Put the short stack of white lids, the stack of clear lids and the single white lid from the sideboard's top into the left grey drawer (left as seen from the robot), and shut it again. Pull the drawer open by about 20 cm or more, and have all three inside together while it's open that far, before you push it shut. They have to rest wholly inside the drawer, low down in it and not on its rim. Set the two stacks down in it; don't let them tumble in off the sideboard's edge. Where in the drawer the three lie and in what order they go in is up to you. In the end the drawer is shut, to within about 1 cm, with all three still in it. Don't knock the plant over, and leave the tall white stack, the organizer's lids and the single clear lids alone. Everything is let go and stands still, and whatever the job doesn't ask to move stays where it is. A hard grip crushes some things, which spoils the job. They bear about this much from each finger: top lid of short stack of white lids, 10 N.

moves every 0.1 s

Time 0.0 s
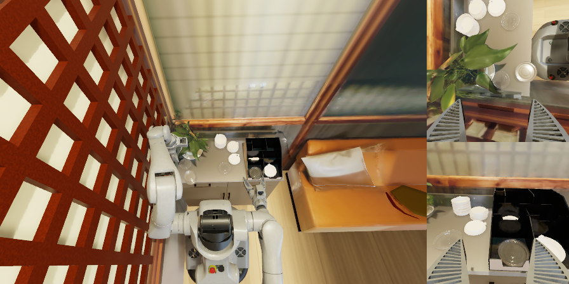C558 R565809375498540592600498503119e549755216 L443758401504596528505528404119e472648304

R496501502500499499500e502502500
R484503506501495497500e508507502
R467506512503489495500e516515505
R449509516505483492500e523522508
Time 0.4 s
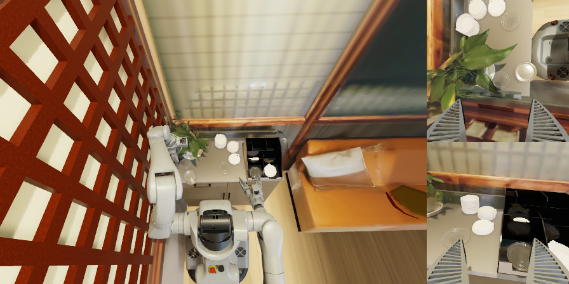C558 R556811378490538592599492514119e553759217 L443758401504596528505528404119e472648304

R434510517506479489500e530527512
R422513513507475485500e536530517
R415517507509471482500e541532522
R412522498510468479500e544532527
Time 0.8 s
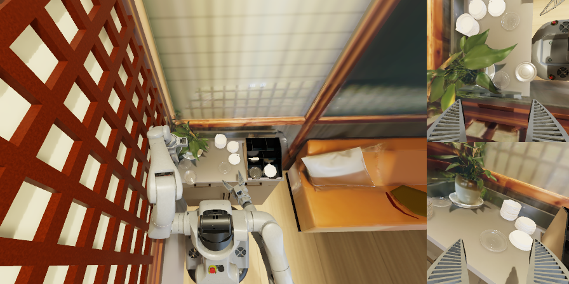C558 R524818381465534587583468546119e567769224 L443758401504596528505528404119e472648304

R416529488511467477500e545529531
R426536480512467475500e545525534
R439543473512468474500e543520536
R455547470511471475500e540515535
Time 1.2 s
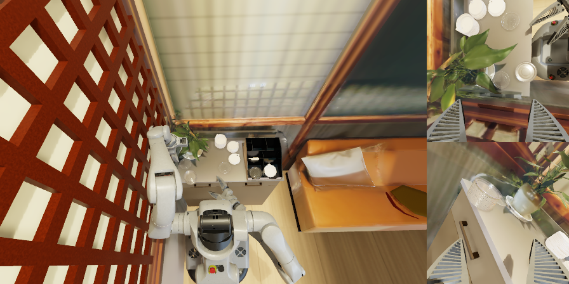C558 R494833370441538571539437567119e583778237 L443758401504596528505528404119e472648304

R471548470510474476500e536510533
R486544475509478479500e529506529
R495535482507483484500e521504522
R499522489504490491500e513502514
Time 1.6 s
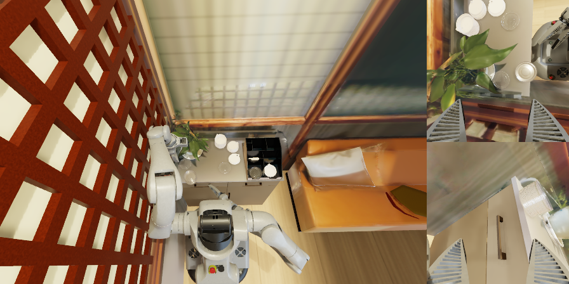C558 R488849360434547558503424565119e593781247 L443758401504596528505528404119e472648304

R500509496502496497500e506501506
hold
hold
hold
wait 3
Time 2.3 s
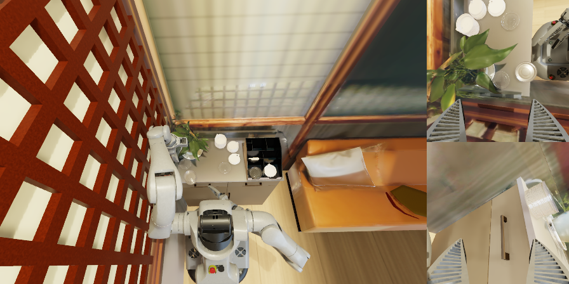C558 R488850360433548557500423564119e594781248 L443758401504596528505528404119e472648304

R496503505500500500482
R493506511500500500482
R492507515500500500474
R492506515500500500482
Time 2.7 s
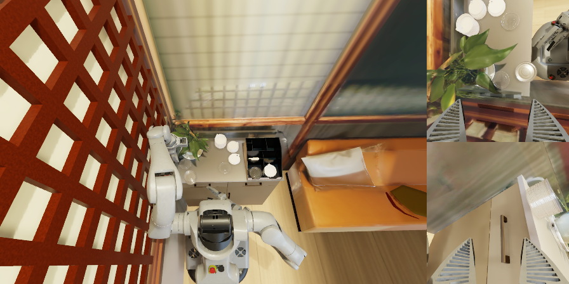C558 R485853363433548557500423564083e592785251 L443758401504596528505528404119e472648304

R492506515500500500473
R492507515500500500482
R491507515500500499473
R491507516500500499482
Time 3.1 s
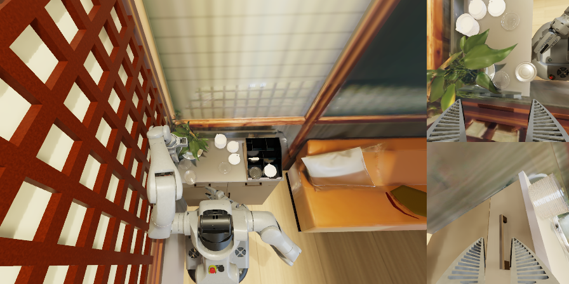C558 R481856369433548557499423564043e587790255 L443758401504596528505528404119e472648304

R490508517500501500483
R489510517500501500492
R489509515500501500494
R490507513
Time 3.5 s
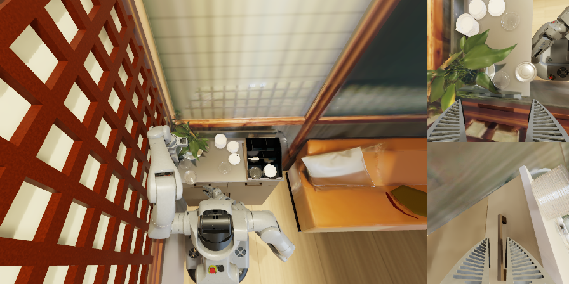C558 R477859374433548557500423564029e583794259 L443758401504596528505528404119e472648304

R495504508500500500480
R499502504500500500480
R500501500500500500494
R501502498
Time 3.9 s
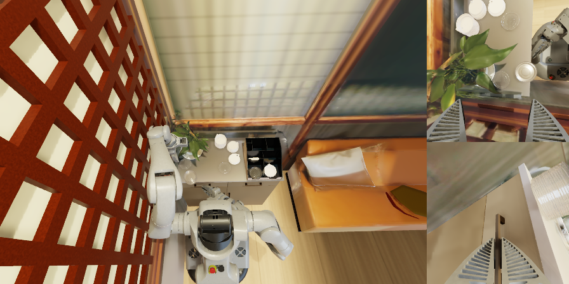C558 R476859376433547558500423563010e581794260 L443758401504596528505528404119e472648304

R501502498
R501502498
R501502490
R501502482498500500500
R501502471
R501502464497500500500
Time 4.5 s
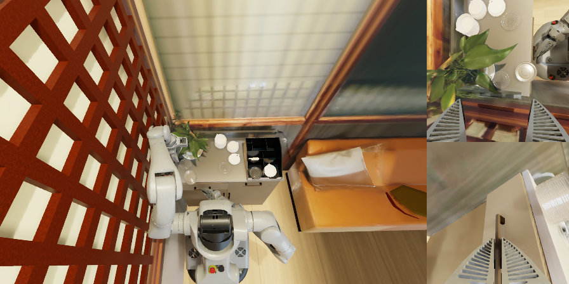C558 R476859368433548557500423564010e583792256 L443758401504596528505528404119e472648304

R501502475
R501502474
R501502467498500499500
R501502465497500499500
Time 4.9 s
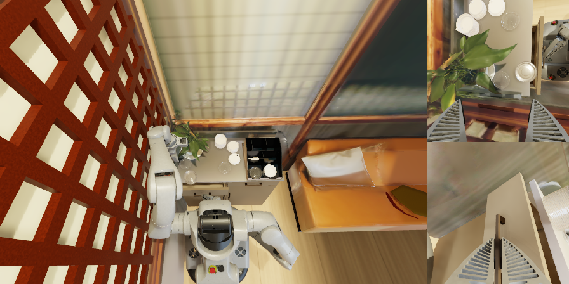C558 R476859357433549556499425566010e585787249 L443758401504596528505528404119e472648304

R501502465497500500500
R501502462497501500500
R501502465497501500500
R501502464497500500500
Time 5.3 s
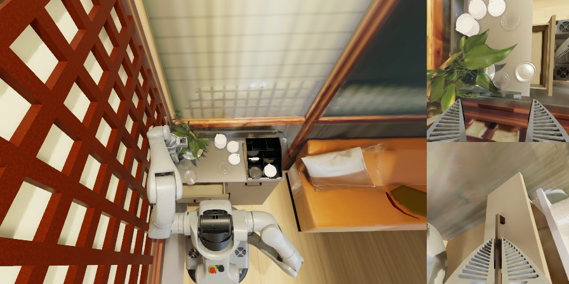C558 R476859344433550555500427568010e588781242 L443758401504596528505528404119e472648304

R501502462497500500500
R501502464497500499500
R501502464497500499500
R501502462497500500500
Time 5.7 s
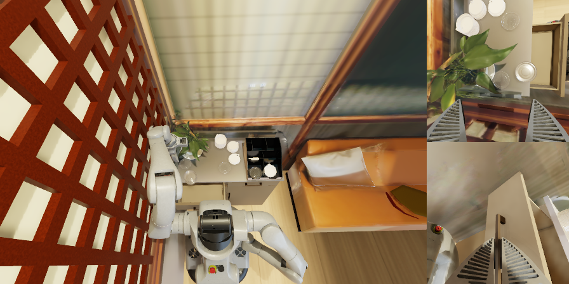C558 R477859331433552553500428570010e590774236 L443758401504596528505528404119e472648304

R501502464
R501502464497500500500
R501502462497500499500
R501502472
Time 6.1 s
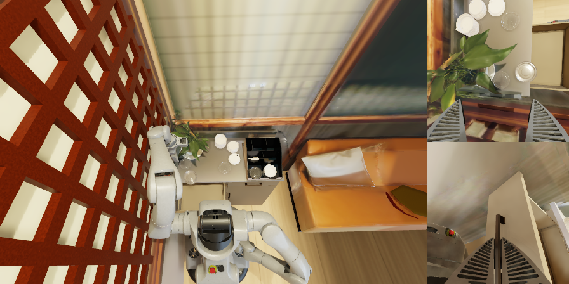C558 R477859318433553552499430571010e591767231 L443758401504596528505528404119e472648304

R501502477497500500500
R501502477
R501502483498500500511
R501502492499500499511
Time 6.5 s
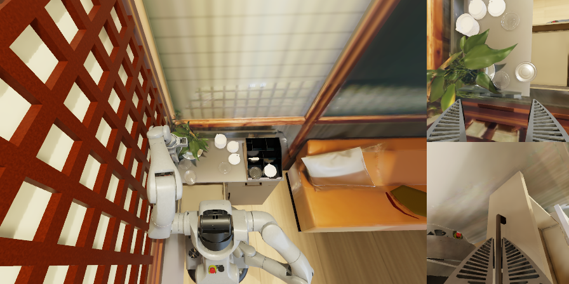C558 R477859311433554551499431573016e592764229 L443758401504596528505528404119e472648304

R501502498500501499507
hold
hold
hold
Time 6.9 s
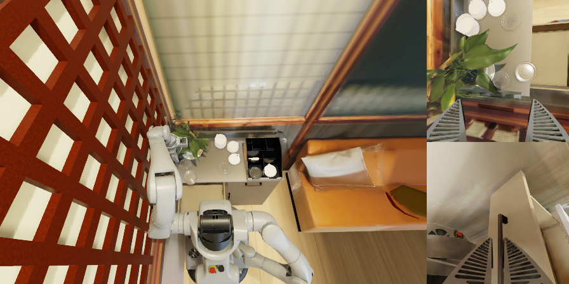C558 R477860311434555551499431573019e593763229 L443758401504596528505528404119e472648304

R505490494499500501512
R509480487499499501512
R503468486494497503530
R495461486488494505525
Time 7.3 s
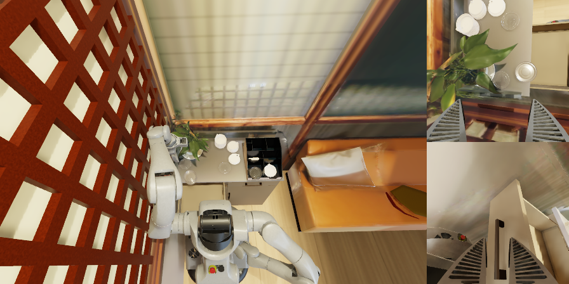C558 R479851307431556546499436577046e598757230 L443758401504596528505528404119e472648304

R491456488486493506536
R489454488486493506526
R489456489486493504534
R490458490487493503524
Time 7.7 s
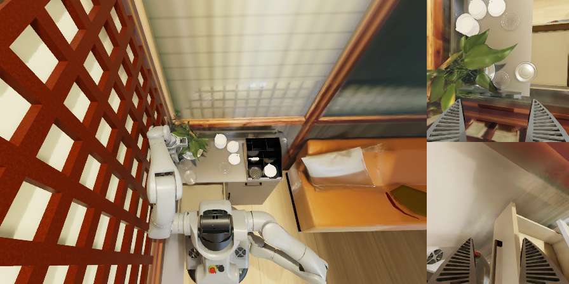C558 R475834302424559526494454589091e606754234 L443758401504596528505528404119e472648304

R495474497493497502512
R498491501
hold
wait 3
R502500511500502500500e498504500
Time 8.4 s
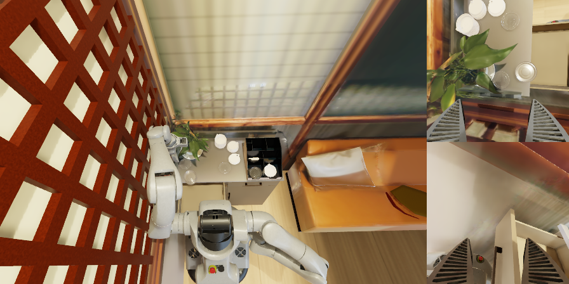C558 R474830302423559523494457590097e606755235 L443758401504596528505528404119e472648304

R507500541501511501500e491512498
R517499583503522503500e481524497
R533498617504532504500e470535497
R551495637504540506500e459544500
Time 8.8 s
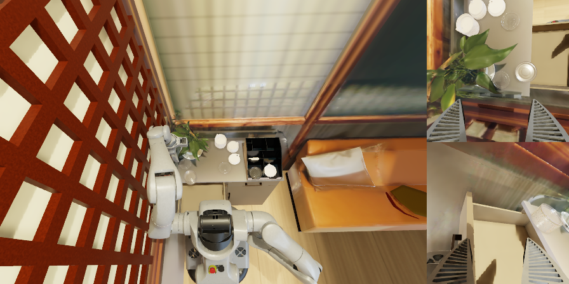C558 R484830336433555549527456586097e597764234 L443758401504596528505528404119e472648304

R569489644503545508500e451550507
R583486637502547511500e444553515
R590484622501547514500e440552524
R587488600498544516500e438548533
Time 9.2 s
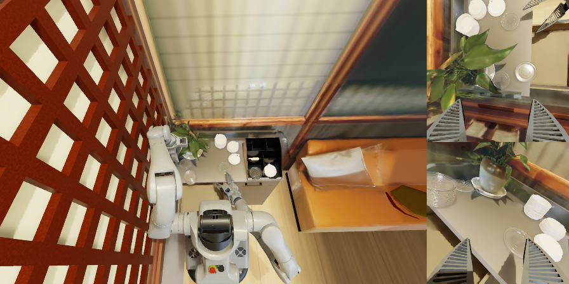C558 R516826387469548582580466550097e576783240 L443758401504596528505528404119e472648304

R576491578496539517500e438542541
R559494559495533518500e441533544
R540497543494526518500e448524543
R523498531495519516500e457516539
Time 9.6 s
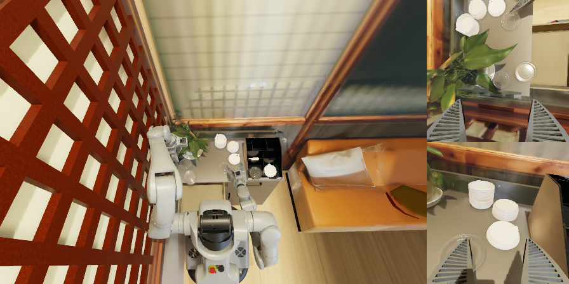C558 R538826408494551586599491513097e554795254 L443758401504596528505528404119e472648304

R511498522496513512500e467509531
R505499513498507507500e480505520
R502498506500503503500e492502508
R502500502
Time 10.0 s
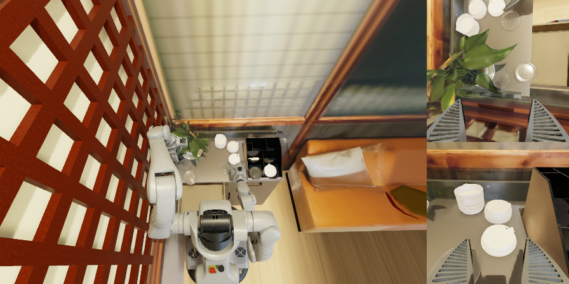C558 R539826412497553584600500504097e546798261 L443758401504596528505528404119e472648304

R502499502
R501500502
R501500501
hold
hold
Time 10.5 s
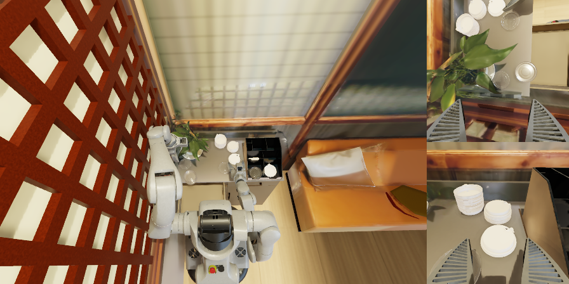C558 R539826412497553585600500504097e546798262 L443758401504596528505528404119e472648304

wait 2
R500507511500501500500
R500515521499502500500
R499518526500503500500
R499517528501503500500
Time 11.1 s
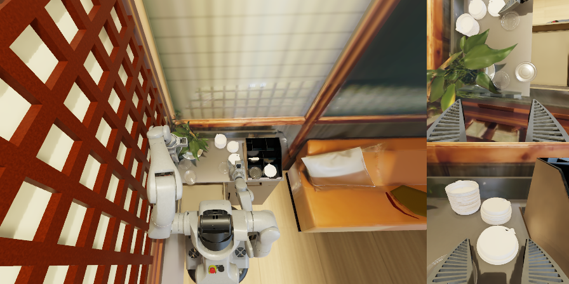C558 R539832419499554584600500501097e544799267 L443758401504596528505528404119e472648304

R499514522
R500509516
R501504508500500500495
R499500503500500500495
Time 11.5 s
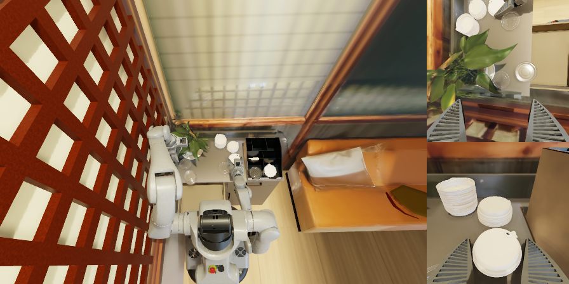C558 R539836425501553585600500499094e543800272 L443758401504596528505528404119e472648304

R498500501500500500495
R498501500500500500495
R499500500500500500495
R499499500500500500495
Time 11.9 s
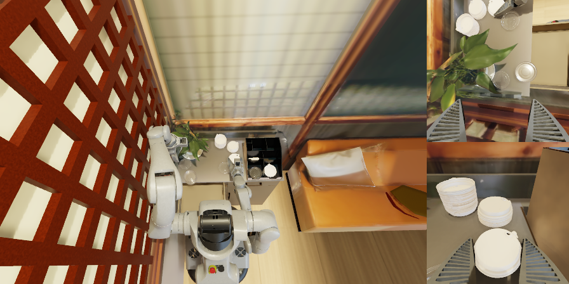C558 R539836425500553584600500499086e543800272 L443758401504596528505528404119e472648304

R499499500500500500495
R499499500500500500495
R500499500500500500495
R500499500500500500495
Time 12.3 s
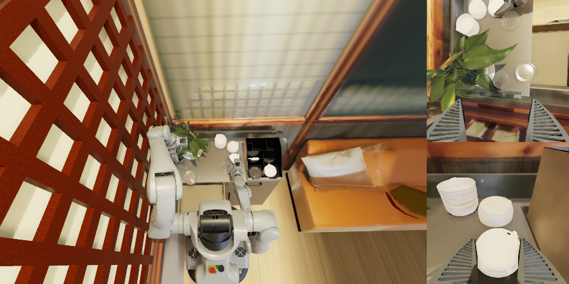C558 R539836425500554584600500499077e542800272 L443758401504596528505528404119e472648304

R500499500500500500495
R500500500500500500495
R500500500500500500495
R500500500500500500495
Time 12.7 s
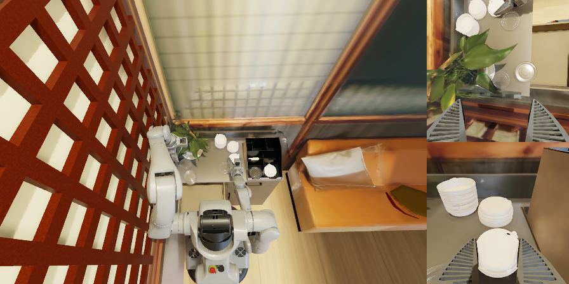C558 R539836425500554584600500499074e542800272 L443758401504596528505528404119e472648304

R500500500500500500508
hold
R500491499
R500481498
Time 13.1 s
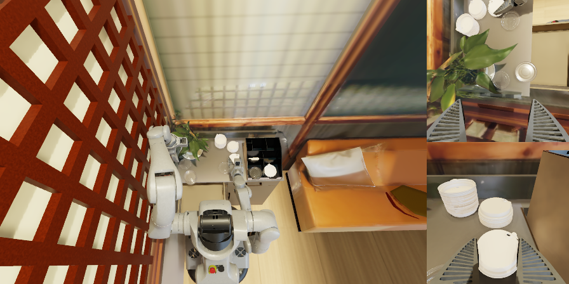C558 R539834424500554584600500499072e542800272 L443758401504596528505528404119e472648304

R497474492
R494472485500500500495
R496485489500500500495
R500500500500500500495
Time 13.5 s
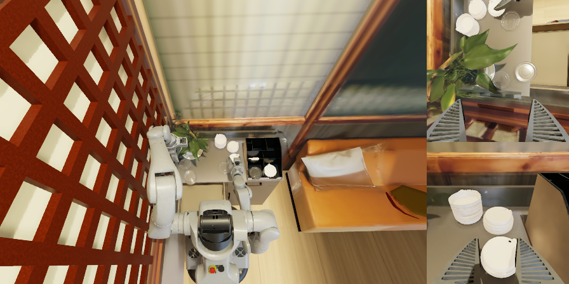C558 R537825421500553585600500500066e541800271 L443758401504596528505528404119e472648304

R500500500500500500495
R500498499500500500495
R500498499500500500495
R500501499500500500495
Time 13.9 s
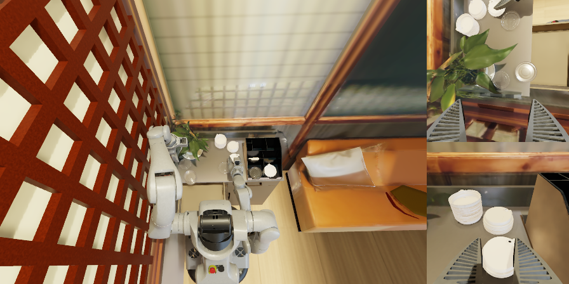C558 R537825421500553585600500500058e541800271 L443758401504596528505528404119e472648304

R500500500500500500495
R500500500500500500495
R500501499500500500495
R500501499500500500495
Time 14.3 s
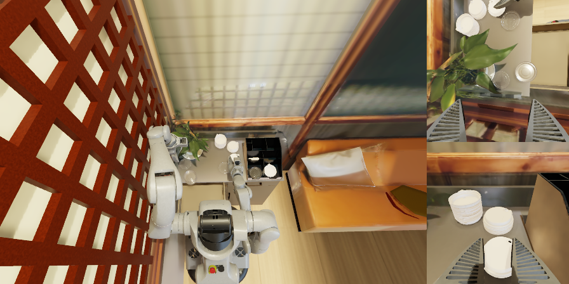C558 R537825421500553585600500500050e541800271 L443758401504596528505528404119e472648304

R500501500500500500495
R500500500500500500495
R500500500500500500495
R500500500500500500495
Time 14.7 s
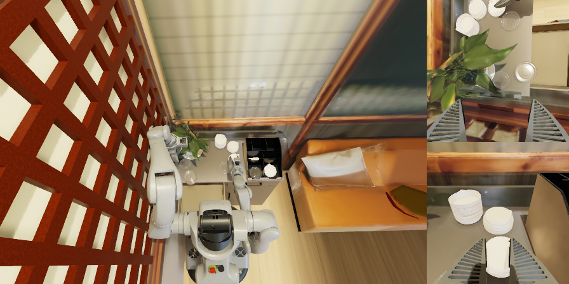C558 R537825421500553585600500500041e541799271 L443758401504596528505528404119e472648304

R500500500500500500495
R500500500500500500495
R500500500500500500495
R500500500500500500495
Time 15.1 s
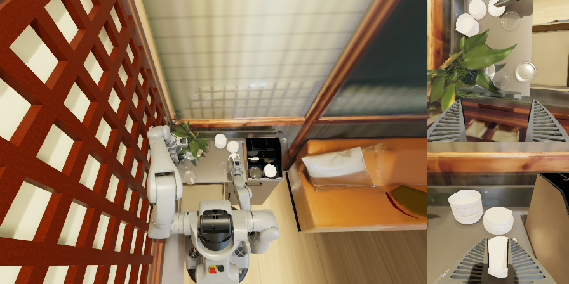C558 R537825421500553585600500500033e541799271 L443758401504596528505528404119e472648304

R500500500500500500495
R500500500500500500495
R500500500500500500495
R500500500500500500495
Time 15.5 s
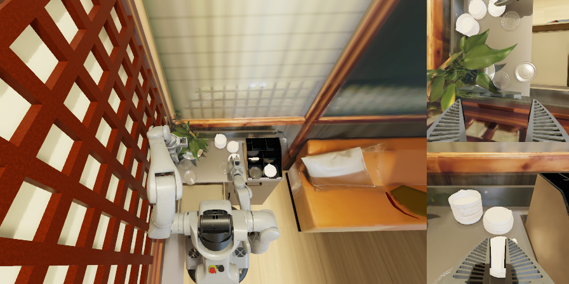C558 R537825421500553585600500500024e541799271 L443758401504596528505528404119e472648304

R500500500500500500495
R500500500500500500495
R500500500500500500495
R500500500500500500495
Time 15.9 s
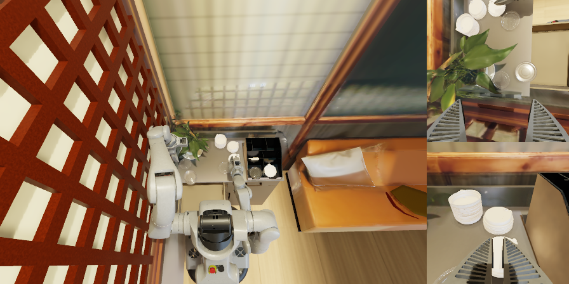C558 R537825421500553585600500500016e541799271 L443758401504596528505528404119e472648304

R500500500500500500495
R500500500500500500495
R500500500500500500495
R500500500500500500495
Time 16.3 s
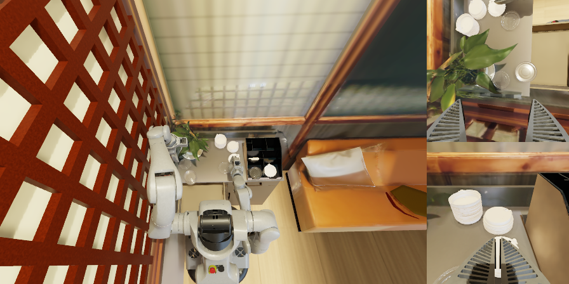C558 R537825421500553585600500500005e541799271 L443758401504596528505528404119e472648304

R500500500500500500495
hold
hold
hold
R500500500500500500540
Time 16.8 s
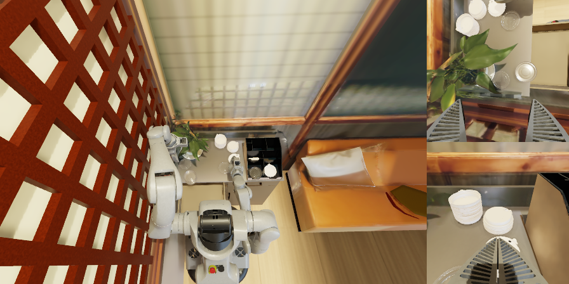C558 R537825421500553585600500500007e541799271 L443758401504596528505528404119e472648304

R500500500500500500540
R500500500500500500540
R500500500500500500540
R500500500500500500540
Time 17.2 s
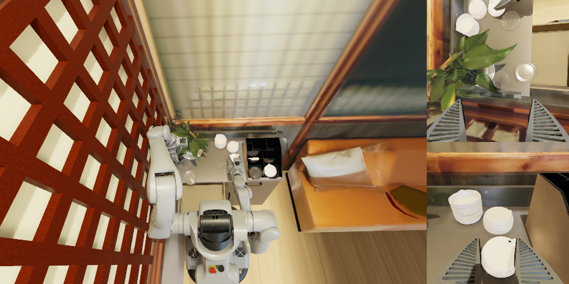C558 R537825421500553585600500500071e541799271 L443758401504596528505528404119e472648304

R500500500500500500535
R500500500500500500520
R500500500500500500508
hold
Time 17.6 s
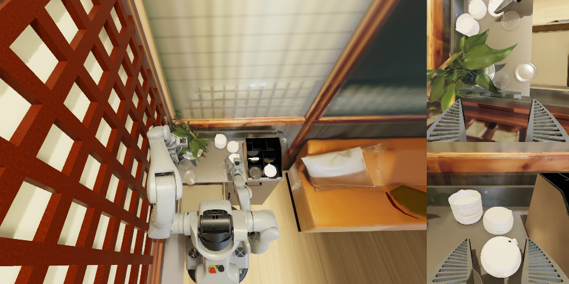C558 R537825421500553585600500500097e541800271 L443758401504596528505528404119e472648304

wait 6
Re501501501
R499500501e505502503
R497500502500499501500e511504505
R497501504e516505509
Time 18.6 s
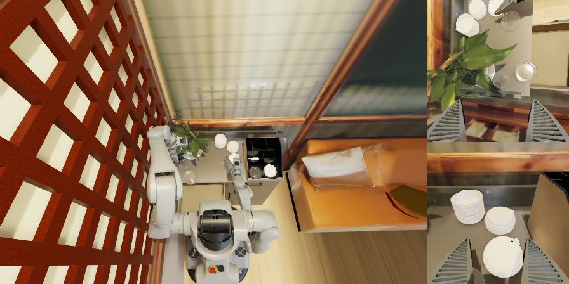C558 R536825421499553585600501500097e544800272 L443758401504596528505528404119e472648304

R499502504499499500500e521506512
R500502504498499500500e524507514
R503503503498499500500e526506515
R504504501497498499500e528505515
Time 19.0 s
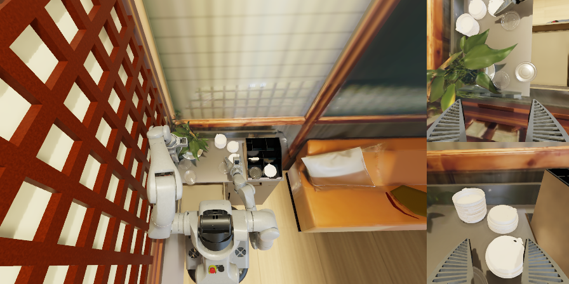C558 R535826422497556583600503502097e553803277 L443758401504596528505528404119e472648304

R506504500497499499500e529504516
R508503499497499498500e528502516
R509503499497499498500e526501515
R509503499497499498500e523500515
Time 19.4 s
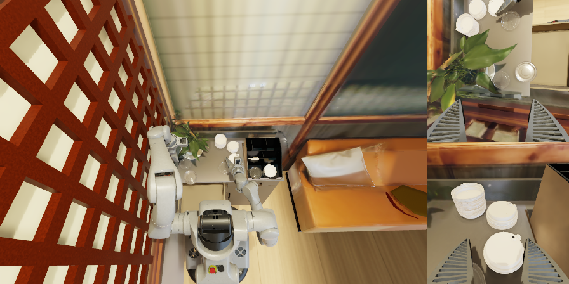C558 R536828421495559580600502504097e563803283 L443758401504596528505528404119e472648304

R510502498497499497500e520499513
R509501498497500498500e515499511
R507501500e509499508
R504501501e504500503
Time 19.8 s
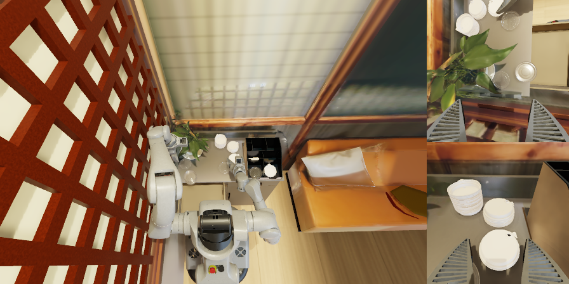C558 R538828420496562579600500505097e568803286 L443758401504596528505528404119e472648304

R502500500
hold
hold
hold
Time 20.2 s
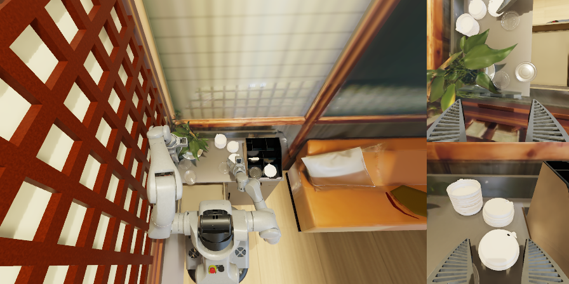C558 R539828420496562578600500504097e568803286 L443758401504596528505528404119e472648304

hold
hold
hold
R501507504497500499500
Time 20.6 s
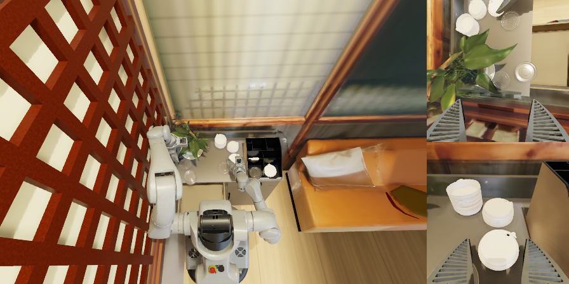C558 R539829420497563578600500504097e567803287 L443758401504596528505528404119e472648304

R501512506495501499500
R500510508495501500500
R498508506496501501500
R499505505
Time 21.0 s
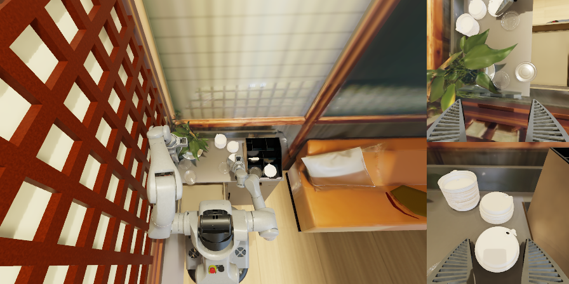C558 R539833423498567574600500503097e563804293 L443758401504596528505528404119e472648304

R499504503498501500500
R499505503e491500505
R498505503
R498505503499500501500
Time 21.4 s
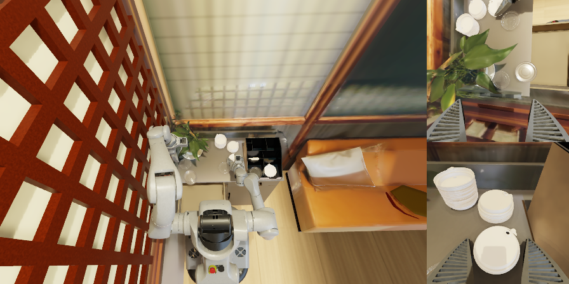C558 R539834424499569573600499502097e561804295 L443758401504596528505528404119e472648304

R498505503498500501500
R498504502
R499502501499500500495
R499501501500500500495
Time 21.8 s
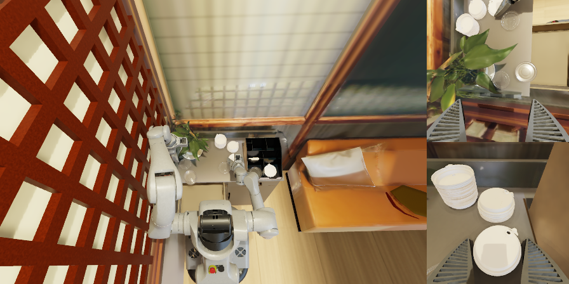C558 R539836425499570572600500502093e560804296 L443758401504596528505528404119e472648304

R499500500500500500495
R499500500500499500495
R499501500500499500495
R499500500500500500495
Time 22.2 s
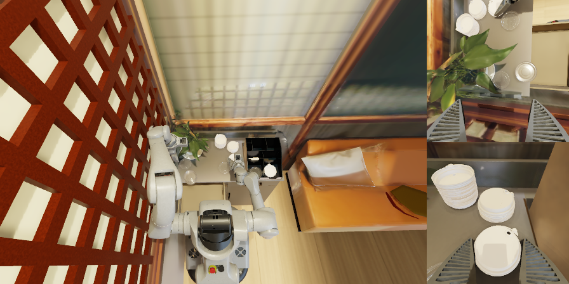C558 R539836425498570571600500503085e560804296 L443758401504596528505528404119e472648304

R499500500500500500495
R499500500500500500495
R500500500500500500495
R500500500500500500495
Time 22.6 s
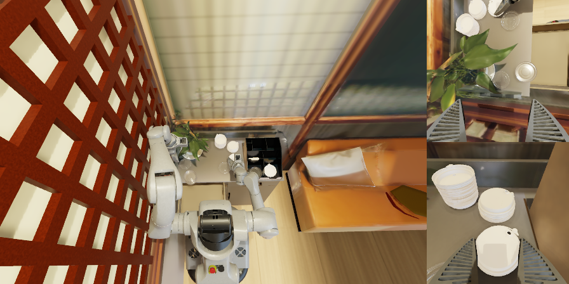C558 R539836425498570571600500502077e560804296 L443758401504596528505528404119e472648304

R500500500500500500495
R500500500500500500495
R500500500500500500495
R500500500500500500495
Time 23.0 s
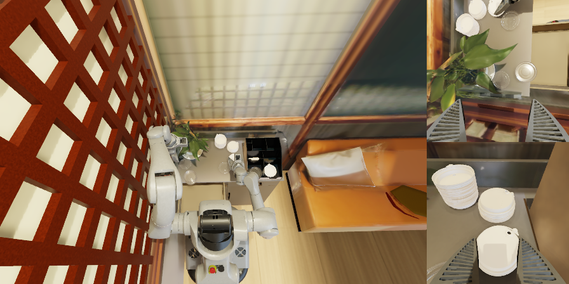C558 R539836425498570571600500502074e560804296 L443758401504596528505528404119e472648304

R500500500500500500508
hold
hold
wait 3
R500490500503500500500
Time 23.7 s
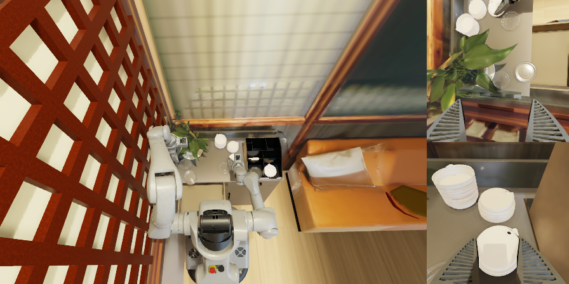C558 R539835425499569572600500502073e560804296 L443758401504596528505528404119e472648304

R500480499505500500500
R497473495508500500500
R497470492509500500495
R497483493505500501495
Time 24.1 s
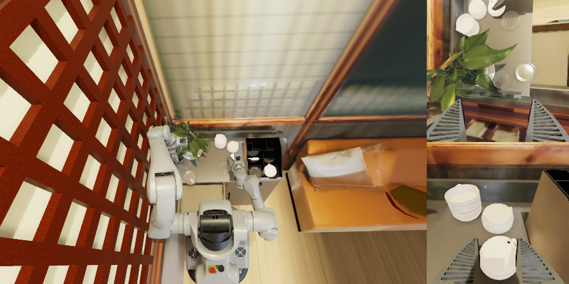C558 R538825423499562579600500502067e563804291 L443758401504596528505528404119e472648304

R500500500500500500495
R500500500500500500495
R499497499501500500495
R499498499501500500495
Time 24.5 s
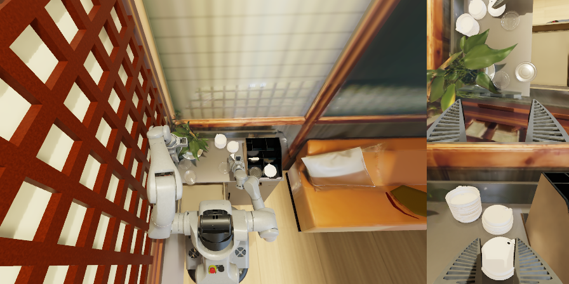C558 R538824424499561579600499502059e563804291 L443758401504596528505528404119e472648304

R500500499500500500495
R500500499500500500495
R500500499500500500495
R500500499500500500495
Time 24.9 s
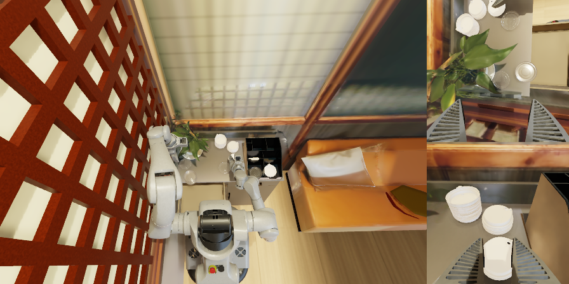C558 R538824423499561579600499502051e563804290 L443758401504596528505528404119e472648304

R500500499500500500495
R500500499500500500495
R500500499500500500495
R500500500500500500495
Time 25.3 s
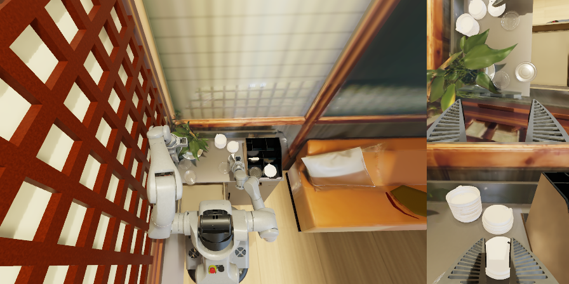C558 R538824423499561579600499502042e563804290 L443758401504596528505528404119e472648304

R500500500500500500495
R500500500500500500495
R500500500500500500495
R500500500500500500495
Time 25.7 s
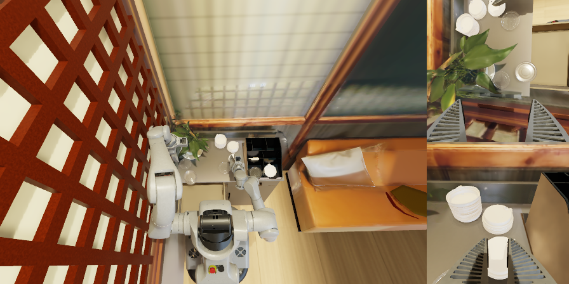C558 R538824423499561579600499502034e563804290 L443758401504596528505528404119e472648304

R500500500500500500495
R500500500500500500495
R500500500500500500495
R500500500500500500495
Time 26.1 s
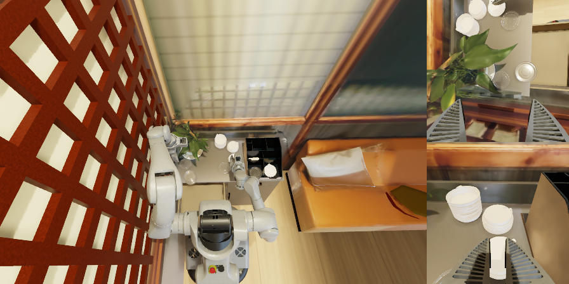C558 R538824423499561579600499502026e563804290 L443758401504596528505528404119e472648304

R500500500500500500495
R500500500500500500495
R500500500500500500495
R500500500500500500495
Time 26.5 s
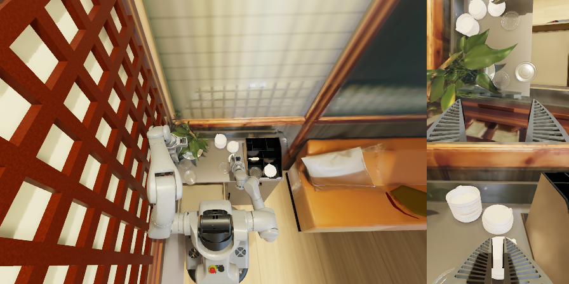C558 R538824423499561579600499502017e563804290 L443758401504596528505528404119e472648304

R500500500500500500495
R500500500500500500495
R500500500500500500495
R500500500500500500495
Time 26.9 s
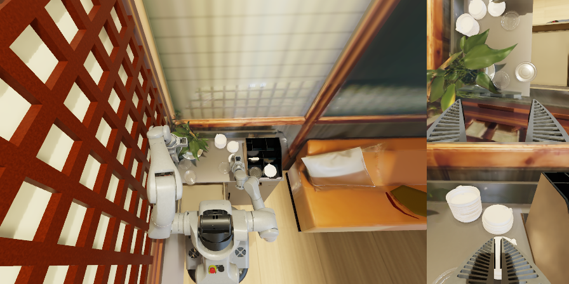C558 R538824423499561579600499502007e563804290 L443758401504596528505528404119e472648304

R500500500500500500495
R500500500500500500495
hold
hold
R500500500500500500540
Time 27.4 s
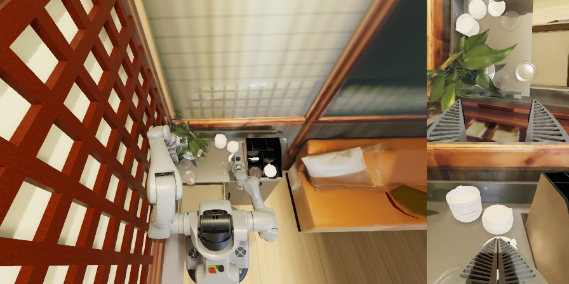C558 R538824423499561579600499502006e563804290 L443758401504596528505528404119e472648304

R500500500500500500540
R500500500500500500540
R500500500500500500540
R500500500500500500540
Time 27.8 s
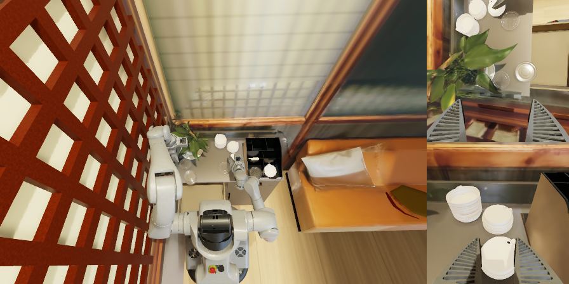C558 R538824423499561579600499502070e563804290 L443758401504596528505528404119e472648304

R500500500500500500536
R500500500500500500521
R500500500500500500509
hold
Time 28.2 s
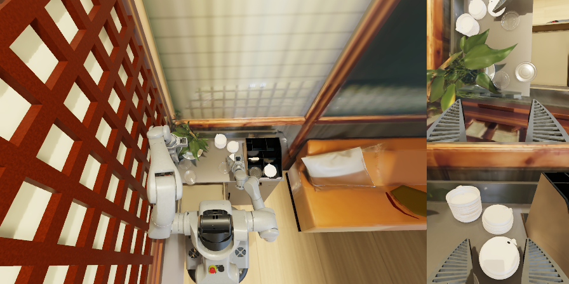C558 R538824423499561579600499502097e563804290 L443758401504596528505528404119e472648304

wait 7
R501511501497500500500
R501520502494500501500
R502515503495500500500
R501512503496500500500
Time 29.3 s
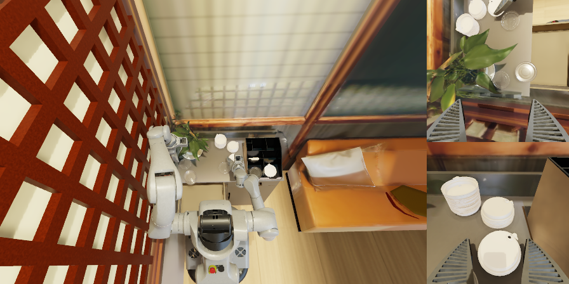C558 R538830424498566575600500502097e561804293 L443758401504596528505528404119e472648304

R501512502496500500500
R502512502497500500500
R502510502498500500500
R501507502e492500503
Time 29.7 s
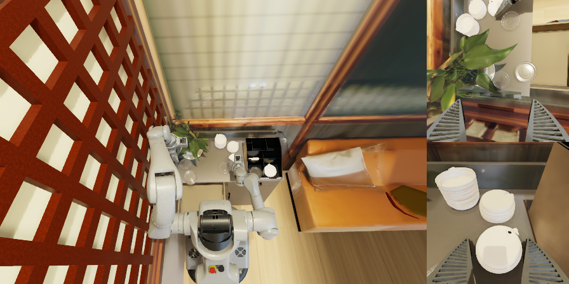C558 R539834424498569573600500502097e560804294 L443758401504596528505528404119e472648304

R501505503499500500500e492500503
R499506501
R500506501
R500503502
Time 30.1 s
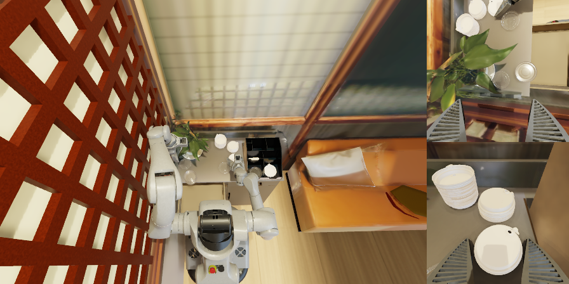C558 R539836425498569572600500502097e559804295 L443758401504596528505528404119e472648304

R500504502
R500505502499500500500
R500504501
R499502501
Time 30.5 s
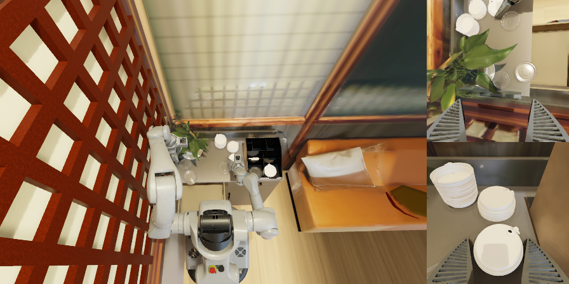C558 R539837425498570572600500502097e559804295 L443758401504596528505528404119e472648304

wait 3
R500501500499500500495
R500501500499500500495
R500502500500500500495
R499502500500500500495
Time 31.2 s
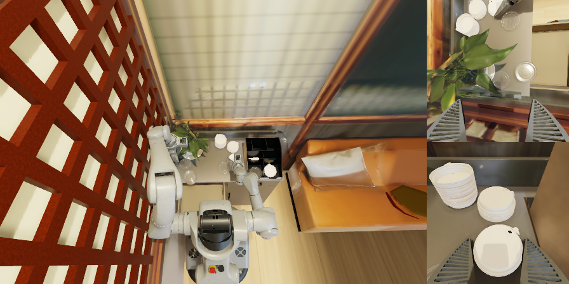C558 R539837425499570572600500502091e559804295 L443758401504596528505528404119e472648304

R500502499500500500495
R499501499499500500495
R499501498499500500495
R498501499500499500495
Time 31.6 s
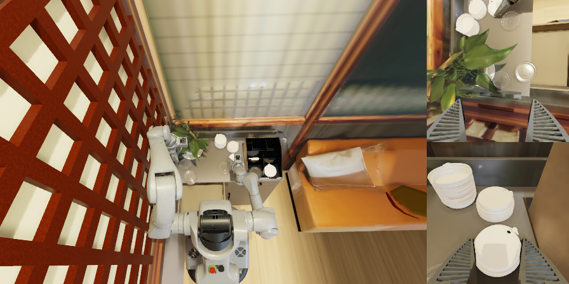C558 R539837425499570572600500501083e558804295 L443758401504596528505528404119e472648304

R498501499500499500495
R498501499500500500495
R499501499499500500495
R499501498499500500495
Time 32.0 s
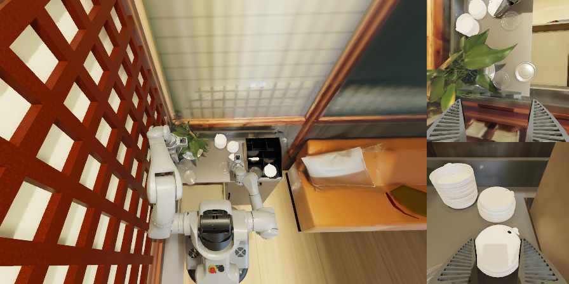C558 R539837425499570572600500502080e559804295 L443758401504596528505528404119e472648304

R500501499500500500508
hold
hold
hold
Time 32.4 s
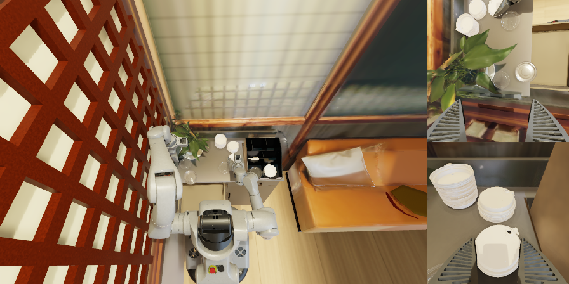C558 R539837425499570572600500502080e558804295 L443758401504596528505528404119e472648304

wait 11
R501496499
R501491499
R501484499502500500500
R500477501505500500500
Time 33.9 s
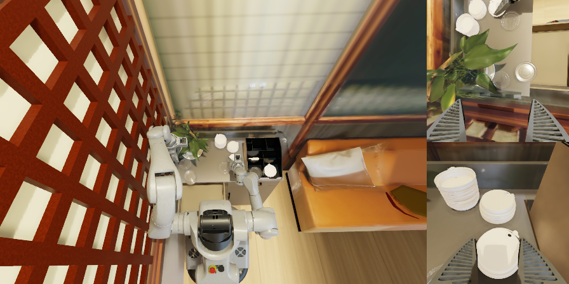C558 R538833425498569573600500502077e557804295 L443758401504596528505528404119e472648304

R500473498507500500495
R499471495508501499495
R500482496505501499495
R500500500500500500495
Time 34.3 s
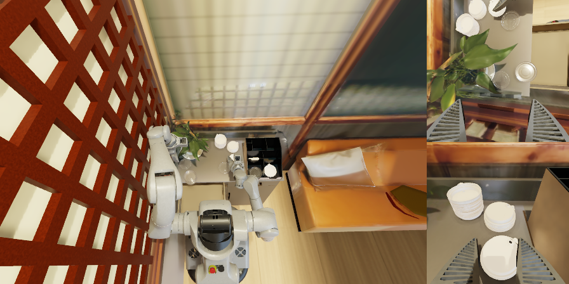C558 R537826423498563577600500503070e559804291 L443758401504596528505528404119e472648304

R500500500500500500495
R500497500501500500495
R500496500501500500495
R501497501500500500495
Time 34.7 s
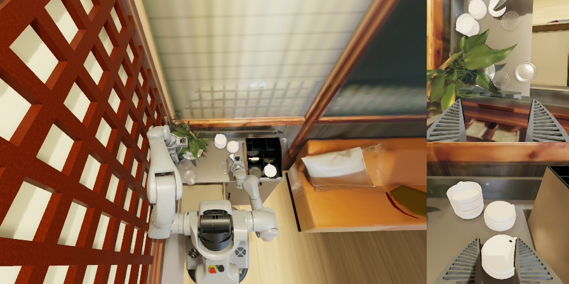C558 R537826423498564577600500503061e559804291 L443758401504596528505528404119e472648304

R501497501500500500536
R502496502501501500538
R502497502501501500521
R501498501
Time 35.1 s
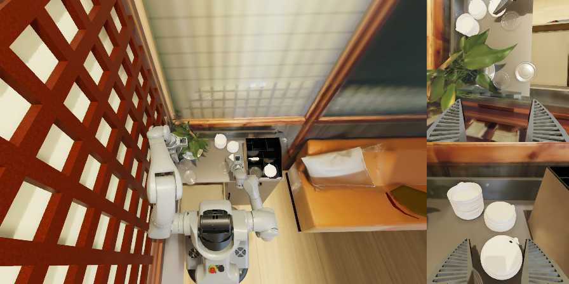C558 R537826423498563577600500503097e559804291 L443758401504596528505528404119e472648304

hold
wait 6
R501503511502502500500
R501507522504503500500
R501510528504504500500
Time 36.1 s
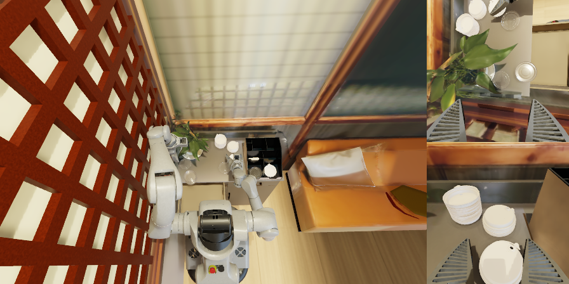C558 R537827428500561580600500499097e560804292 L443758401504596528505528404119e472648304

R502511530504505499500e496500509
R500510530504504500500
R498509527504503501500
R500506520503503500500
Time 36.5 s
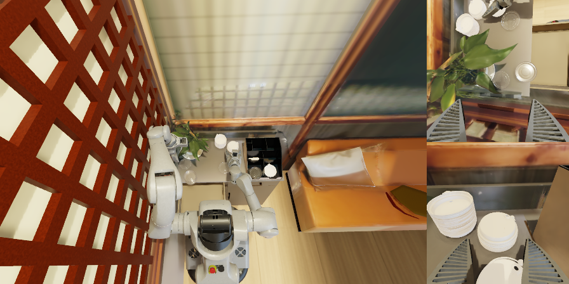C558 R537831439505556583600500493097e559804295 L443758401504596528505528404119e472648304

R501505516502502500500e488499505
R500505515502502500500e487499504
R499506512
R499504510501501500500
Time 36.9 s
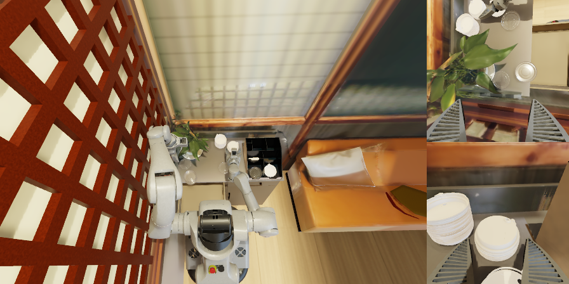C558 R537833444508554584600499491097e555804297 L443758401504596528505528404119e472648304

R500502509
R499502505
R499502504e493500500
R499504505e493500500
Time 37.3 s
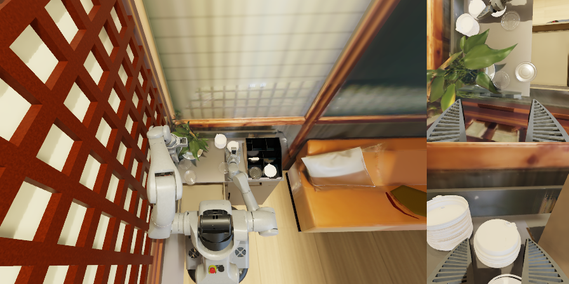C558 R537833446509553584600499490097e554803298 L443758401504596528505528404119e472648304

R499507504
R501506504
R501503505
R501502504
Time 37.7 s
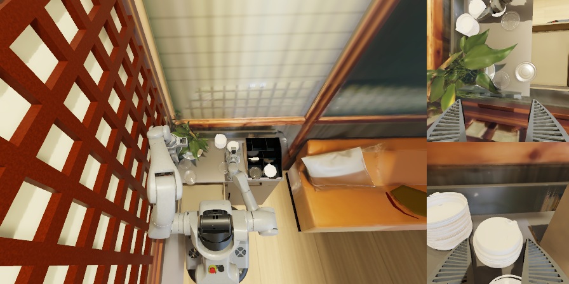C558 R537835447508554584600499490097e553803299 L443758401504596528505528404119e472648304

R501501502
hold
hold
hold
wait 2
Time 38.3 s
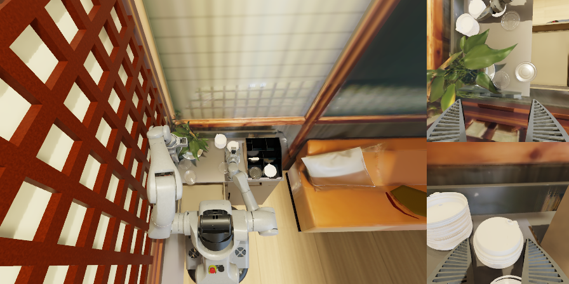C558 R537836447508554584600500491097e553803299 L443758401504596528505528404119e472648304

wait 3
R500500501500500500495
R500500501500500500495
hold
hold
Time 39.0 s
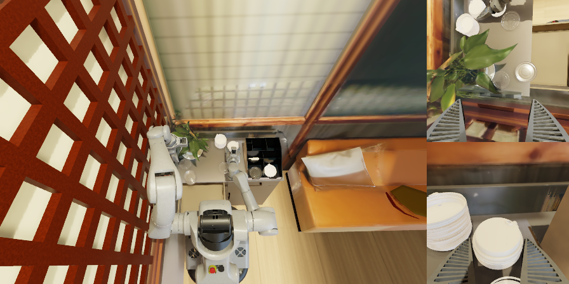C558 R537836448508554584600499490092e553803299 L443758401504596528505528404119e472648304

hold
hold
R500500500500500500495
R500500500500500500495
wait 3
R500491499
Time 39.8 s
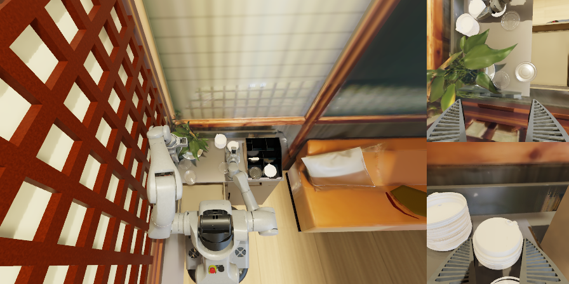C558 R537835448508554584600499490088e553803299 L443758401504596528505528404119e472648304

R500481499
R498470493
R498465487
R497464483
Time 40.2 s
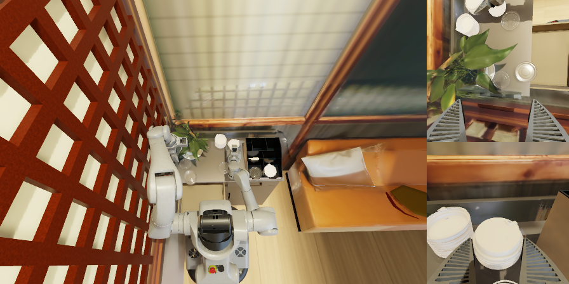C558 R538823445509553584600499490088e550803300 L443758401504596528505528404119e472648304

R497465481
R497467481
R497469482e475496498
R498482489e482497497
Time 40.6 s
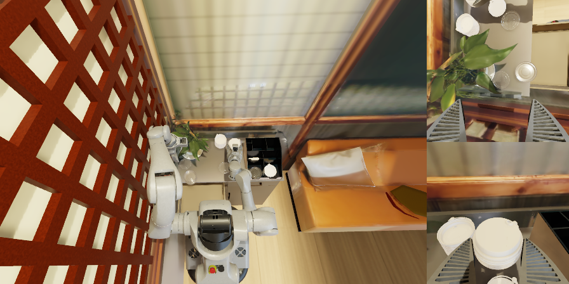C558 R538810438509553584600499490088e544802301 L443758401504596528505528404119e472648304

R496495495
R499501498
R499501498
R500501498
R500501498
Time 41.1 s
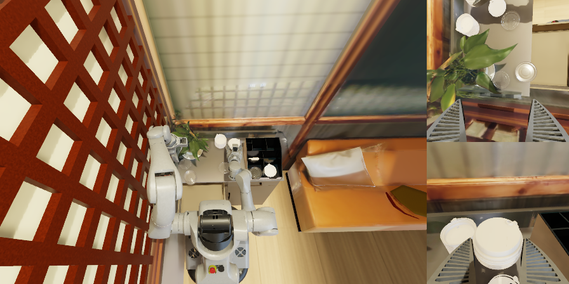C558 R537810438508553584600500490088e543802300 L443758401504596528505528404119e472648304

hold
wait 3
R495500497501499499500e504502495
R481500488502494496500e514504485
R463503475503488493500e526507473
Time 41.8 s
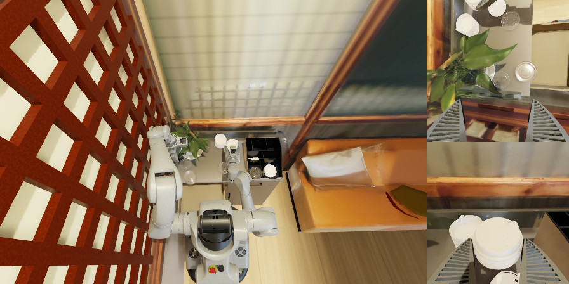C558 R531810434505552586600496497088e547802296 L443758401504596528505528404119e472648304

R446510457504483491500e539507461
R430521434502478492500e550503452
R423533409498474493500e557496447
R424540388495472496500e561488446
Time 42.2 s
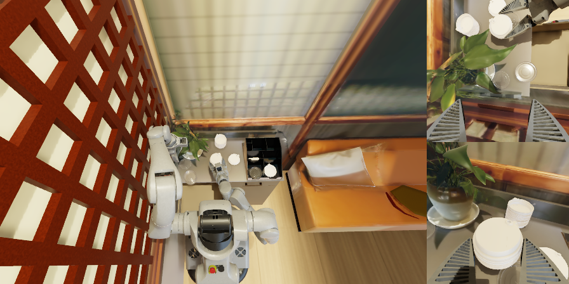C558 R500818404480551584594487530088e565802278 L443758401504596528505528404119e472648304

R433541373491473498500e562479448
R446538367488475500500e558473456
R463528378487480502500e551470464
R478519401488485502500e540473474
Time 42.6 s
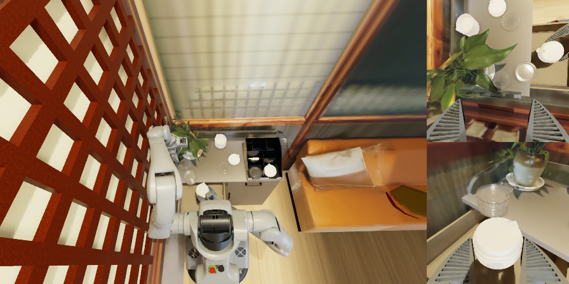C558 R480831354455562564579496561088e586793262 L443758401504596528505528404119e472648304

R490510439492491502500e525482485
R497504476497497501500e511491494
R499501494
hold
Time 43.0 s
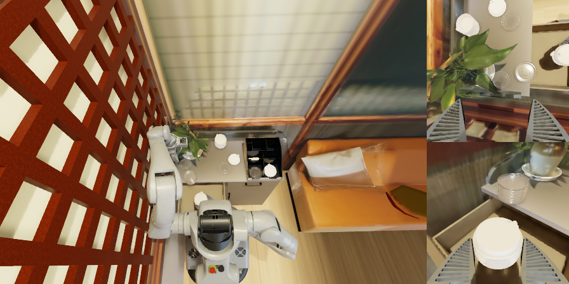C558 R478833343451565558576500565088e591789259 L443758401504596528505528404119e472648304

hold
hold
R497503502e500501503
R489510506500498501500e498506511
R478520512501497503500e497510521
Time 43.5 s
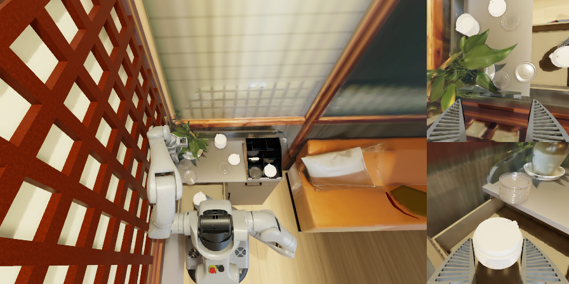C558 R475836344449564557575501566088e591791262 L443758401504596528505528404119e472648304

R469528518501496504500e496514530
R467533528502495504500e493516539
R467534536503495504500e492516546
R470533542504495503500e492513549
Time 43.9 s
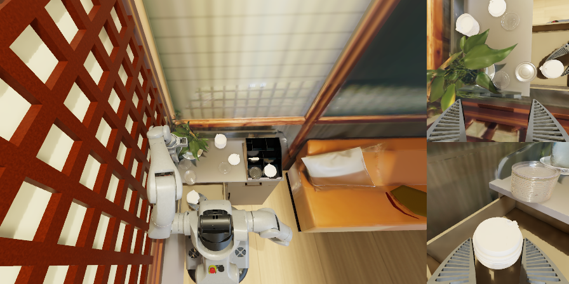C558 R461850353441560554570504571088e588796276 L443758401504596528505528404119e472648304

R475530549506495503500e492510550
R482524551506496502500e494506547
R489519548506497501500e494503542
R492511540505497501500e496501533
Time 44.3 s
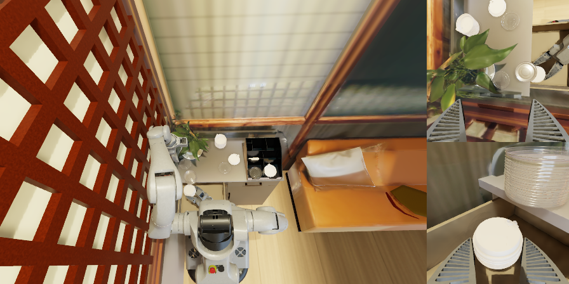C558 R454860370437555555566501575088e585799293 L443758401504596528505528404119e472648304

R496506527503498501500e497500521
R498501513e499500510
R499500503
hold
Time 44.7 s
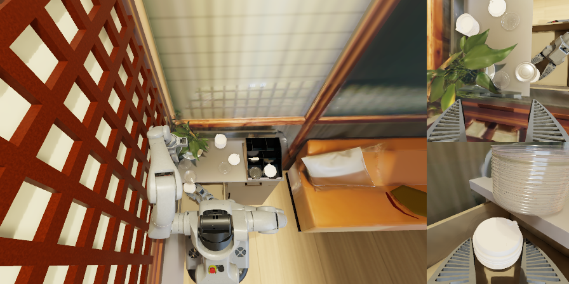C558 R453861375436553555565500576088e585799297 L443758401504596528505528404119e472648304

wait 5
R500507500
R500511500
R500511500
R500508500
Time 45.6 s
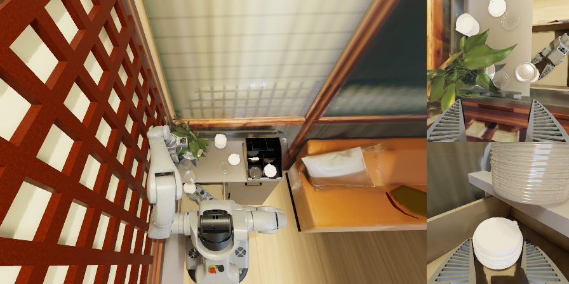C558 R453864375436553555565500576088e584799297 L443758401504596528505528404119e472648304

R500507499
R500506499
R499506498
R499506498
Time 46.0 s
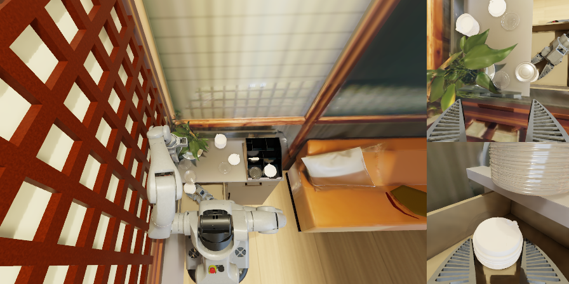C558 R453867375436553555565500576088e583799297 L443758401504596528505528404119e472648304

R500506498
R500505499
R500503498500500500511
R499501498500500500511
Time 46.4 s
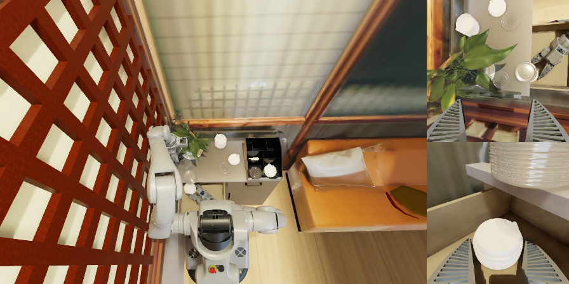C558 R453868375436553555565500576094e583799297 L443758401504596528505528404119e472648304

R500501498500500500507
hold
R500501499
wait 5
R502498499e502499501
R506492497498500499500e506497502
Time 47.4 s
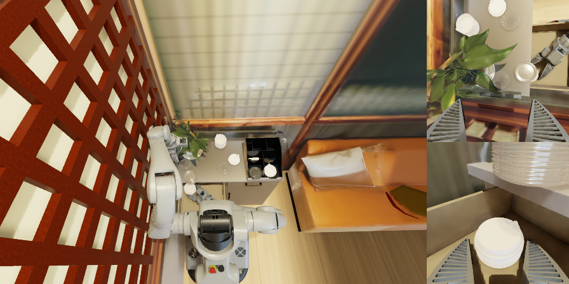C558 R453868374436554554565501576097e584799296 L443758401504596528505528404119e472648304

R511482494495500497500e512495505
R515471490495499496500e517492507
R517464481496497495500e521490508
R518461473496494495500e522488509
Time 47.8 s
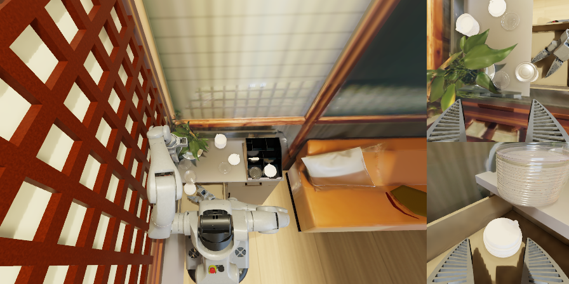C558 R459857366437562547562503578097e590796298 L443758401504596528505528404119e472648304

R518459468498492494500e522488508
R519463467500491494500e519488507
R515470472500492495500e515490505
R511481484501495497500e510493504
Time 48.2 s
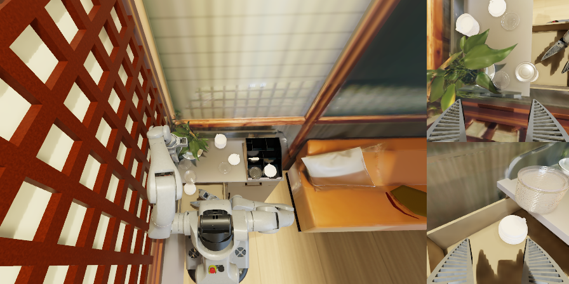C558 R465844354437567539554501584097e596792301 L443758401504596528505528404119e472648304

R505490495e505496502
R503497500
hold
hold
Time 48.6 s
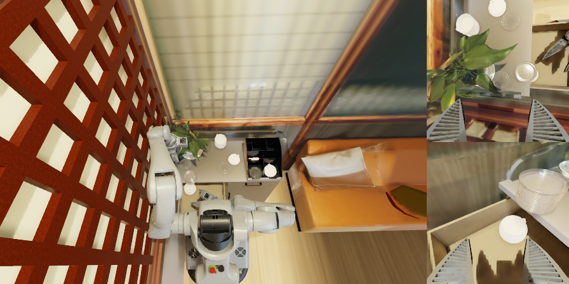C558 R466843353437567539553500585097e597792301 L443758401504596528505528404119e472648304

R500498501
R500498501
hold
hold
R503488516501501501500e503496509
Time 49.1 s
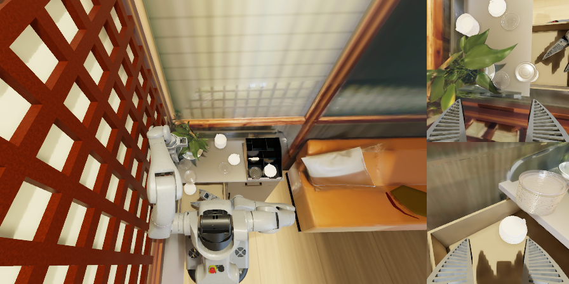C558 R466842354437567539553500585097e598791303 L443758401504596528505528404119e472648304

R510461548503503504500e511487527
R515435572505505507500e518477540
R512439558505503507500e516477533
R505468528504501503500e509488515
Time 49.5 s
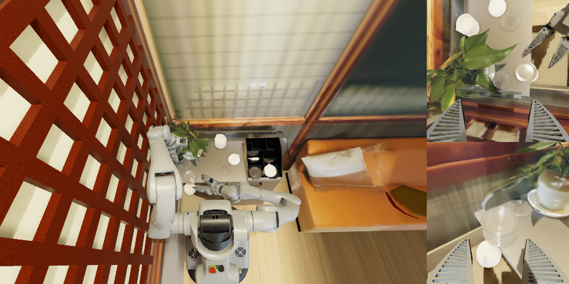C558 R470822375434560545557500582097e602785314 L443758401504596528505528404119e472648304

R501492506
hold
hold
hold
R491509504
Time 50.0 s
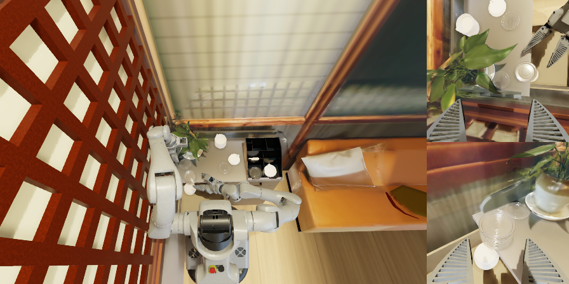C558 R470822376434560546557499582097e602785315 L443758401504596528505528404119e472648304

R483518510
R479522515
R477522516
R482518513
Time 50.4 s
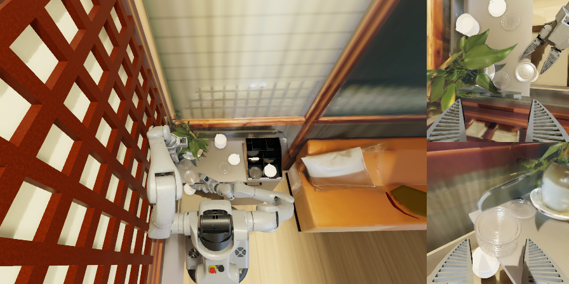C558 R462831381434560546556499583097e595789316 L443758401504596528505528404119e472648304

R486512510
R493506505500500501495
R497501502500500501495
R500501501500500500495
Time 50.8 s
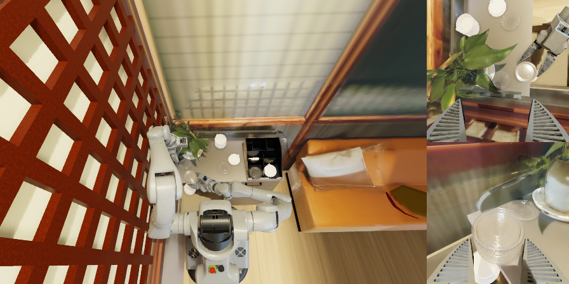C558 R460833382434559546556500583092e593790317 L443758401504596528505528404119e472648304

R500501501500500500495
R500501501500500500495
R500502501500500500495
R500501501500500500495
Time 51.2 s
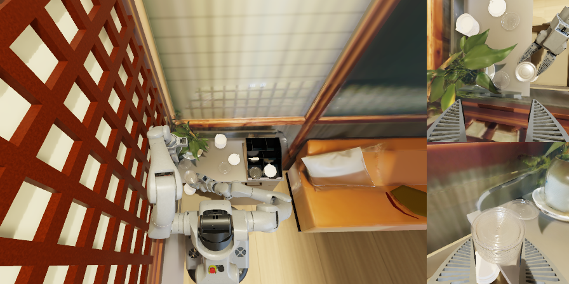C558 R460833383434559546556500583084e593790317 L443758401504596528505528404119e472648304

R500500500500500500495
R500500500500500500495
R500500500500500500495
R500500500500500500495
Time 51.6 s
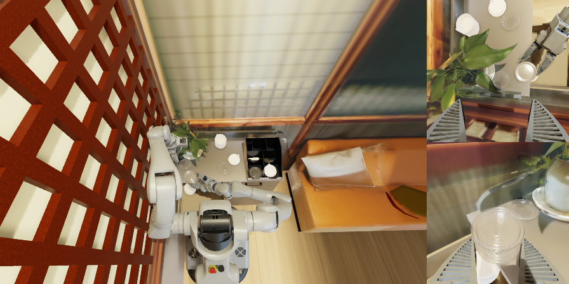C558 R460833383434559546556500583082e593790317 L443758401504596528505528404119e472648304

R502490495500500500508
R504481491
R510487480
R515499470
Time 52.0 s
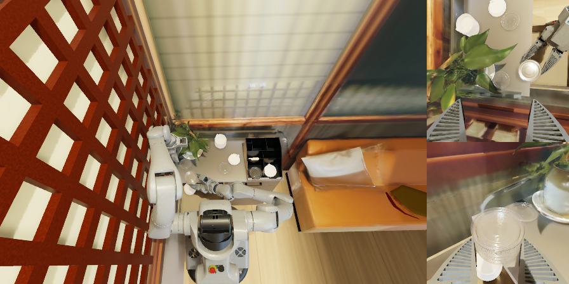C558 R462828377433559546556499583081e595789315 L443758401504596528505528404119e472648304

R515504470
R514504469
R515504467
R514505470
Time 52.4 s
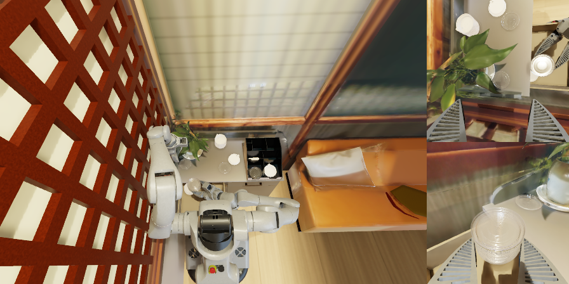C558 R468829365433559546556499583081e603786306 L443758401504596528505528404119e472648304

R515505470
R515503470
R513503472
R509503482
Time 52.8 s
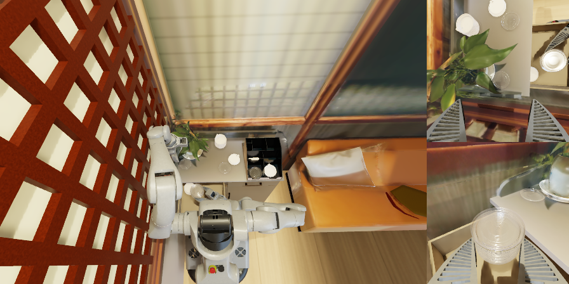C558 R473831355434559546556499583081e610782298 L443758401504596528505528404119e472648304

R507502485
R506501485
R506501486
R505501488
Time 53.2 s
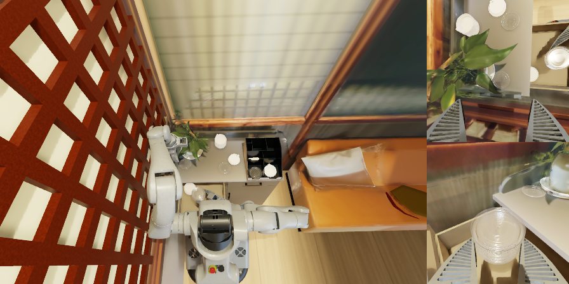C558 R476832351434559546556499583081e613779294 L443758401504596528505528404119e472648304

R504500490
R502500491
R502500492
R502499493
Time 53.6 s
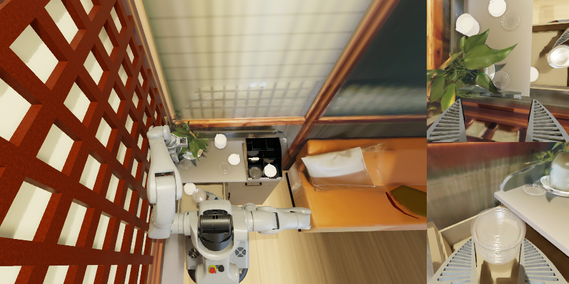C558 R477832348434559546556499583081e615777292 L443758401504596528505528404119e472648304

R502499493
R501499493
R500500494
R500499496
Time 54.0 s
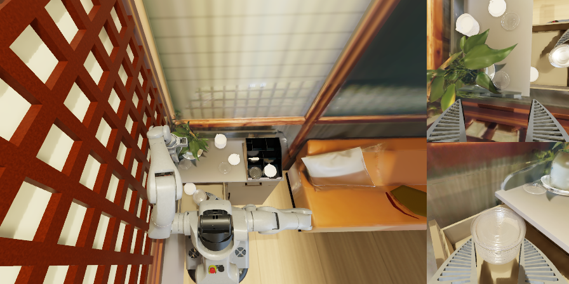C558 R478832347434559546556499583081e615776291 L443758401504596528505528404119e472648304

R499499497
R499499498
R499499498
R499499498
R499499498
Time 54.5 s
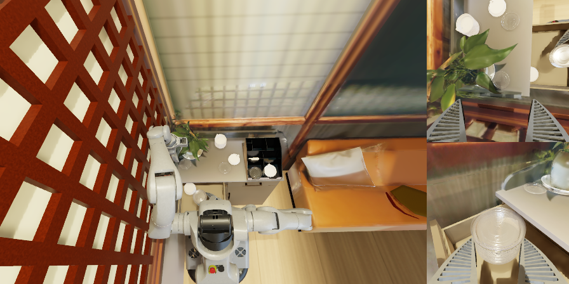C558 R478832346434559546556499583081e616776291 L443758401504596528505528404119e472648304

hold
hold
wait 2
R498502501e499501502
R491508503500497501500e496505505
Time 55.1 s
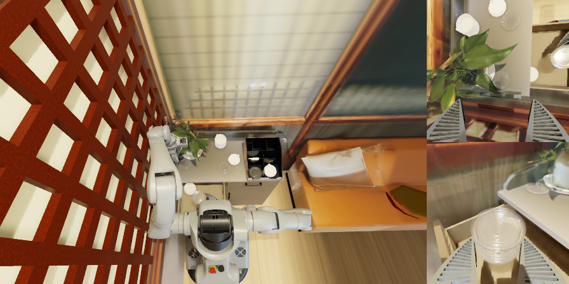C558 R477833345433559544555501583081e615776291 L443758401504596528505528404119e472648304

R483517509501493502500e493509511
R475524510501490503500e489512516
R471529510501487503500e485515522
R470532510501485502500e482516526
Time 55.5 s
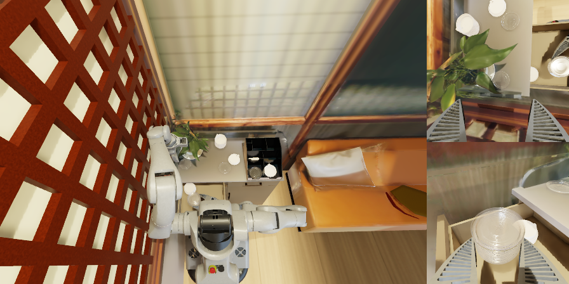C558 R466843346424556532540503591081e610781297 L443758401504596528505528404119e472648304

R471534509502483501500e480516529
R474534506502481500500e479514531
R481534505502481499500e480511531
R488531504502483498500e481508529
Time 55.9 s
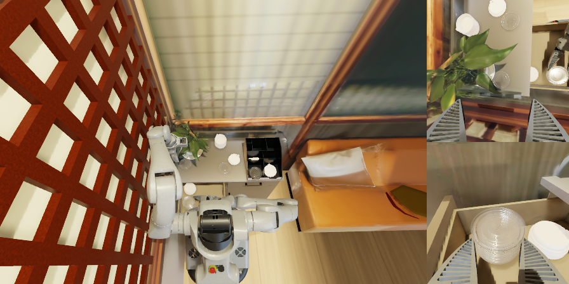C558 R456858345418557510514502599081e603786308 L443758401504596528505528404119e472648304

R494527504502485497500e484505526
R497520504502488497500e487503521
R499512505502493498500e491502513
R500504505e496501506
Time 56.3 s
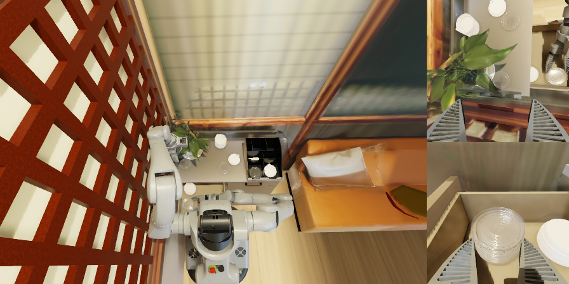C558 R455865344419559500499500600081e598787314 L443758401504596528505528404119e472648304

R500501504
R501501503
R501501503
R501501503
R501501503
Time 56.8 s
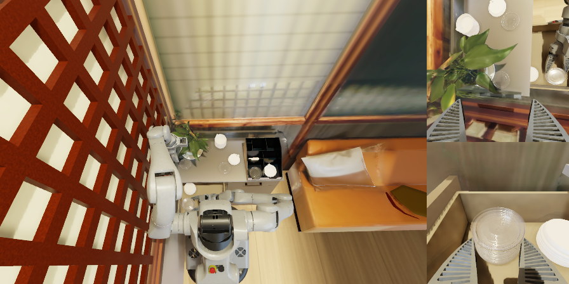C558 R455865345419559500499500600081e598787314 L443758401504596528505528404119e472648304

R500500502
hold
hold
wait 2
R500500500499500500517
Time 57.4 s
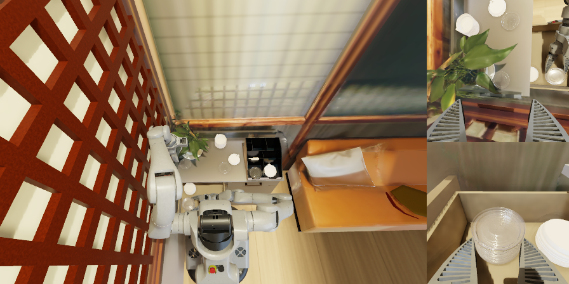C558 R455865345419559499499500600085e598787315 L443758401504596528505528404119e472648304

R500500500499500500517
R500500501500500500510
hold
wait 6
R501496500500501501500e502500496
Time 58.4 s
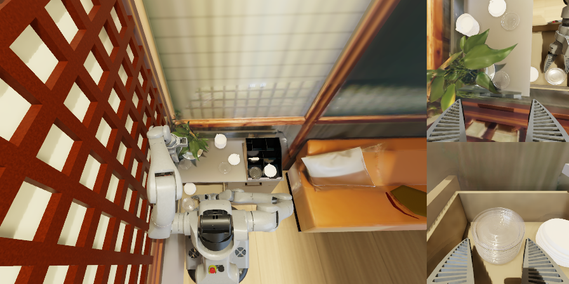C558 R455865346419559500499500600096e598787314 L443758401504596528505528404119e472648304

R503485500499504503500e507500486
R507473496497506505500e514499472
R515467493497508505500e519496461
R523466486497508504500e524490454
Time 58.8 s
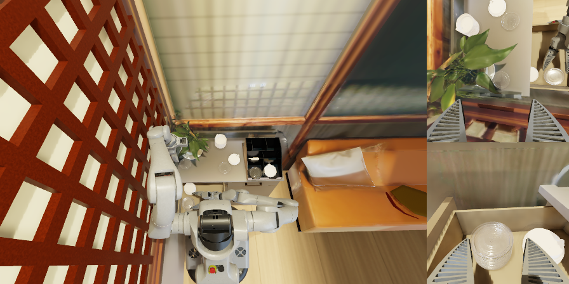C558 R459851349415553507509500600097e604786304 L443758401504596528505528404119e472648304

R528467481498507503500e526484454
R529470477499505502500e525480458
R525474474e522478465
R518481473499500499500e517481474
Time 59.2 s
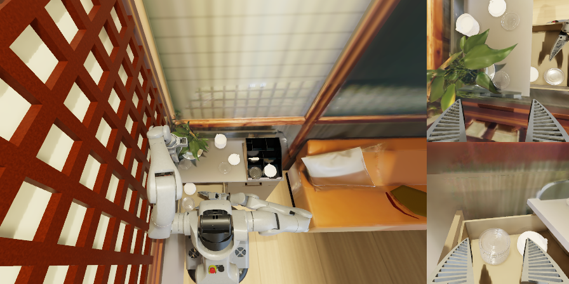C558 R469838345415550514515499599097e613779291 L443758401504596528505528404119e472648304

R510490477e511487484
R504498485e505493492
R502501493
R501501497
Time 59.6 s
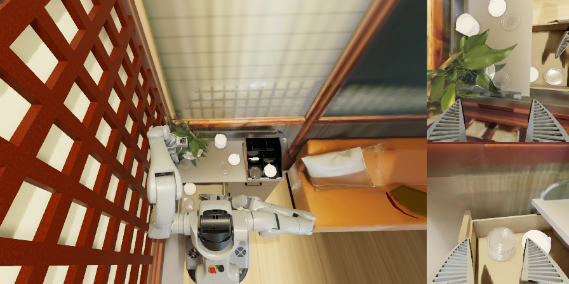C558 R471836341415551513515500599097e615776287 L443758401504596528505528404119e472648304

R500500498
R500500498
R500500498
hold
R499498506500502500500e498502499
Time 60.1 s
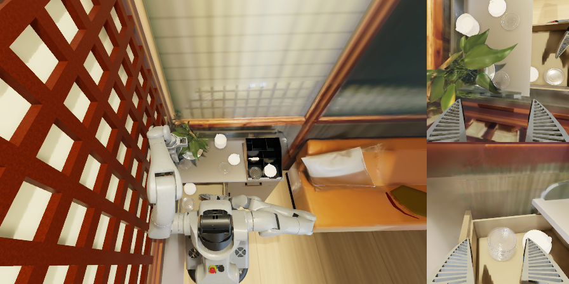C558 R471836341415551513515500599097e615777287 L443758401504596528505528404119e472648304

R496493524502507501500e493508499
R493486546503514503500e486516497
R495479567503520504500e478523496
R504475582503526504500e471529495
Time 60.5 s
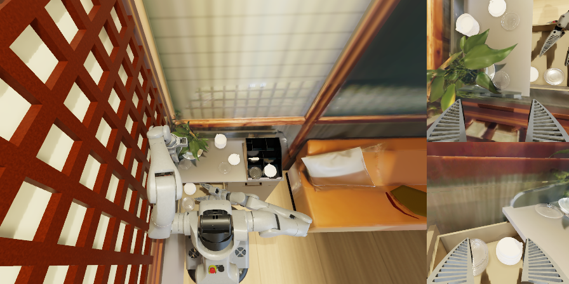C558 R470829364419547535538496592097e608783286 L443758401504596528505528404119e472648304

R517473590502530504500e464531493
R532474589501533504500e459531491
R549479584499535503500e454529490
R565487573496536502500e451526489
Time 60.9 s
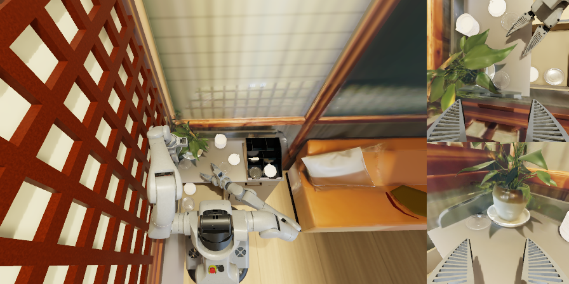C558 R489819401445544571578496563097e593795283 L443758401504596528505528404119e472648304

R575496556494535502500e450522489
R580505538492533501500e451517488
R579513521491530500500e454513490
R571516507491526500500e459509491
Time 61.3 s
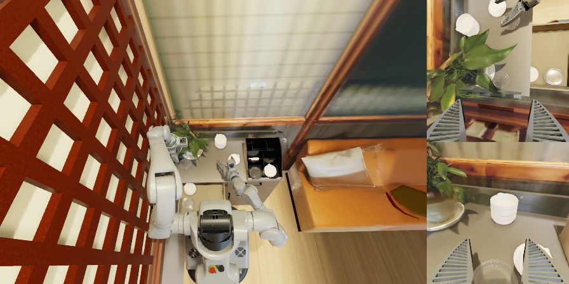C558 R523821416482552583598499521097e575801279 L443758401504596528505528404119e472648304

R560518497491521500500e466505492
R543516493493515500500e474503495
R524510494496509500500e484501496
R508505496498503500500e493501499
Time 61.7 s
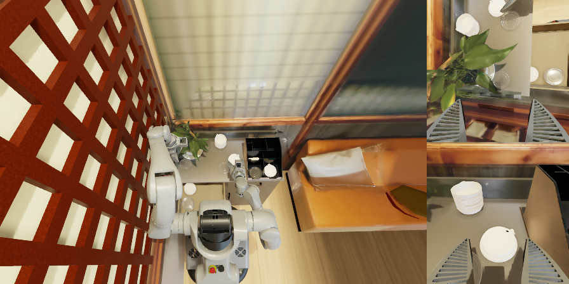C558 R539826414499559581600499502097e566802277 L443758401504596528505528404119e472648304

R501502499
hold
hold
hold
R499507508
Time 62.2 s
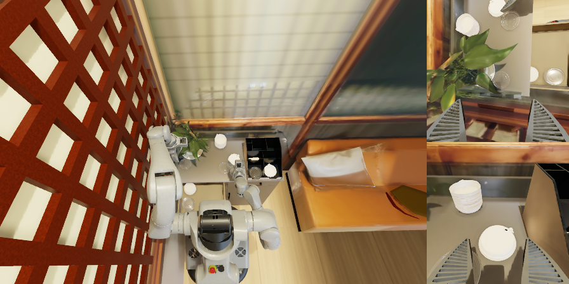C558 R539827415499559581600500502097e566803277 L443758401504596528505528404119e472648304

R499514517
R500516521
R500515522
R500513518
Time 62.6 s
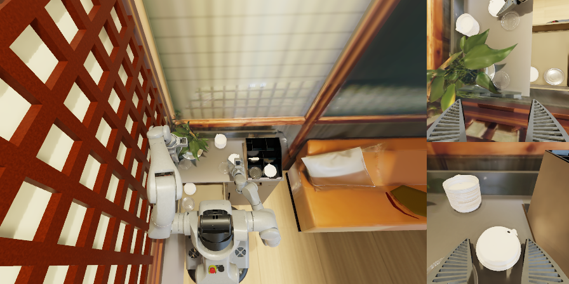C558 R538834422498560580600500502097e566803281 L443758401504596528505528404119e472648304

R501509513e496501507
R500504507500501500495e495501503
R499501503500501501495
R499500502500500500495
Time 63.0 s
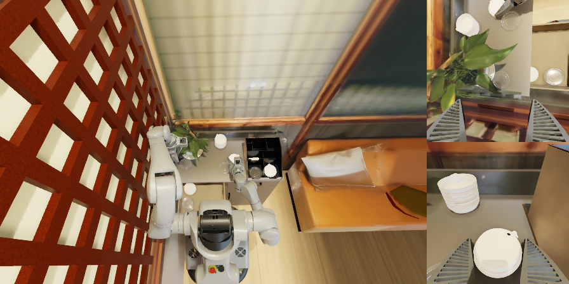C558 R539835424499559580600500501091e566803283 L443758401504596528505528404119e472648304

R499500501500500500495
R499501501500500500495
R500501500500500500495
R500500501500500500495
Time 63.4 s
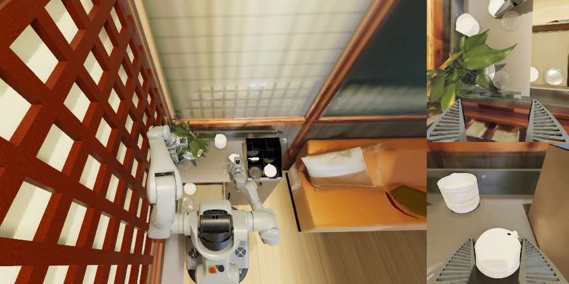C558 R539836424499560580600500502083e566803283 L443758401504596528505528404119e472648304

R500499501500500500495
R500500500500500500495
R500501499500500500495
R500501500500500500495
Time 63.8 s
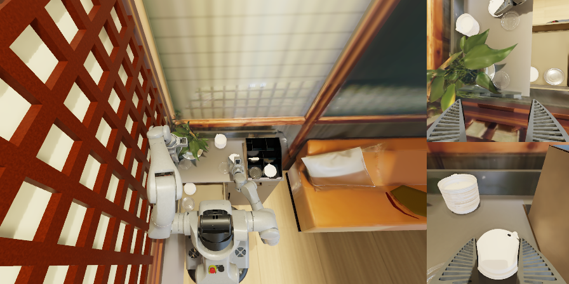C558 R538835424499559580600500502075e566803283 L443758401504596528505528404119e472648304

R500501500500500500495
R500500499500500500495
R500500499500500500495
R500500499500500500495
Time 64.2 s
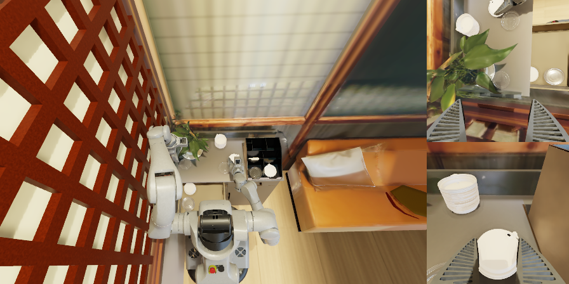C558 R538835424499559580600500501072e566803283 L443758401504596528505528404119e472648304

R500500500500500500508
hold
R495500504500499500500
R491500508500498500500
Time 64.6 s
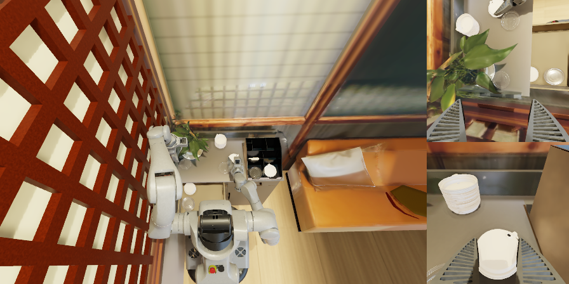C558 R537835425498559581600500502072e566803284 L443758401504596528505528404119e472648304

R483500514500496500500
R476501517500494500500
R472502516500491500500
R471502514499489499500
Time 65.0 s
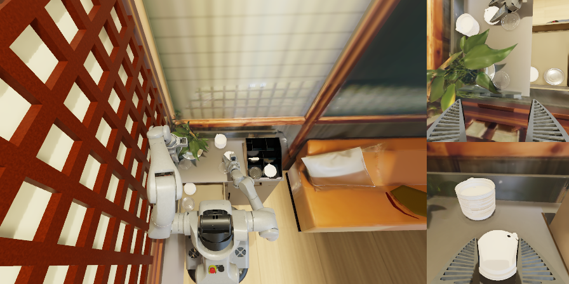C558 R528835431490558581599500512071e566803291 L443758401504596528505528404119e472648304

R470503509499487499500
R468502506499485500500
R469503501499484499500
R469503499500484499500
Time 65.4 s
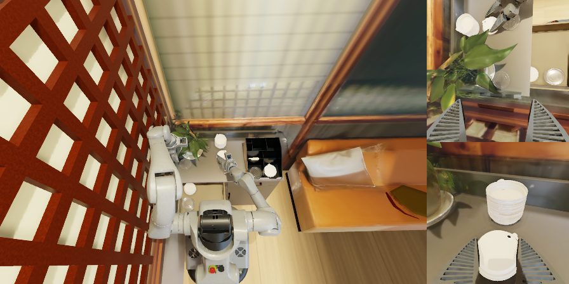C558 R514835433473559577595500533071e572802299 L443758401504596528505528404119e472648304

R470502495500484499500
R472503492499484499500
R474503487499485499500
R475503484499485499500
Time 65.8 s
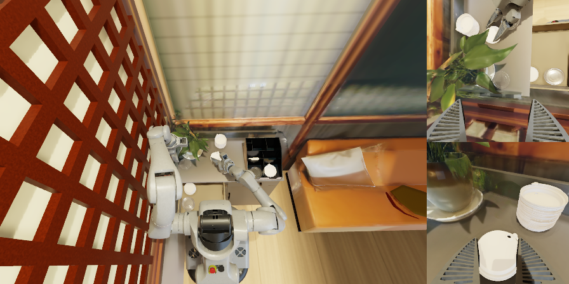C558 R501835429457559569585500553071e580799304 L443758401504596528505528404119e472648304

R477503479499484499500
R481502477500485499500
R485503474500485499500
R486503471500485499500
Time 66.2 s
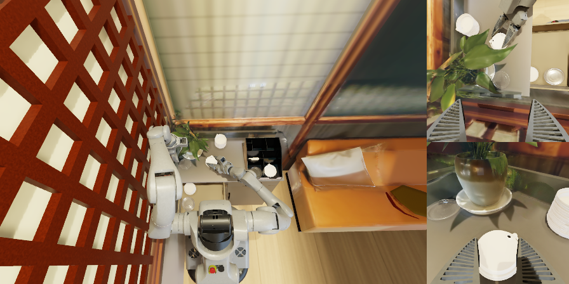C558 R492835419443558558571500570071e589796305 L443758401504596528505528404119e472648304

R491502471500489499500
R493503469499492499500
R492503467499493500500
R492503466499494500500
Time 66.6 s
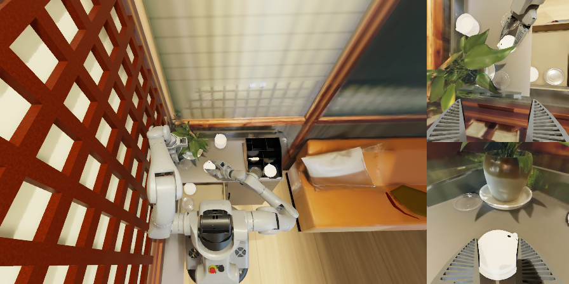C558 R489835408437559551563500578070e595793303 L443758401504596528505528404119e472648304

R492503466499495499500
R492503466499495499500
R496503479500497500500
R497503482500497500500
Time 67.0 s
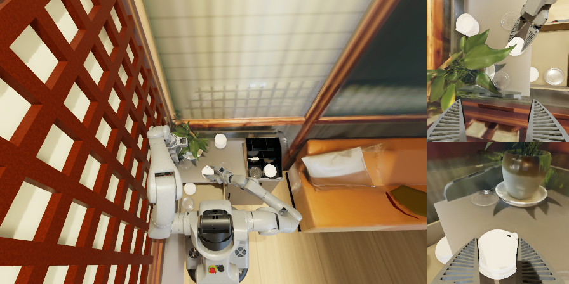C558 R487835398434559548558500581070e598791298 L443758401504596528505528404119e472648304

R496503479499497499500
R495503478499497499500
R498503487
R499503489
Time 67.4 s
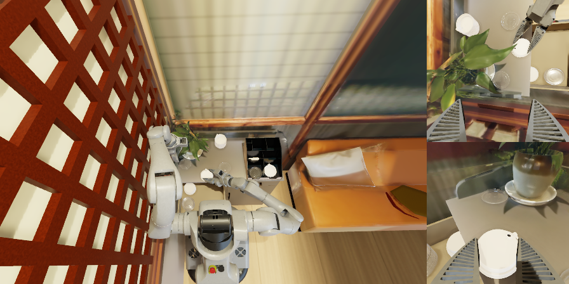C558 R485835391433559545556500583070e600791296 L443758401504596528505528404119e472648304

R499503489500499500500
R498503488
R498503490499498500500
R499503493
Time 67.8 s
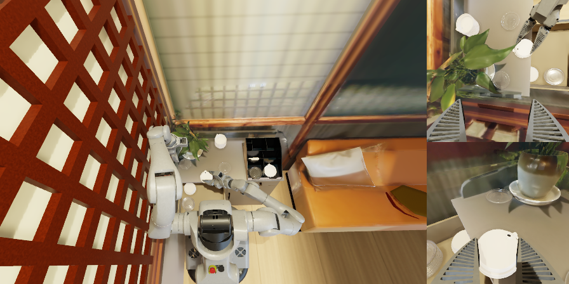C558 R484835388432558544555500584070e601790294 L443758401504596528505528404119e472648304

R500503494
R499503493
R499503492
R499503493
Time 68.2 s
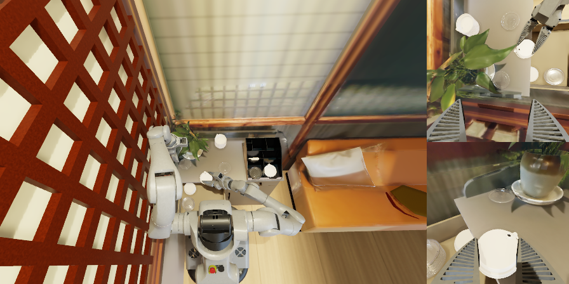C558 R483835386432558544554500584070e601790293 L443758401504596528505528404119e472648304

R500503494
R501503496
R501503497
R501502499
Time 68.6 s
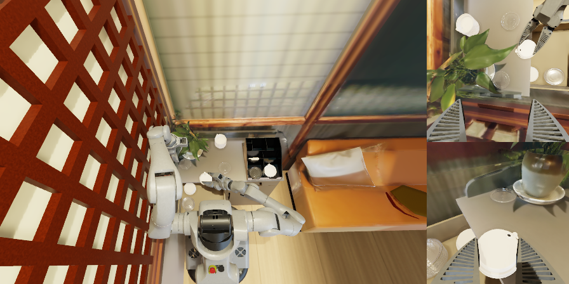C558 R483835385432558544554500584070e601790292 L443758401504596528505528404119e472648304

R501502499
R501503499
R501502499
R501502499
R501502499
R501502499
R501502500
R501502500
R501502499
R501502499
R501500500500499499526
R501499500500499499526
R499496500505495497514
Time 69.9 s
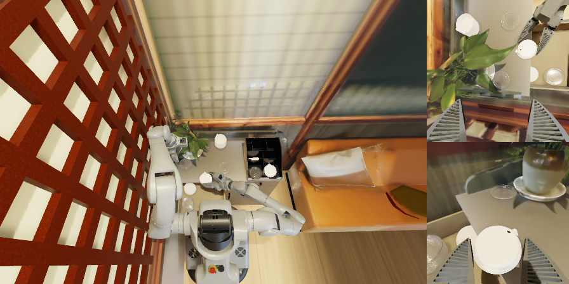C558 R484836384433560543553498585094e602789293 L443758401504596528505528404119e472648304

R498497499510491494500
R499496501512489492500
R499495501512488492500
R498494502513488493500
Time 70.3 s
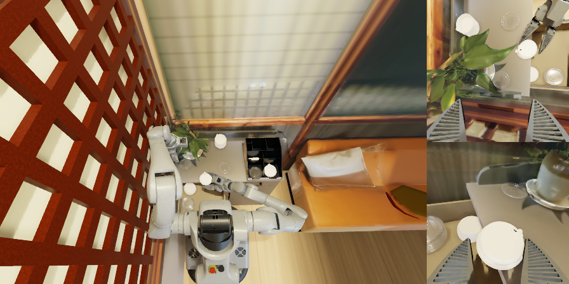C558 R484838382433562541538480591095e606785297 L443758401504596528505528404119e472648304

R498494502513489493500
R498493502508493496500
R498492503503497500500
R497493503
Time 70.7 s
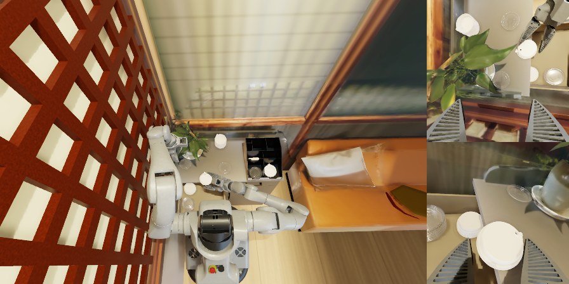C558 R484837382433562541529471591095e609783299 L443758401504596528505528404119e472648304

R497495502
R498495503
R498495503
R498497502
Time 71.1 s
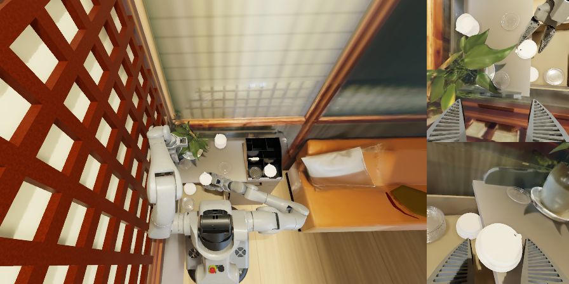C558 R484837383433562541529471591095e609783300 L443758401504596528505528404119e472648304

hold
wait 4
R500500500500500500495
R500500500500500500495
R500500500500500500495
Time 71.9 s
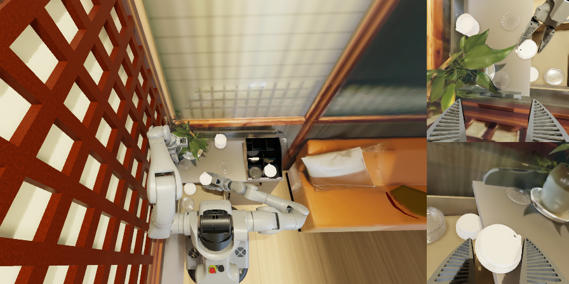C558 R483836383433561541529471591089e609783300 L443758401504596528505528404119e472648304

R500500500500500500495
R500500500500500500495
R500500500500500500495
R500500500500500500495
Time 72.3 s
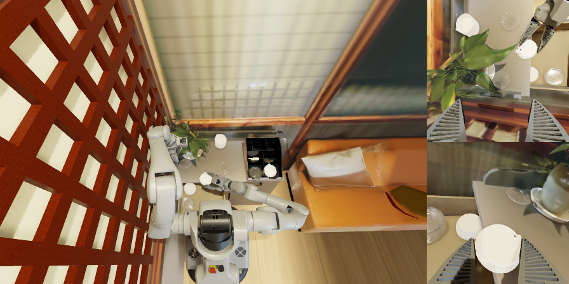C558 R483836383433561541529471591081e609783300 L443758401504596528505528404119e472648304

R500500500500500500495
R500500500500500500495
R500500500500500500495
R500500500500500500495
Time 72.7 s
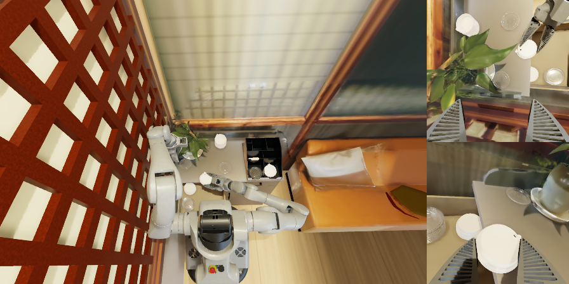C558 R483836383433561541529471591077e609783300 L443758401504596528505528404119e472648304

R500500500500500500495
R500500500500500500495
R500494500500500500508
R500488499
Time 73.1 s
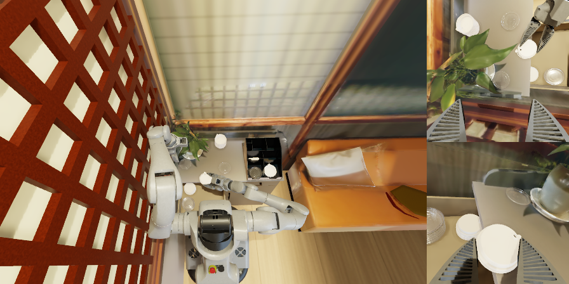C558 R483835383433561541529471591076e609783300 L443758401504596528505528404119e472648304

R500484495
R501484492
R501491495
R501499497
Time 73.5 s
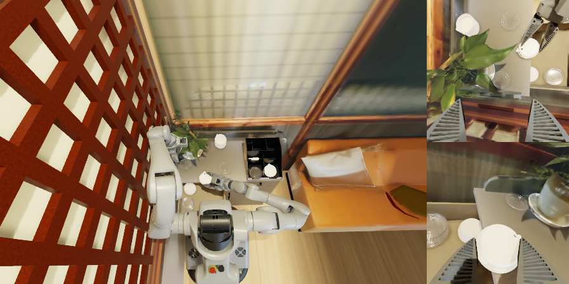C558 R483830381432561541529471591076e609782301 L443758401504596528505528404119e472648304

R501501498
hold
hold
hold
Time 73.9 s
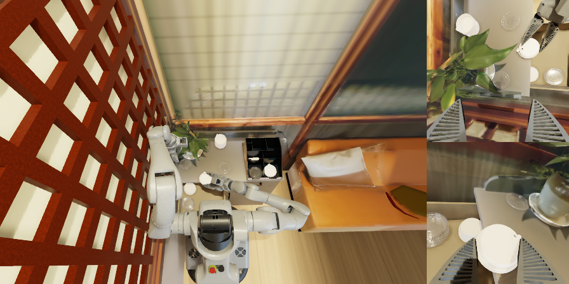C558 R483830381433561541529471591076e609782300 L443758401504596528505528404119e472648304

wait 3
R498501488499501500500
R495503475498501500500
R492505464497500501500
R492505462497500501500
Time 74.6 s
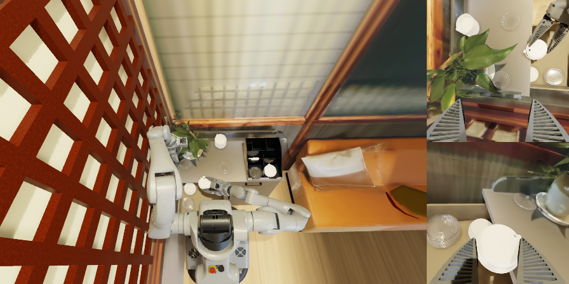C558 R482831371433562541530473591076e610782295 L443758401504596528505528404119e472648304

R495505471497500501500
R494511474497500501500
R492518472497501501500
R492515477497501501500
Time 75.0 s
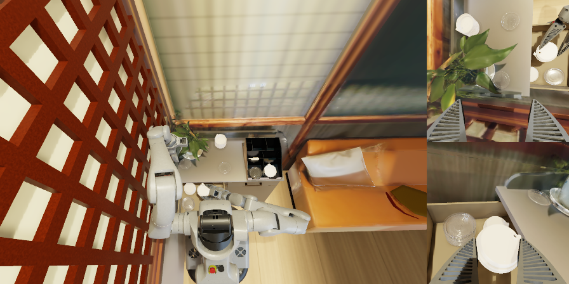C558 R479836360433563539531477592076e609783289 L443758401504596528505528404119e472648304

R493521488497500501500
R493531495497501501500
R494529497
R494529500498500501514
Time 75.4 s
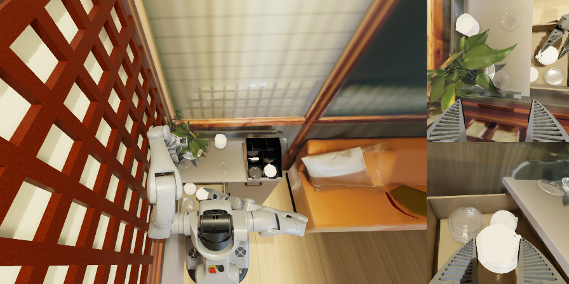C558 R477847357432564537532481593079e607785286 L443758401504596528505528404119e472648304

R494532502498500501508
R494530503498501501500
R494524504499500501505
R495520504500500501506
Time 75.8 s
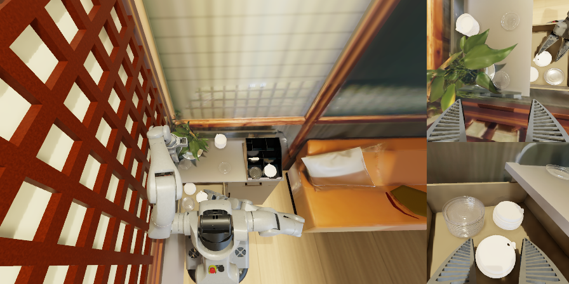C558 R476858358432564536533484593087e604788285 L443758401504596528505528404119e472648304

R496516504
R497513502
R498509502
R498507502
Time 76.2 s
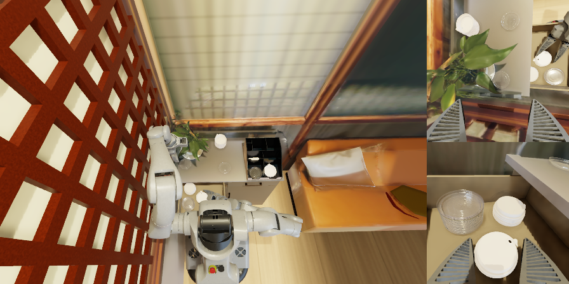C558 R475863359432564536534484593089e602789285 L443758401504596528505528404119e472648304

R498506502
R498506501
R498506501
R498505501
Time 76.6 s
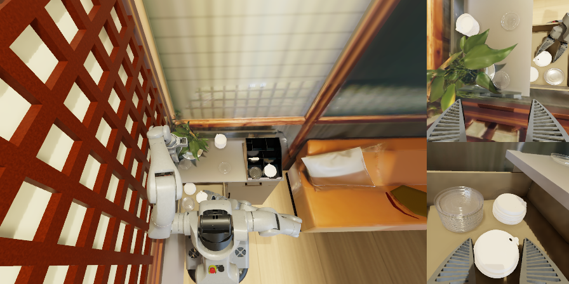C558 R475866359432564536534484593089e602789285 L443758401504596528505528404119e472648304

R498505501
R498505501
R498503501
R498500501
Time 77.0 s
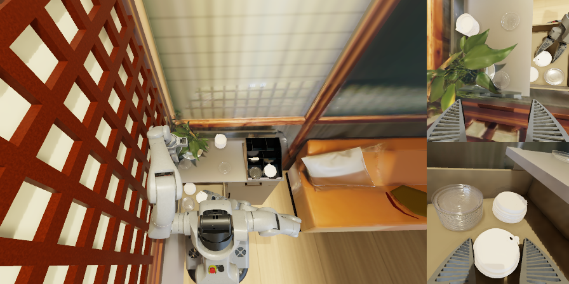C558 R474867360432564536534484593089e601790285 L443758401504596528505528404119e472648304

hold
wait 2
R500494499500500501500e503498497
R506479497503504505500e512489484
R512458492506507509500e522477469
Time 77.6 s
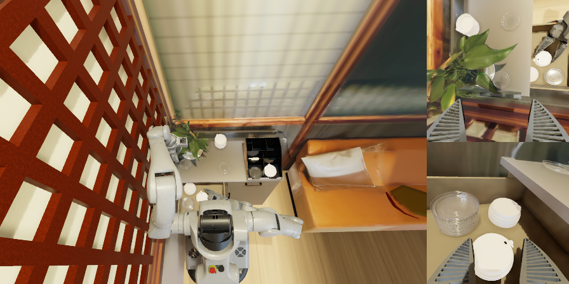C558 R476860361430559542538481590089e604787282 L443758401504596528505528404119e472648304

R515444483506508512500e528467462
R513438477506508512500e528462465
R510444476504506511500e524464473
R505462481502503508500e516475484
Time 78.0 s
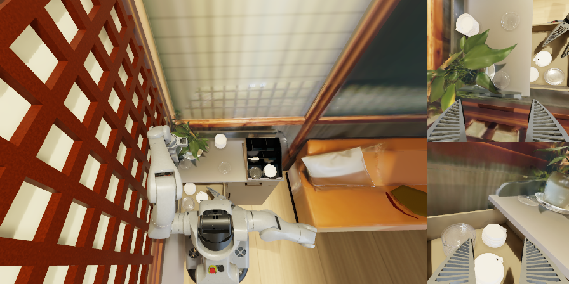C558 R481837355427543553550481584089e613775271 L443758401504596528505528404119e472648304

R502486488500501503500e507488493
R501497496
hold
hold
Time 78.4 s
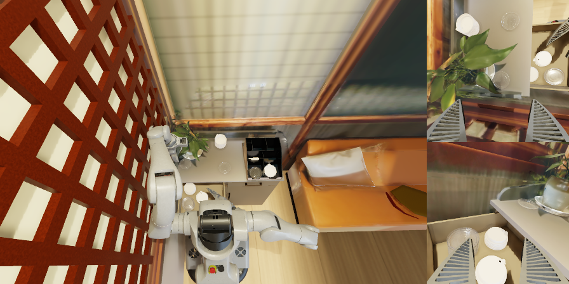C558 R481834353427542553551482584089e615773269 L443758401504596528505528404119e472648304

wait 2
R500500498e499500497
R500500494500501502500e497499490
R499500487499502504500e495497481
R499503478497503504500e493495472
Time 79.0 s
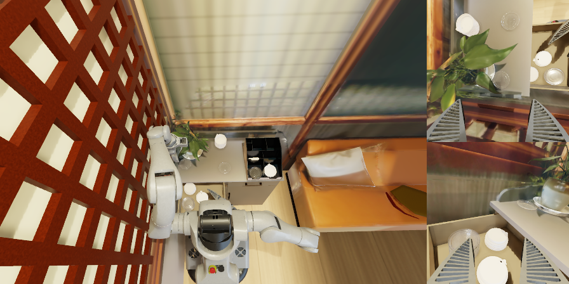C558 R482834351427540555553483583089e614771264 L443758401504596528505528404119e472648304

R501504471496504505500e491491465
R503505464496504505500e489485458
R506507457495505505500e488479454
R508507452494505504500e487473453
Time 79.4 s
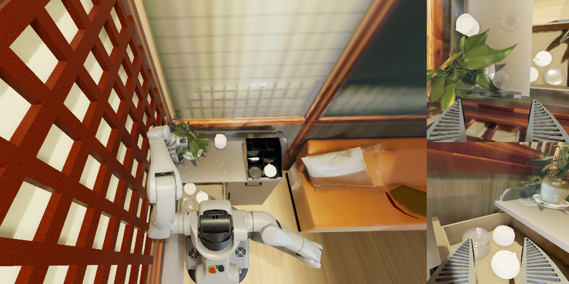C558 R484835339428537559559489580089e610765248 L443758401504596528505528404119e472648304

R512508448493505503500e487466454
R513508444493504502500e487461457
R513507441493503500500e487458461
R513505442493502499500e488457467
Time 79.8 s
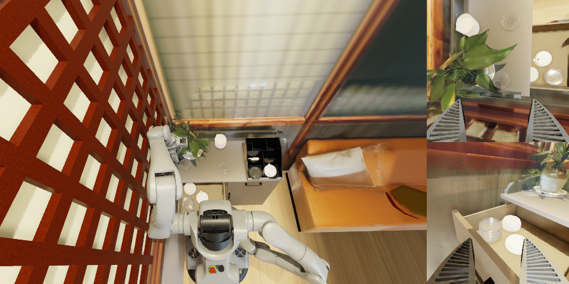C558 R491837319431540560564495577089e605751232 L443758401504596528505528404119e472648304

R512503446493501499500e489459473
R510502452493500500500e491464480
R508501461495500500500e493472486
R504501475497500500500e496482492
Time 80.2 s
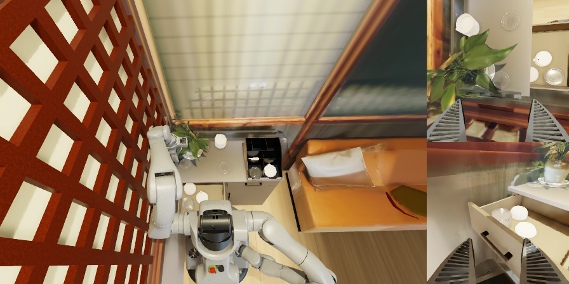C558 R495837303431545557564500577089e602739225 L443758401504596528505528404119e472648304

R502501489e498492497
R501500497
hold
hold
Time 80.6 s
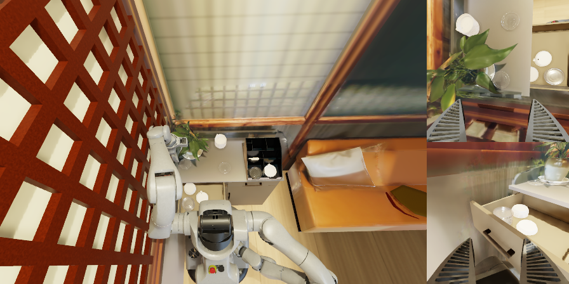C558 R495837302432546557564500577089e602737224 L443758401504596528505528404119e472648304

hold
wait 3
R506509504500501499484
R512517509500502500484
R515521514500503500474
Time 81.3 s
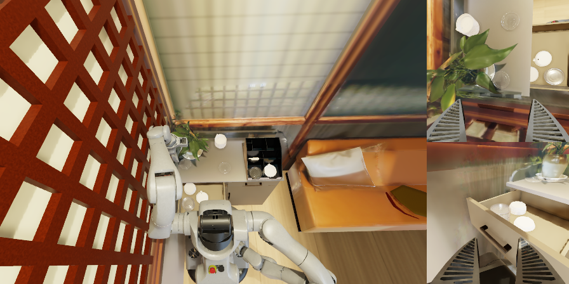C558 R498842303433546558566500575066e602740225 L443758401504596528505528404119e472648304

R515521515500502500483
R514521515500502500475
R514521515501503500484
R515521515501503500475
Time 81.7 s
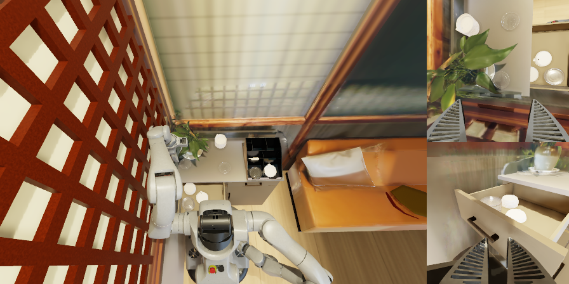C558 R505850309435546561568500573029e601746226 L443758401504596528505528404119e472648304

R515521515500503501483
R510515518500502501487
R505509521
R501504523
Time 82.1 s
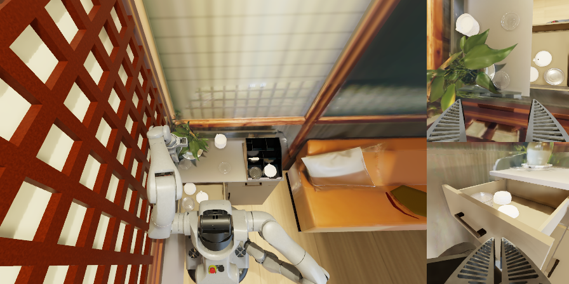C558 R508856315436546562570501571010e600752228 L443758401504596528505528404119e472648304

R501502523
R500499531
R500498537
R500498541
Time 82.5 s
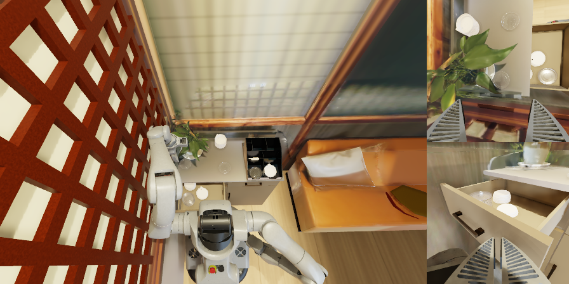C558 R508857326436546562570501572010e600756231 L443758401504596528505528404119e472648304

R500498541
R500498537
R500498537
R499498540
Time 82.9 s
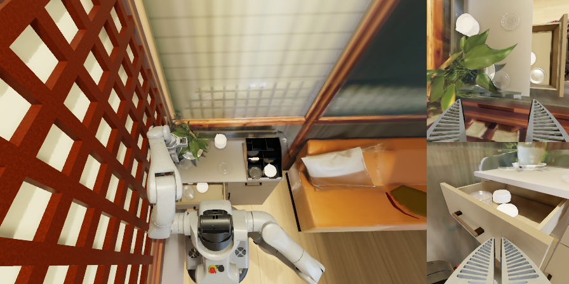C558 R508857340436546562570501572010e600763235 L443758401504596528505528404119e472648304

R499497539
R500496539
R500496540
R499496538
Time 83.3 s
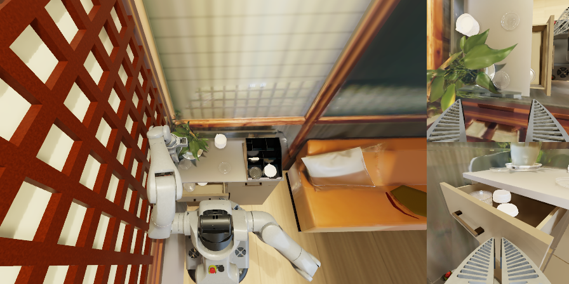C558 R508857353436547561570501572010e600771241 L443758401504596528505528404119e472648304

R499496539
R499496541
R499496538
R499496538
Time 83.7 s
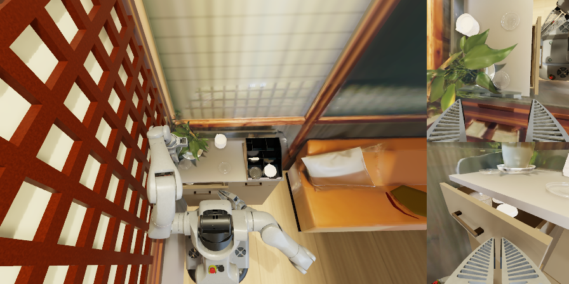C558 R508857367437546562570501571010e598778248 L443758401504596528505528404119e472648304

R499498539
R499498526
R499497519
R498499517
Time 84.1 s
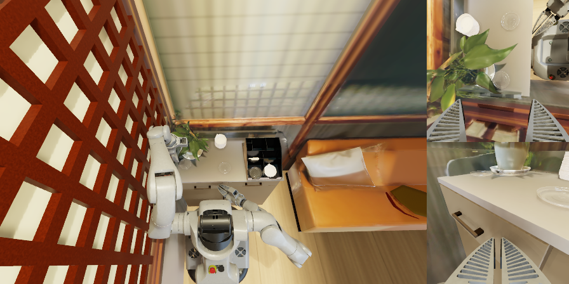C558 R507856377437546562570500571010e597783254 L443758401504596528505528404119e472648304

R498499515
R498499509
R498498496
R499497487
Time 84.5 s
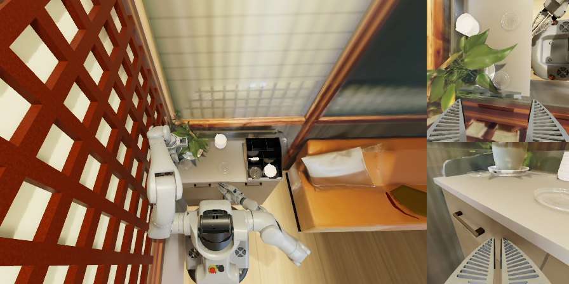C558 R507856379437546562570500571010e596784255 L443758401504596528505528404119e472648304

R500492478500500500520
R501489476500500500520
R499492481500499500511
R501490484500499500522
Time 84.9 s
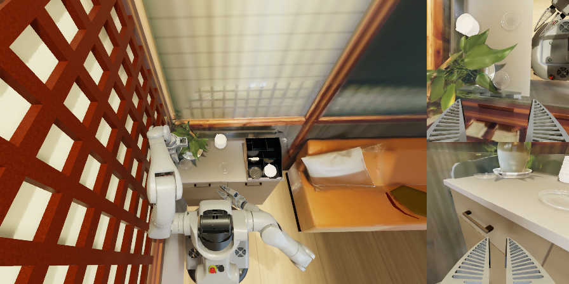C558 R508853371437546562570500571034e599778250 L443758401504596528505528404119e472648304

R503485485500500500522
R502483483499500501531
R502483483499500501522
R500490488499500500511
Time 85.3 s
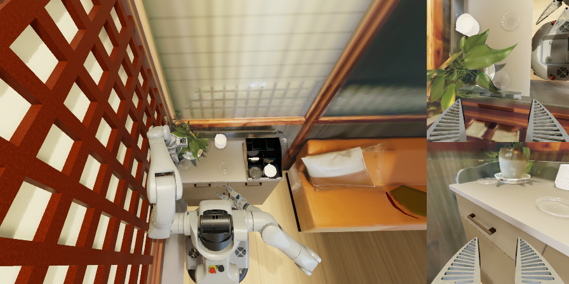C558 R510846366437546563570500571068e602773246 L443758401504596528505528404119e472648304

R498497493
hold
hold
hold
hold
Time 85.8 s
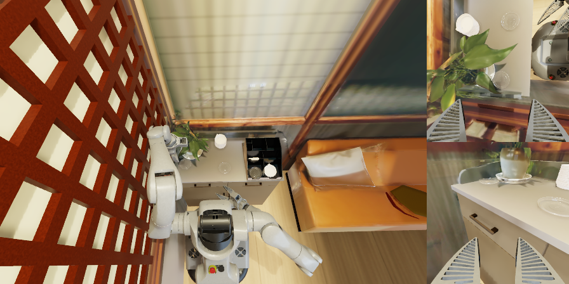C558 R510846365437546562570500571068e603771245 L443758401504596528505528404119e472648304

hold
hold
hold
hold
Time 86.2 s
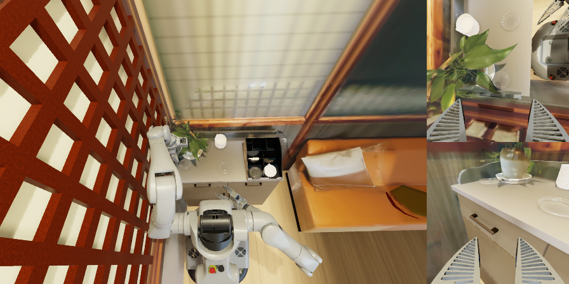C558 R510846365437546562570500571068e603771245 L443758401504596528505528404119e472648304

hold
hold
hold
hold
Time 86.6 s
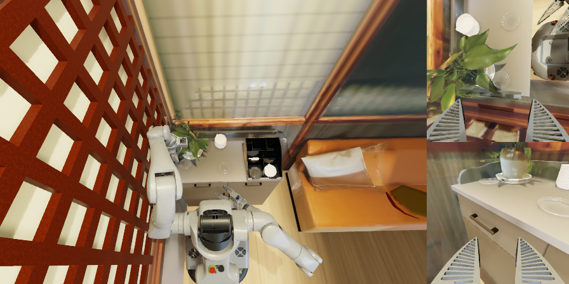C558 R510846365437546562570500571068e603771245 L443758401504596528505528404119e472648304

hold
hold
hold
hold
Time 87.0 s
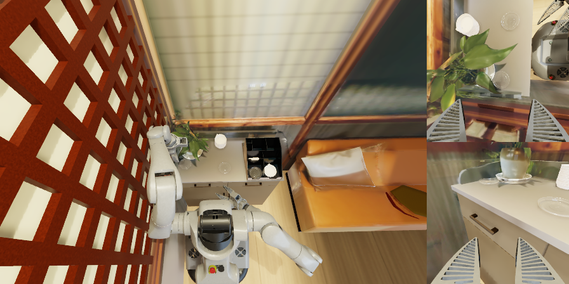C558 R510846365437546562570500571068e603771245 L443758401504596528505528404119e472648304

done
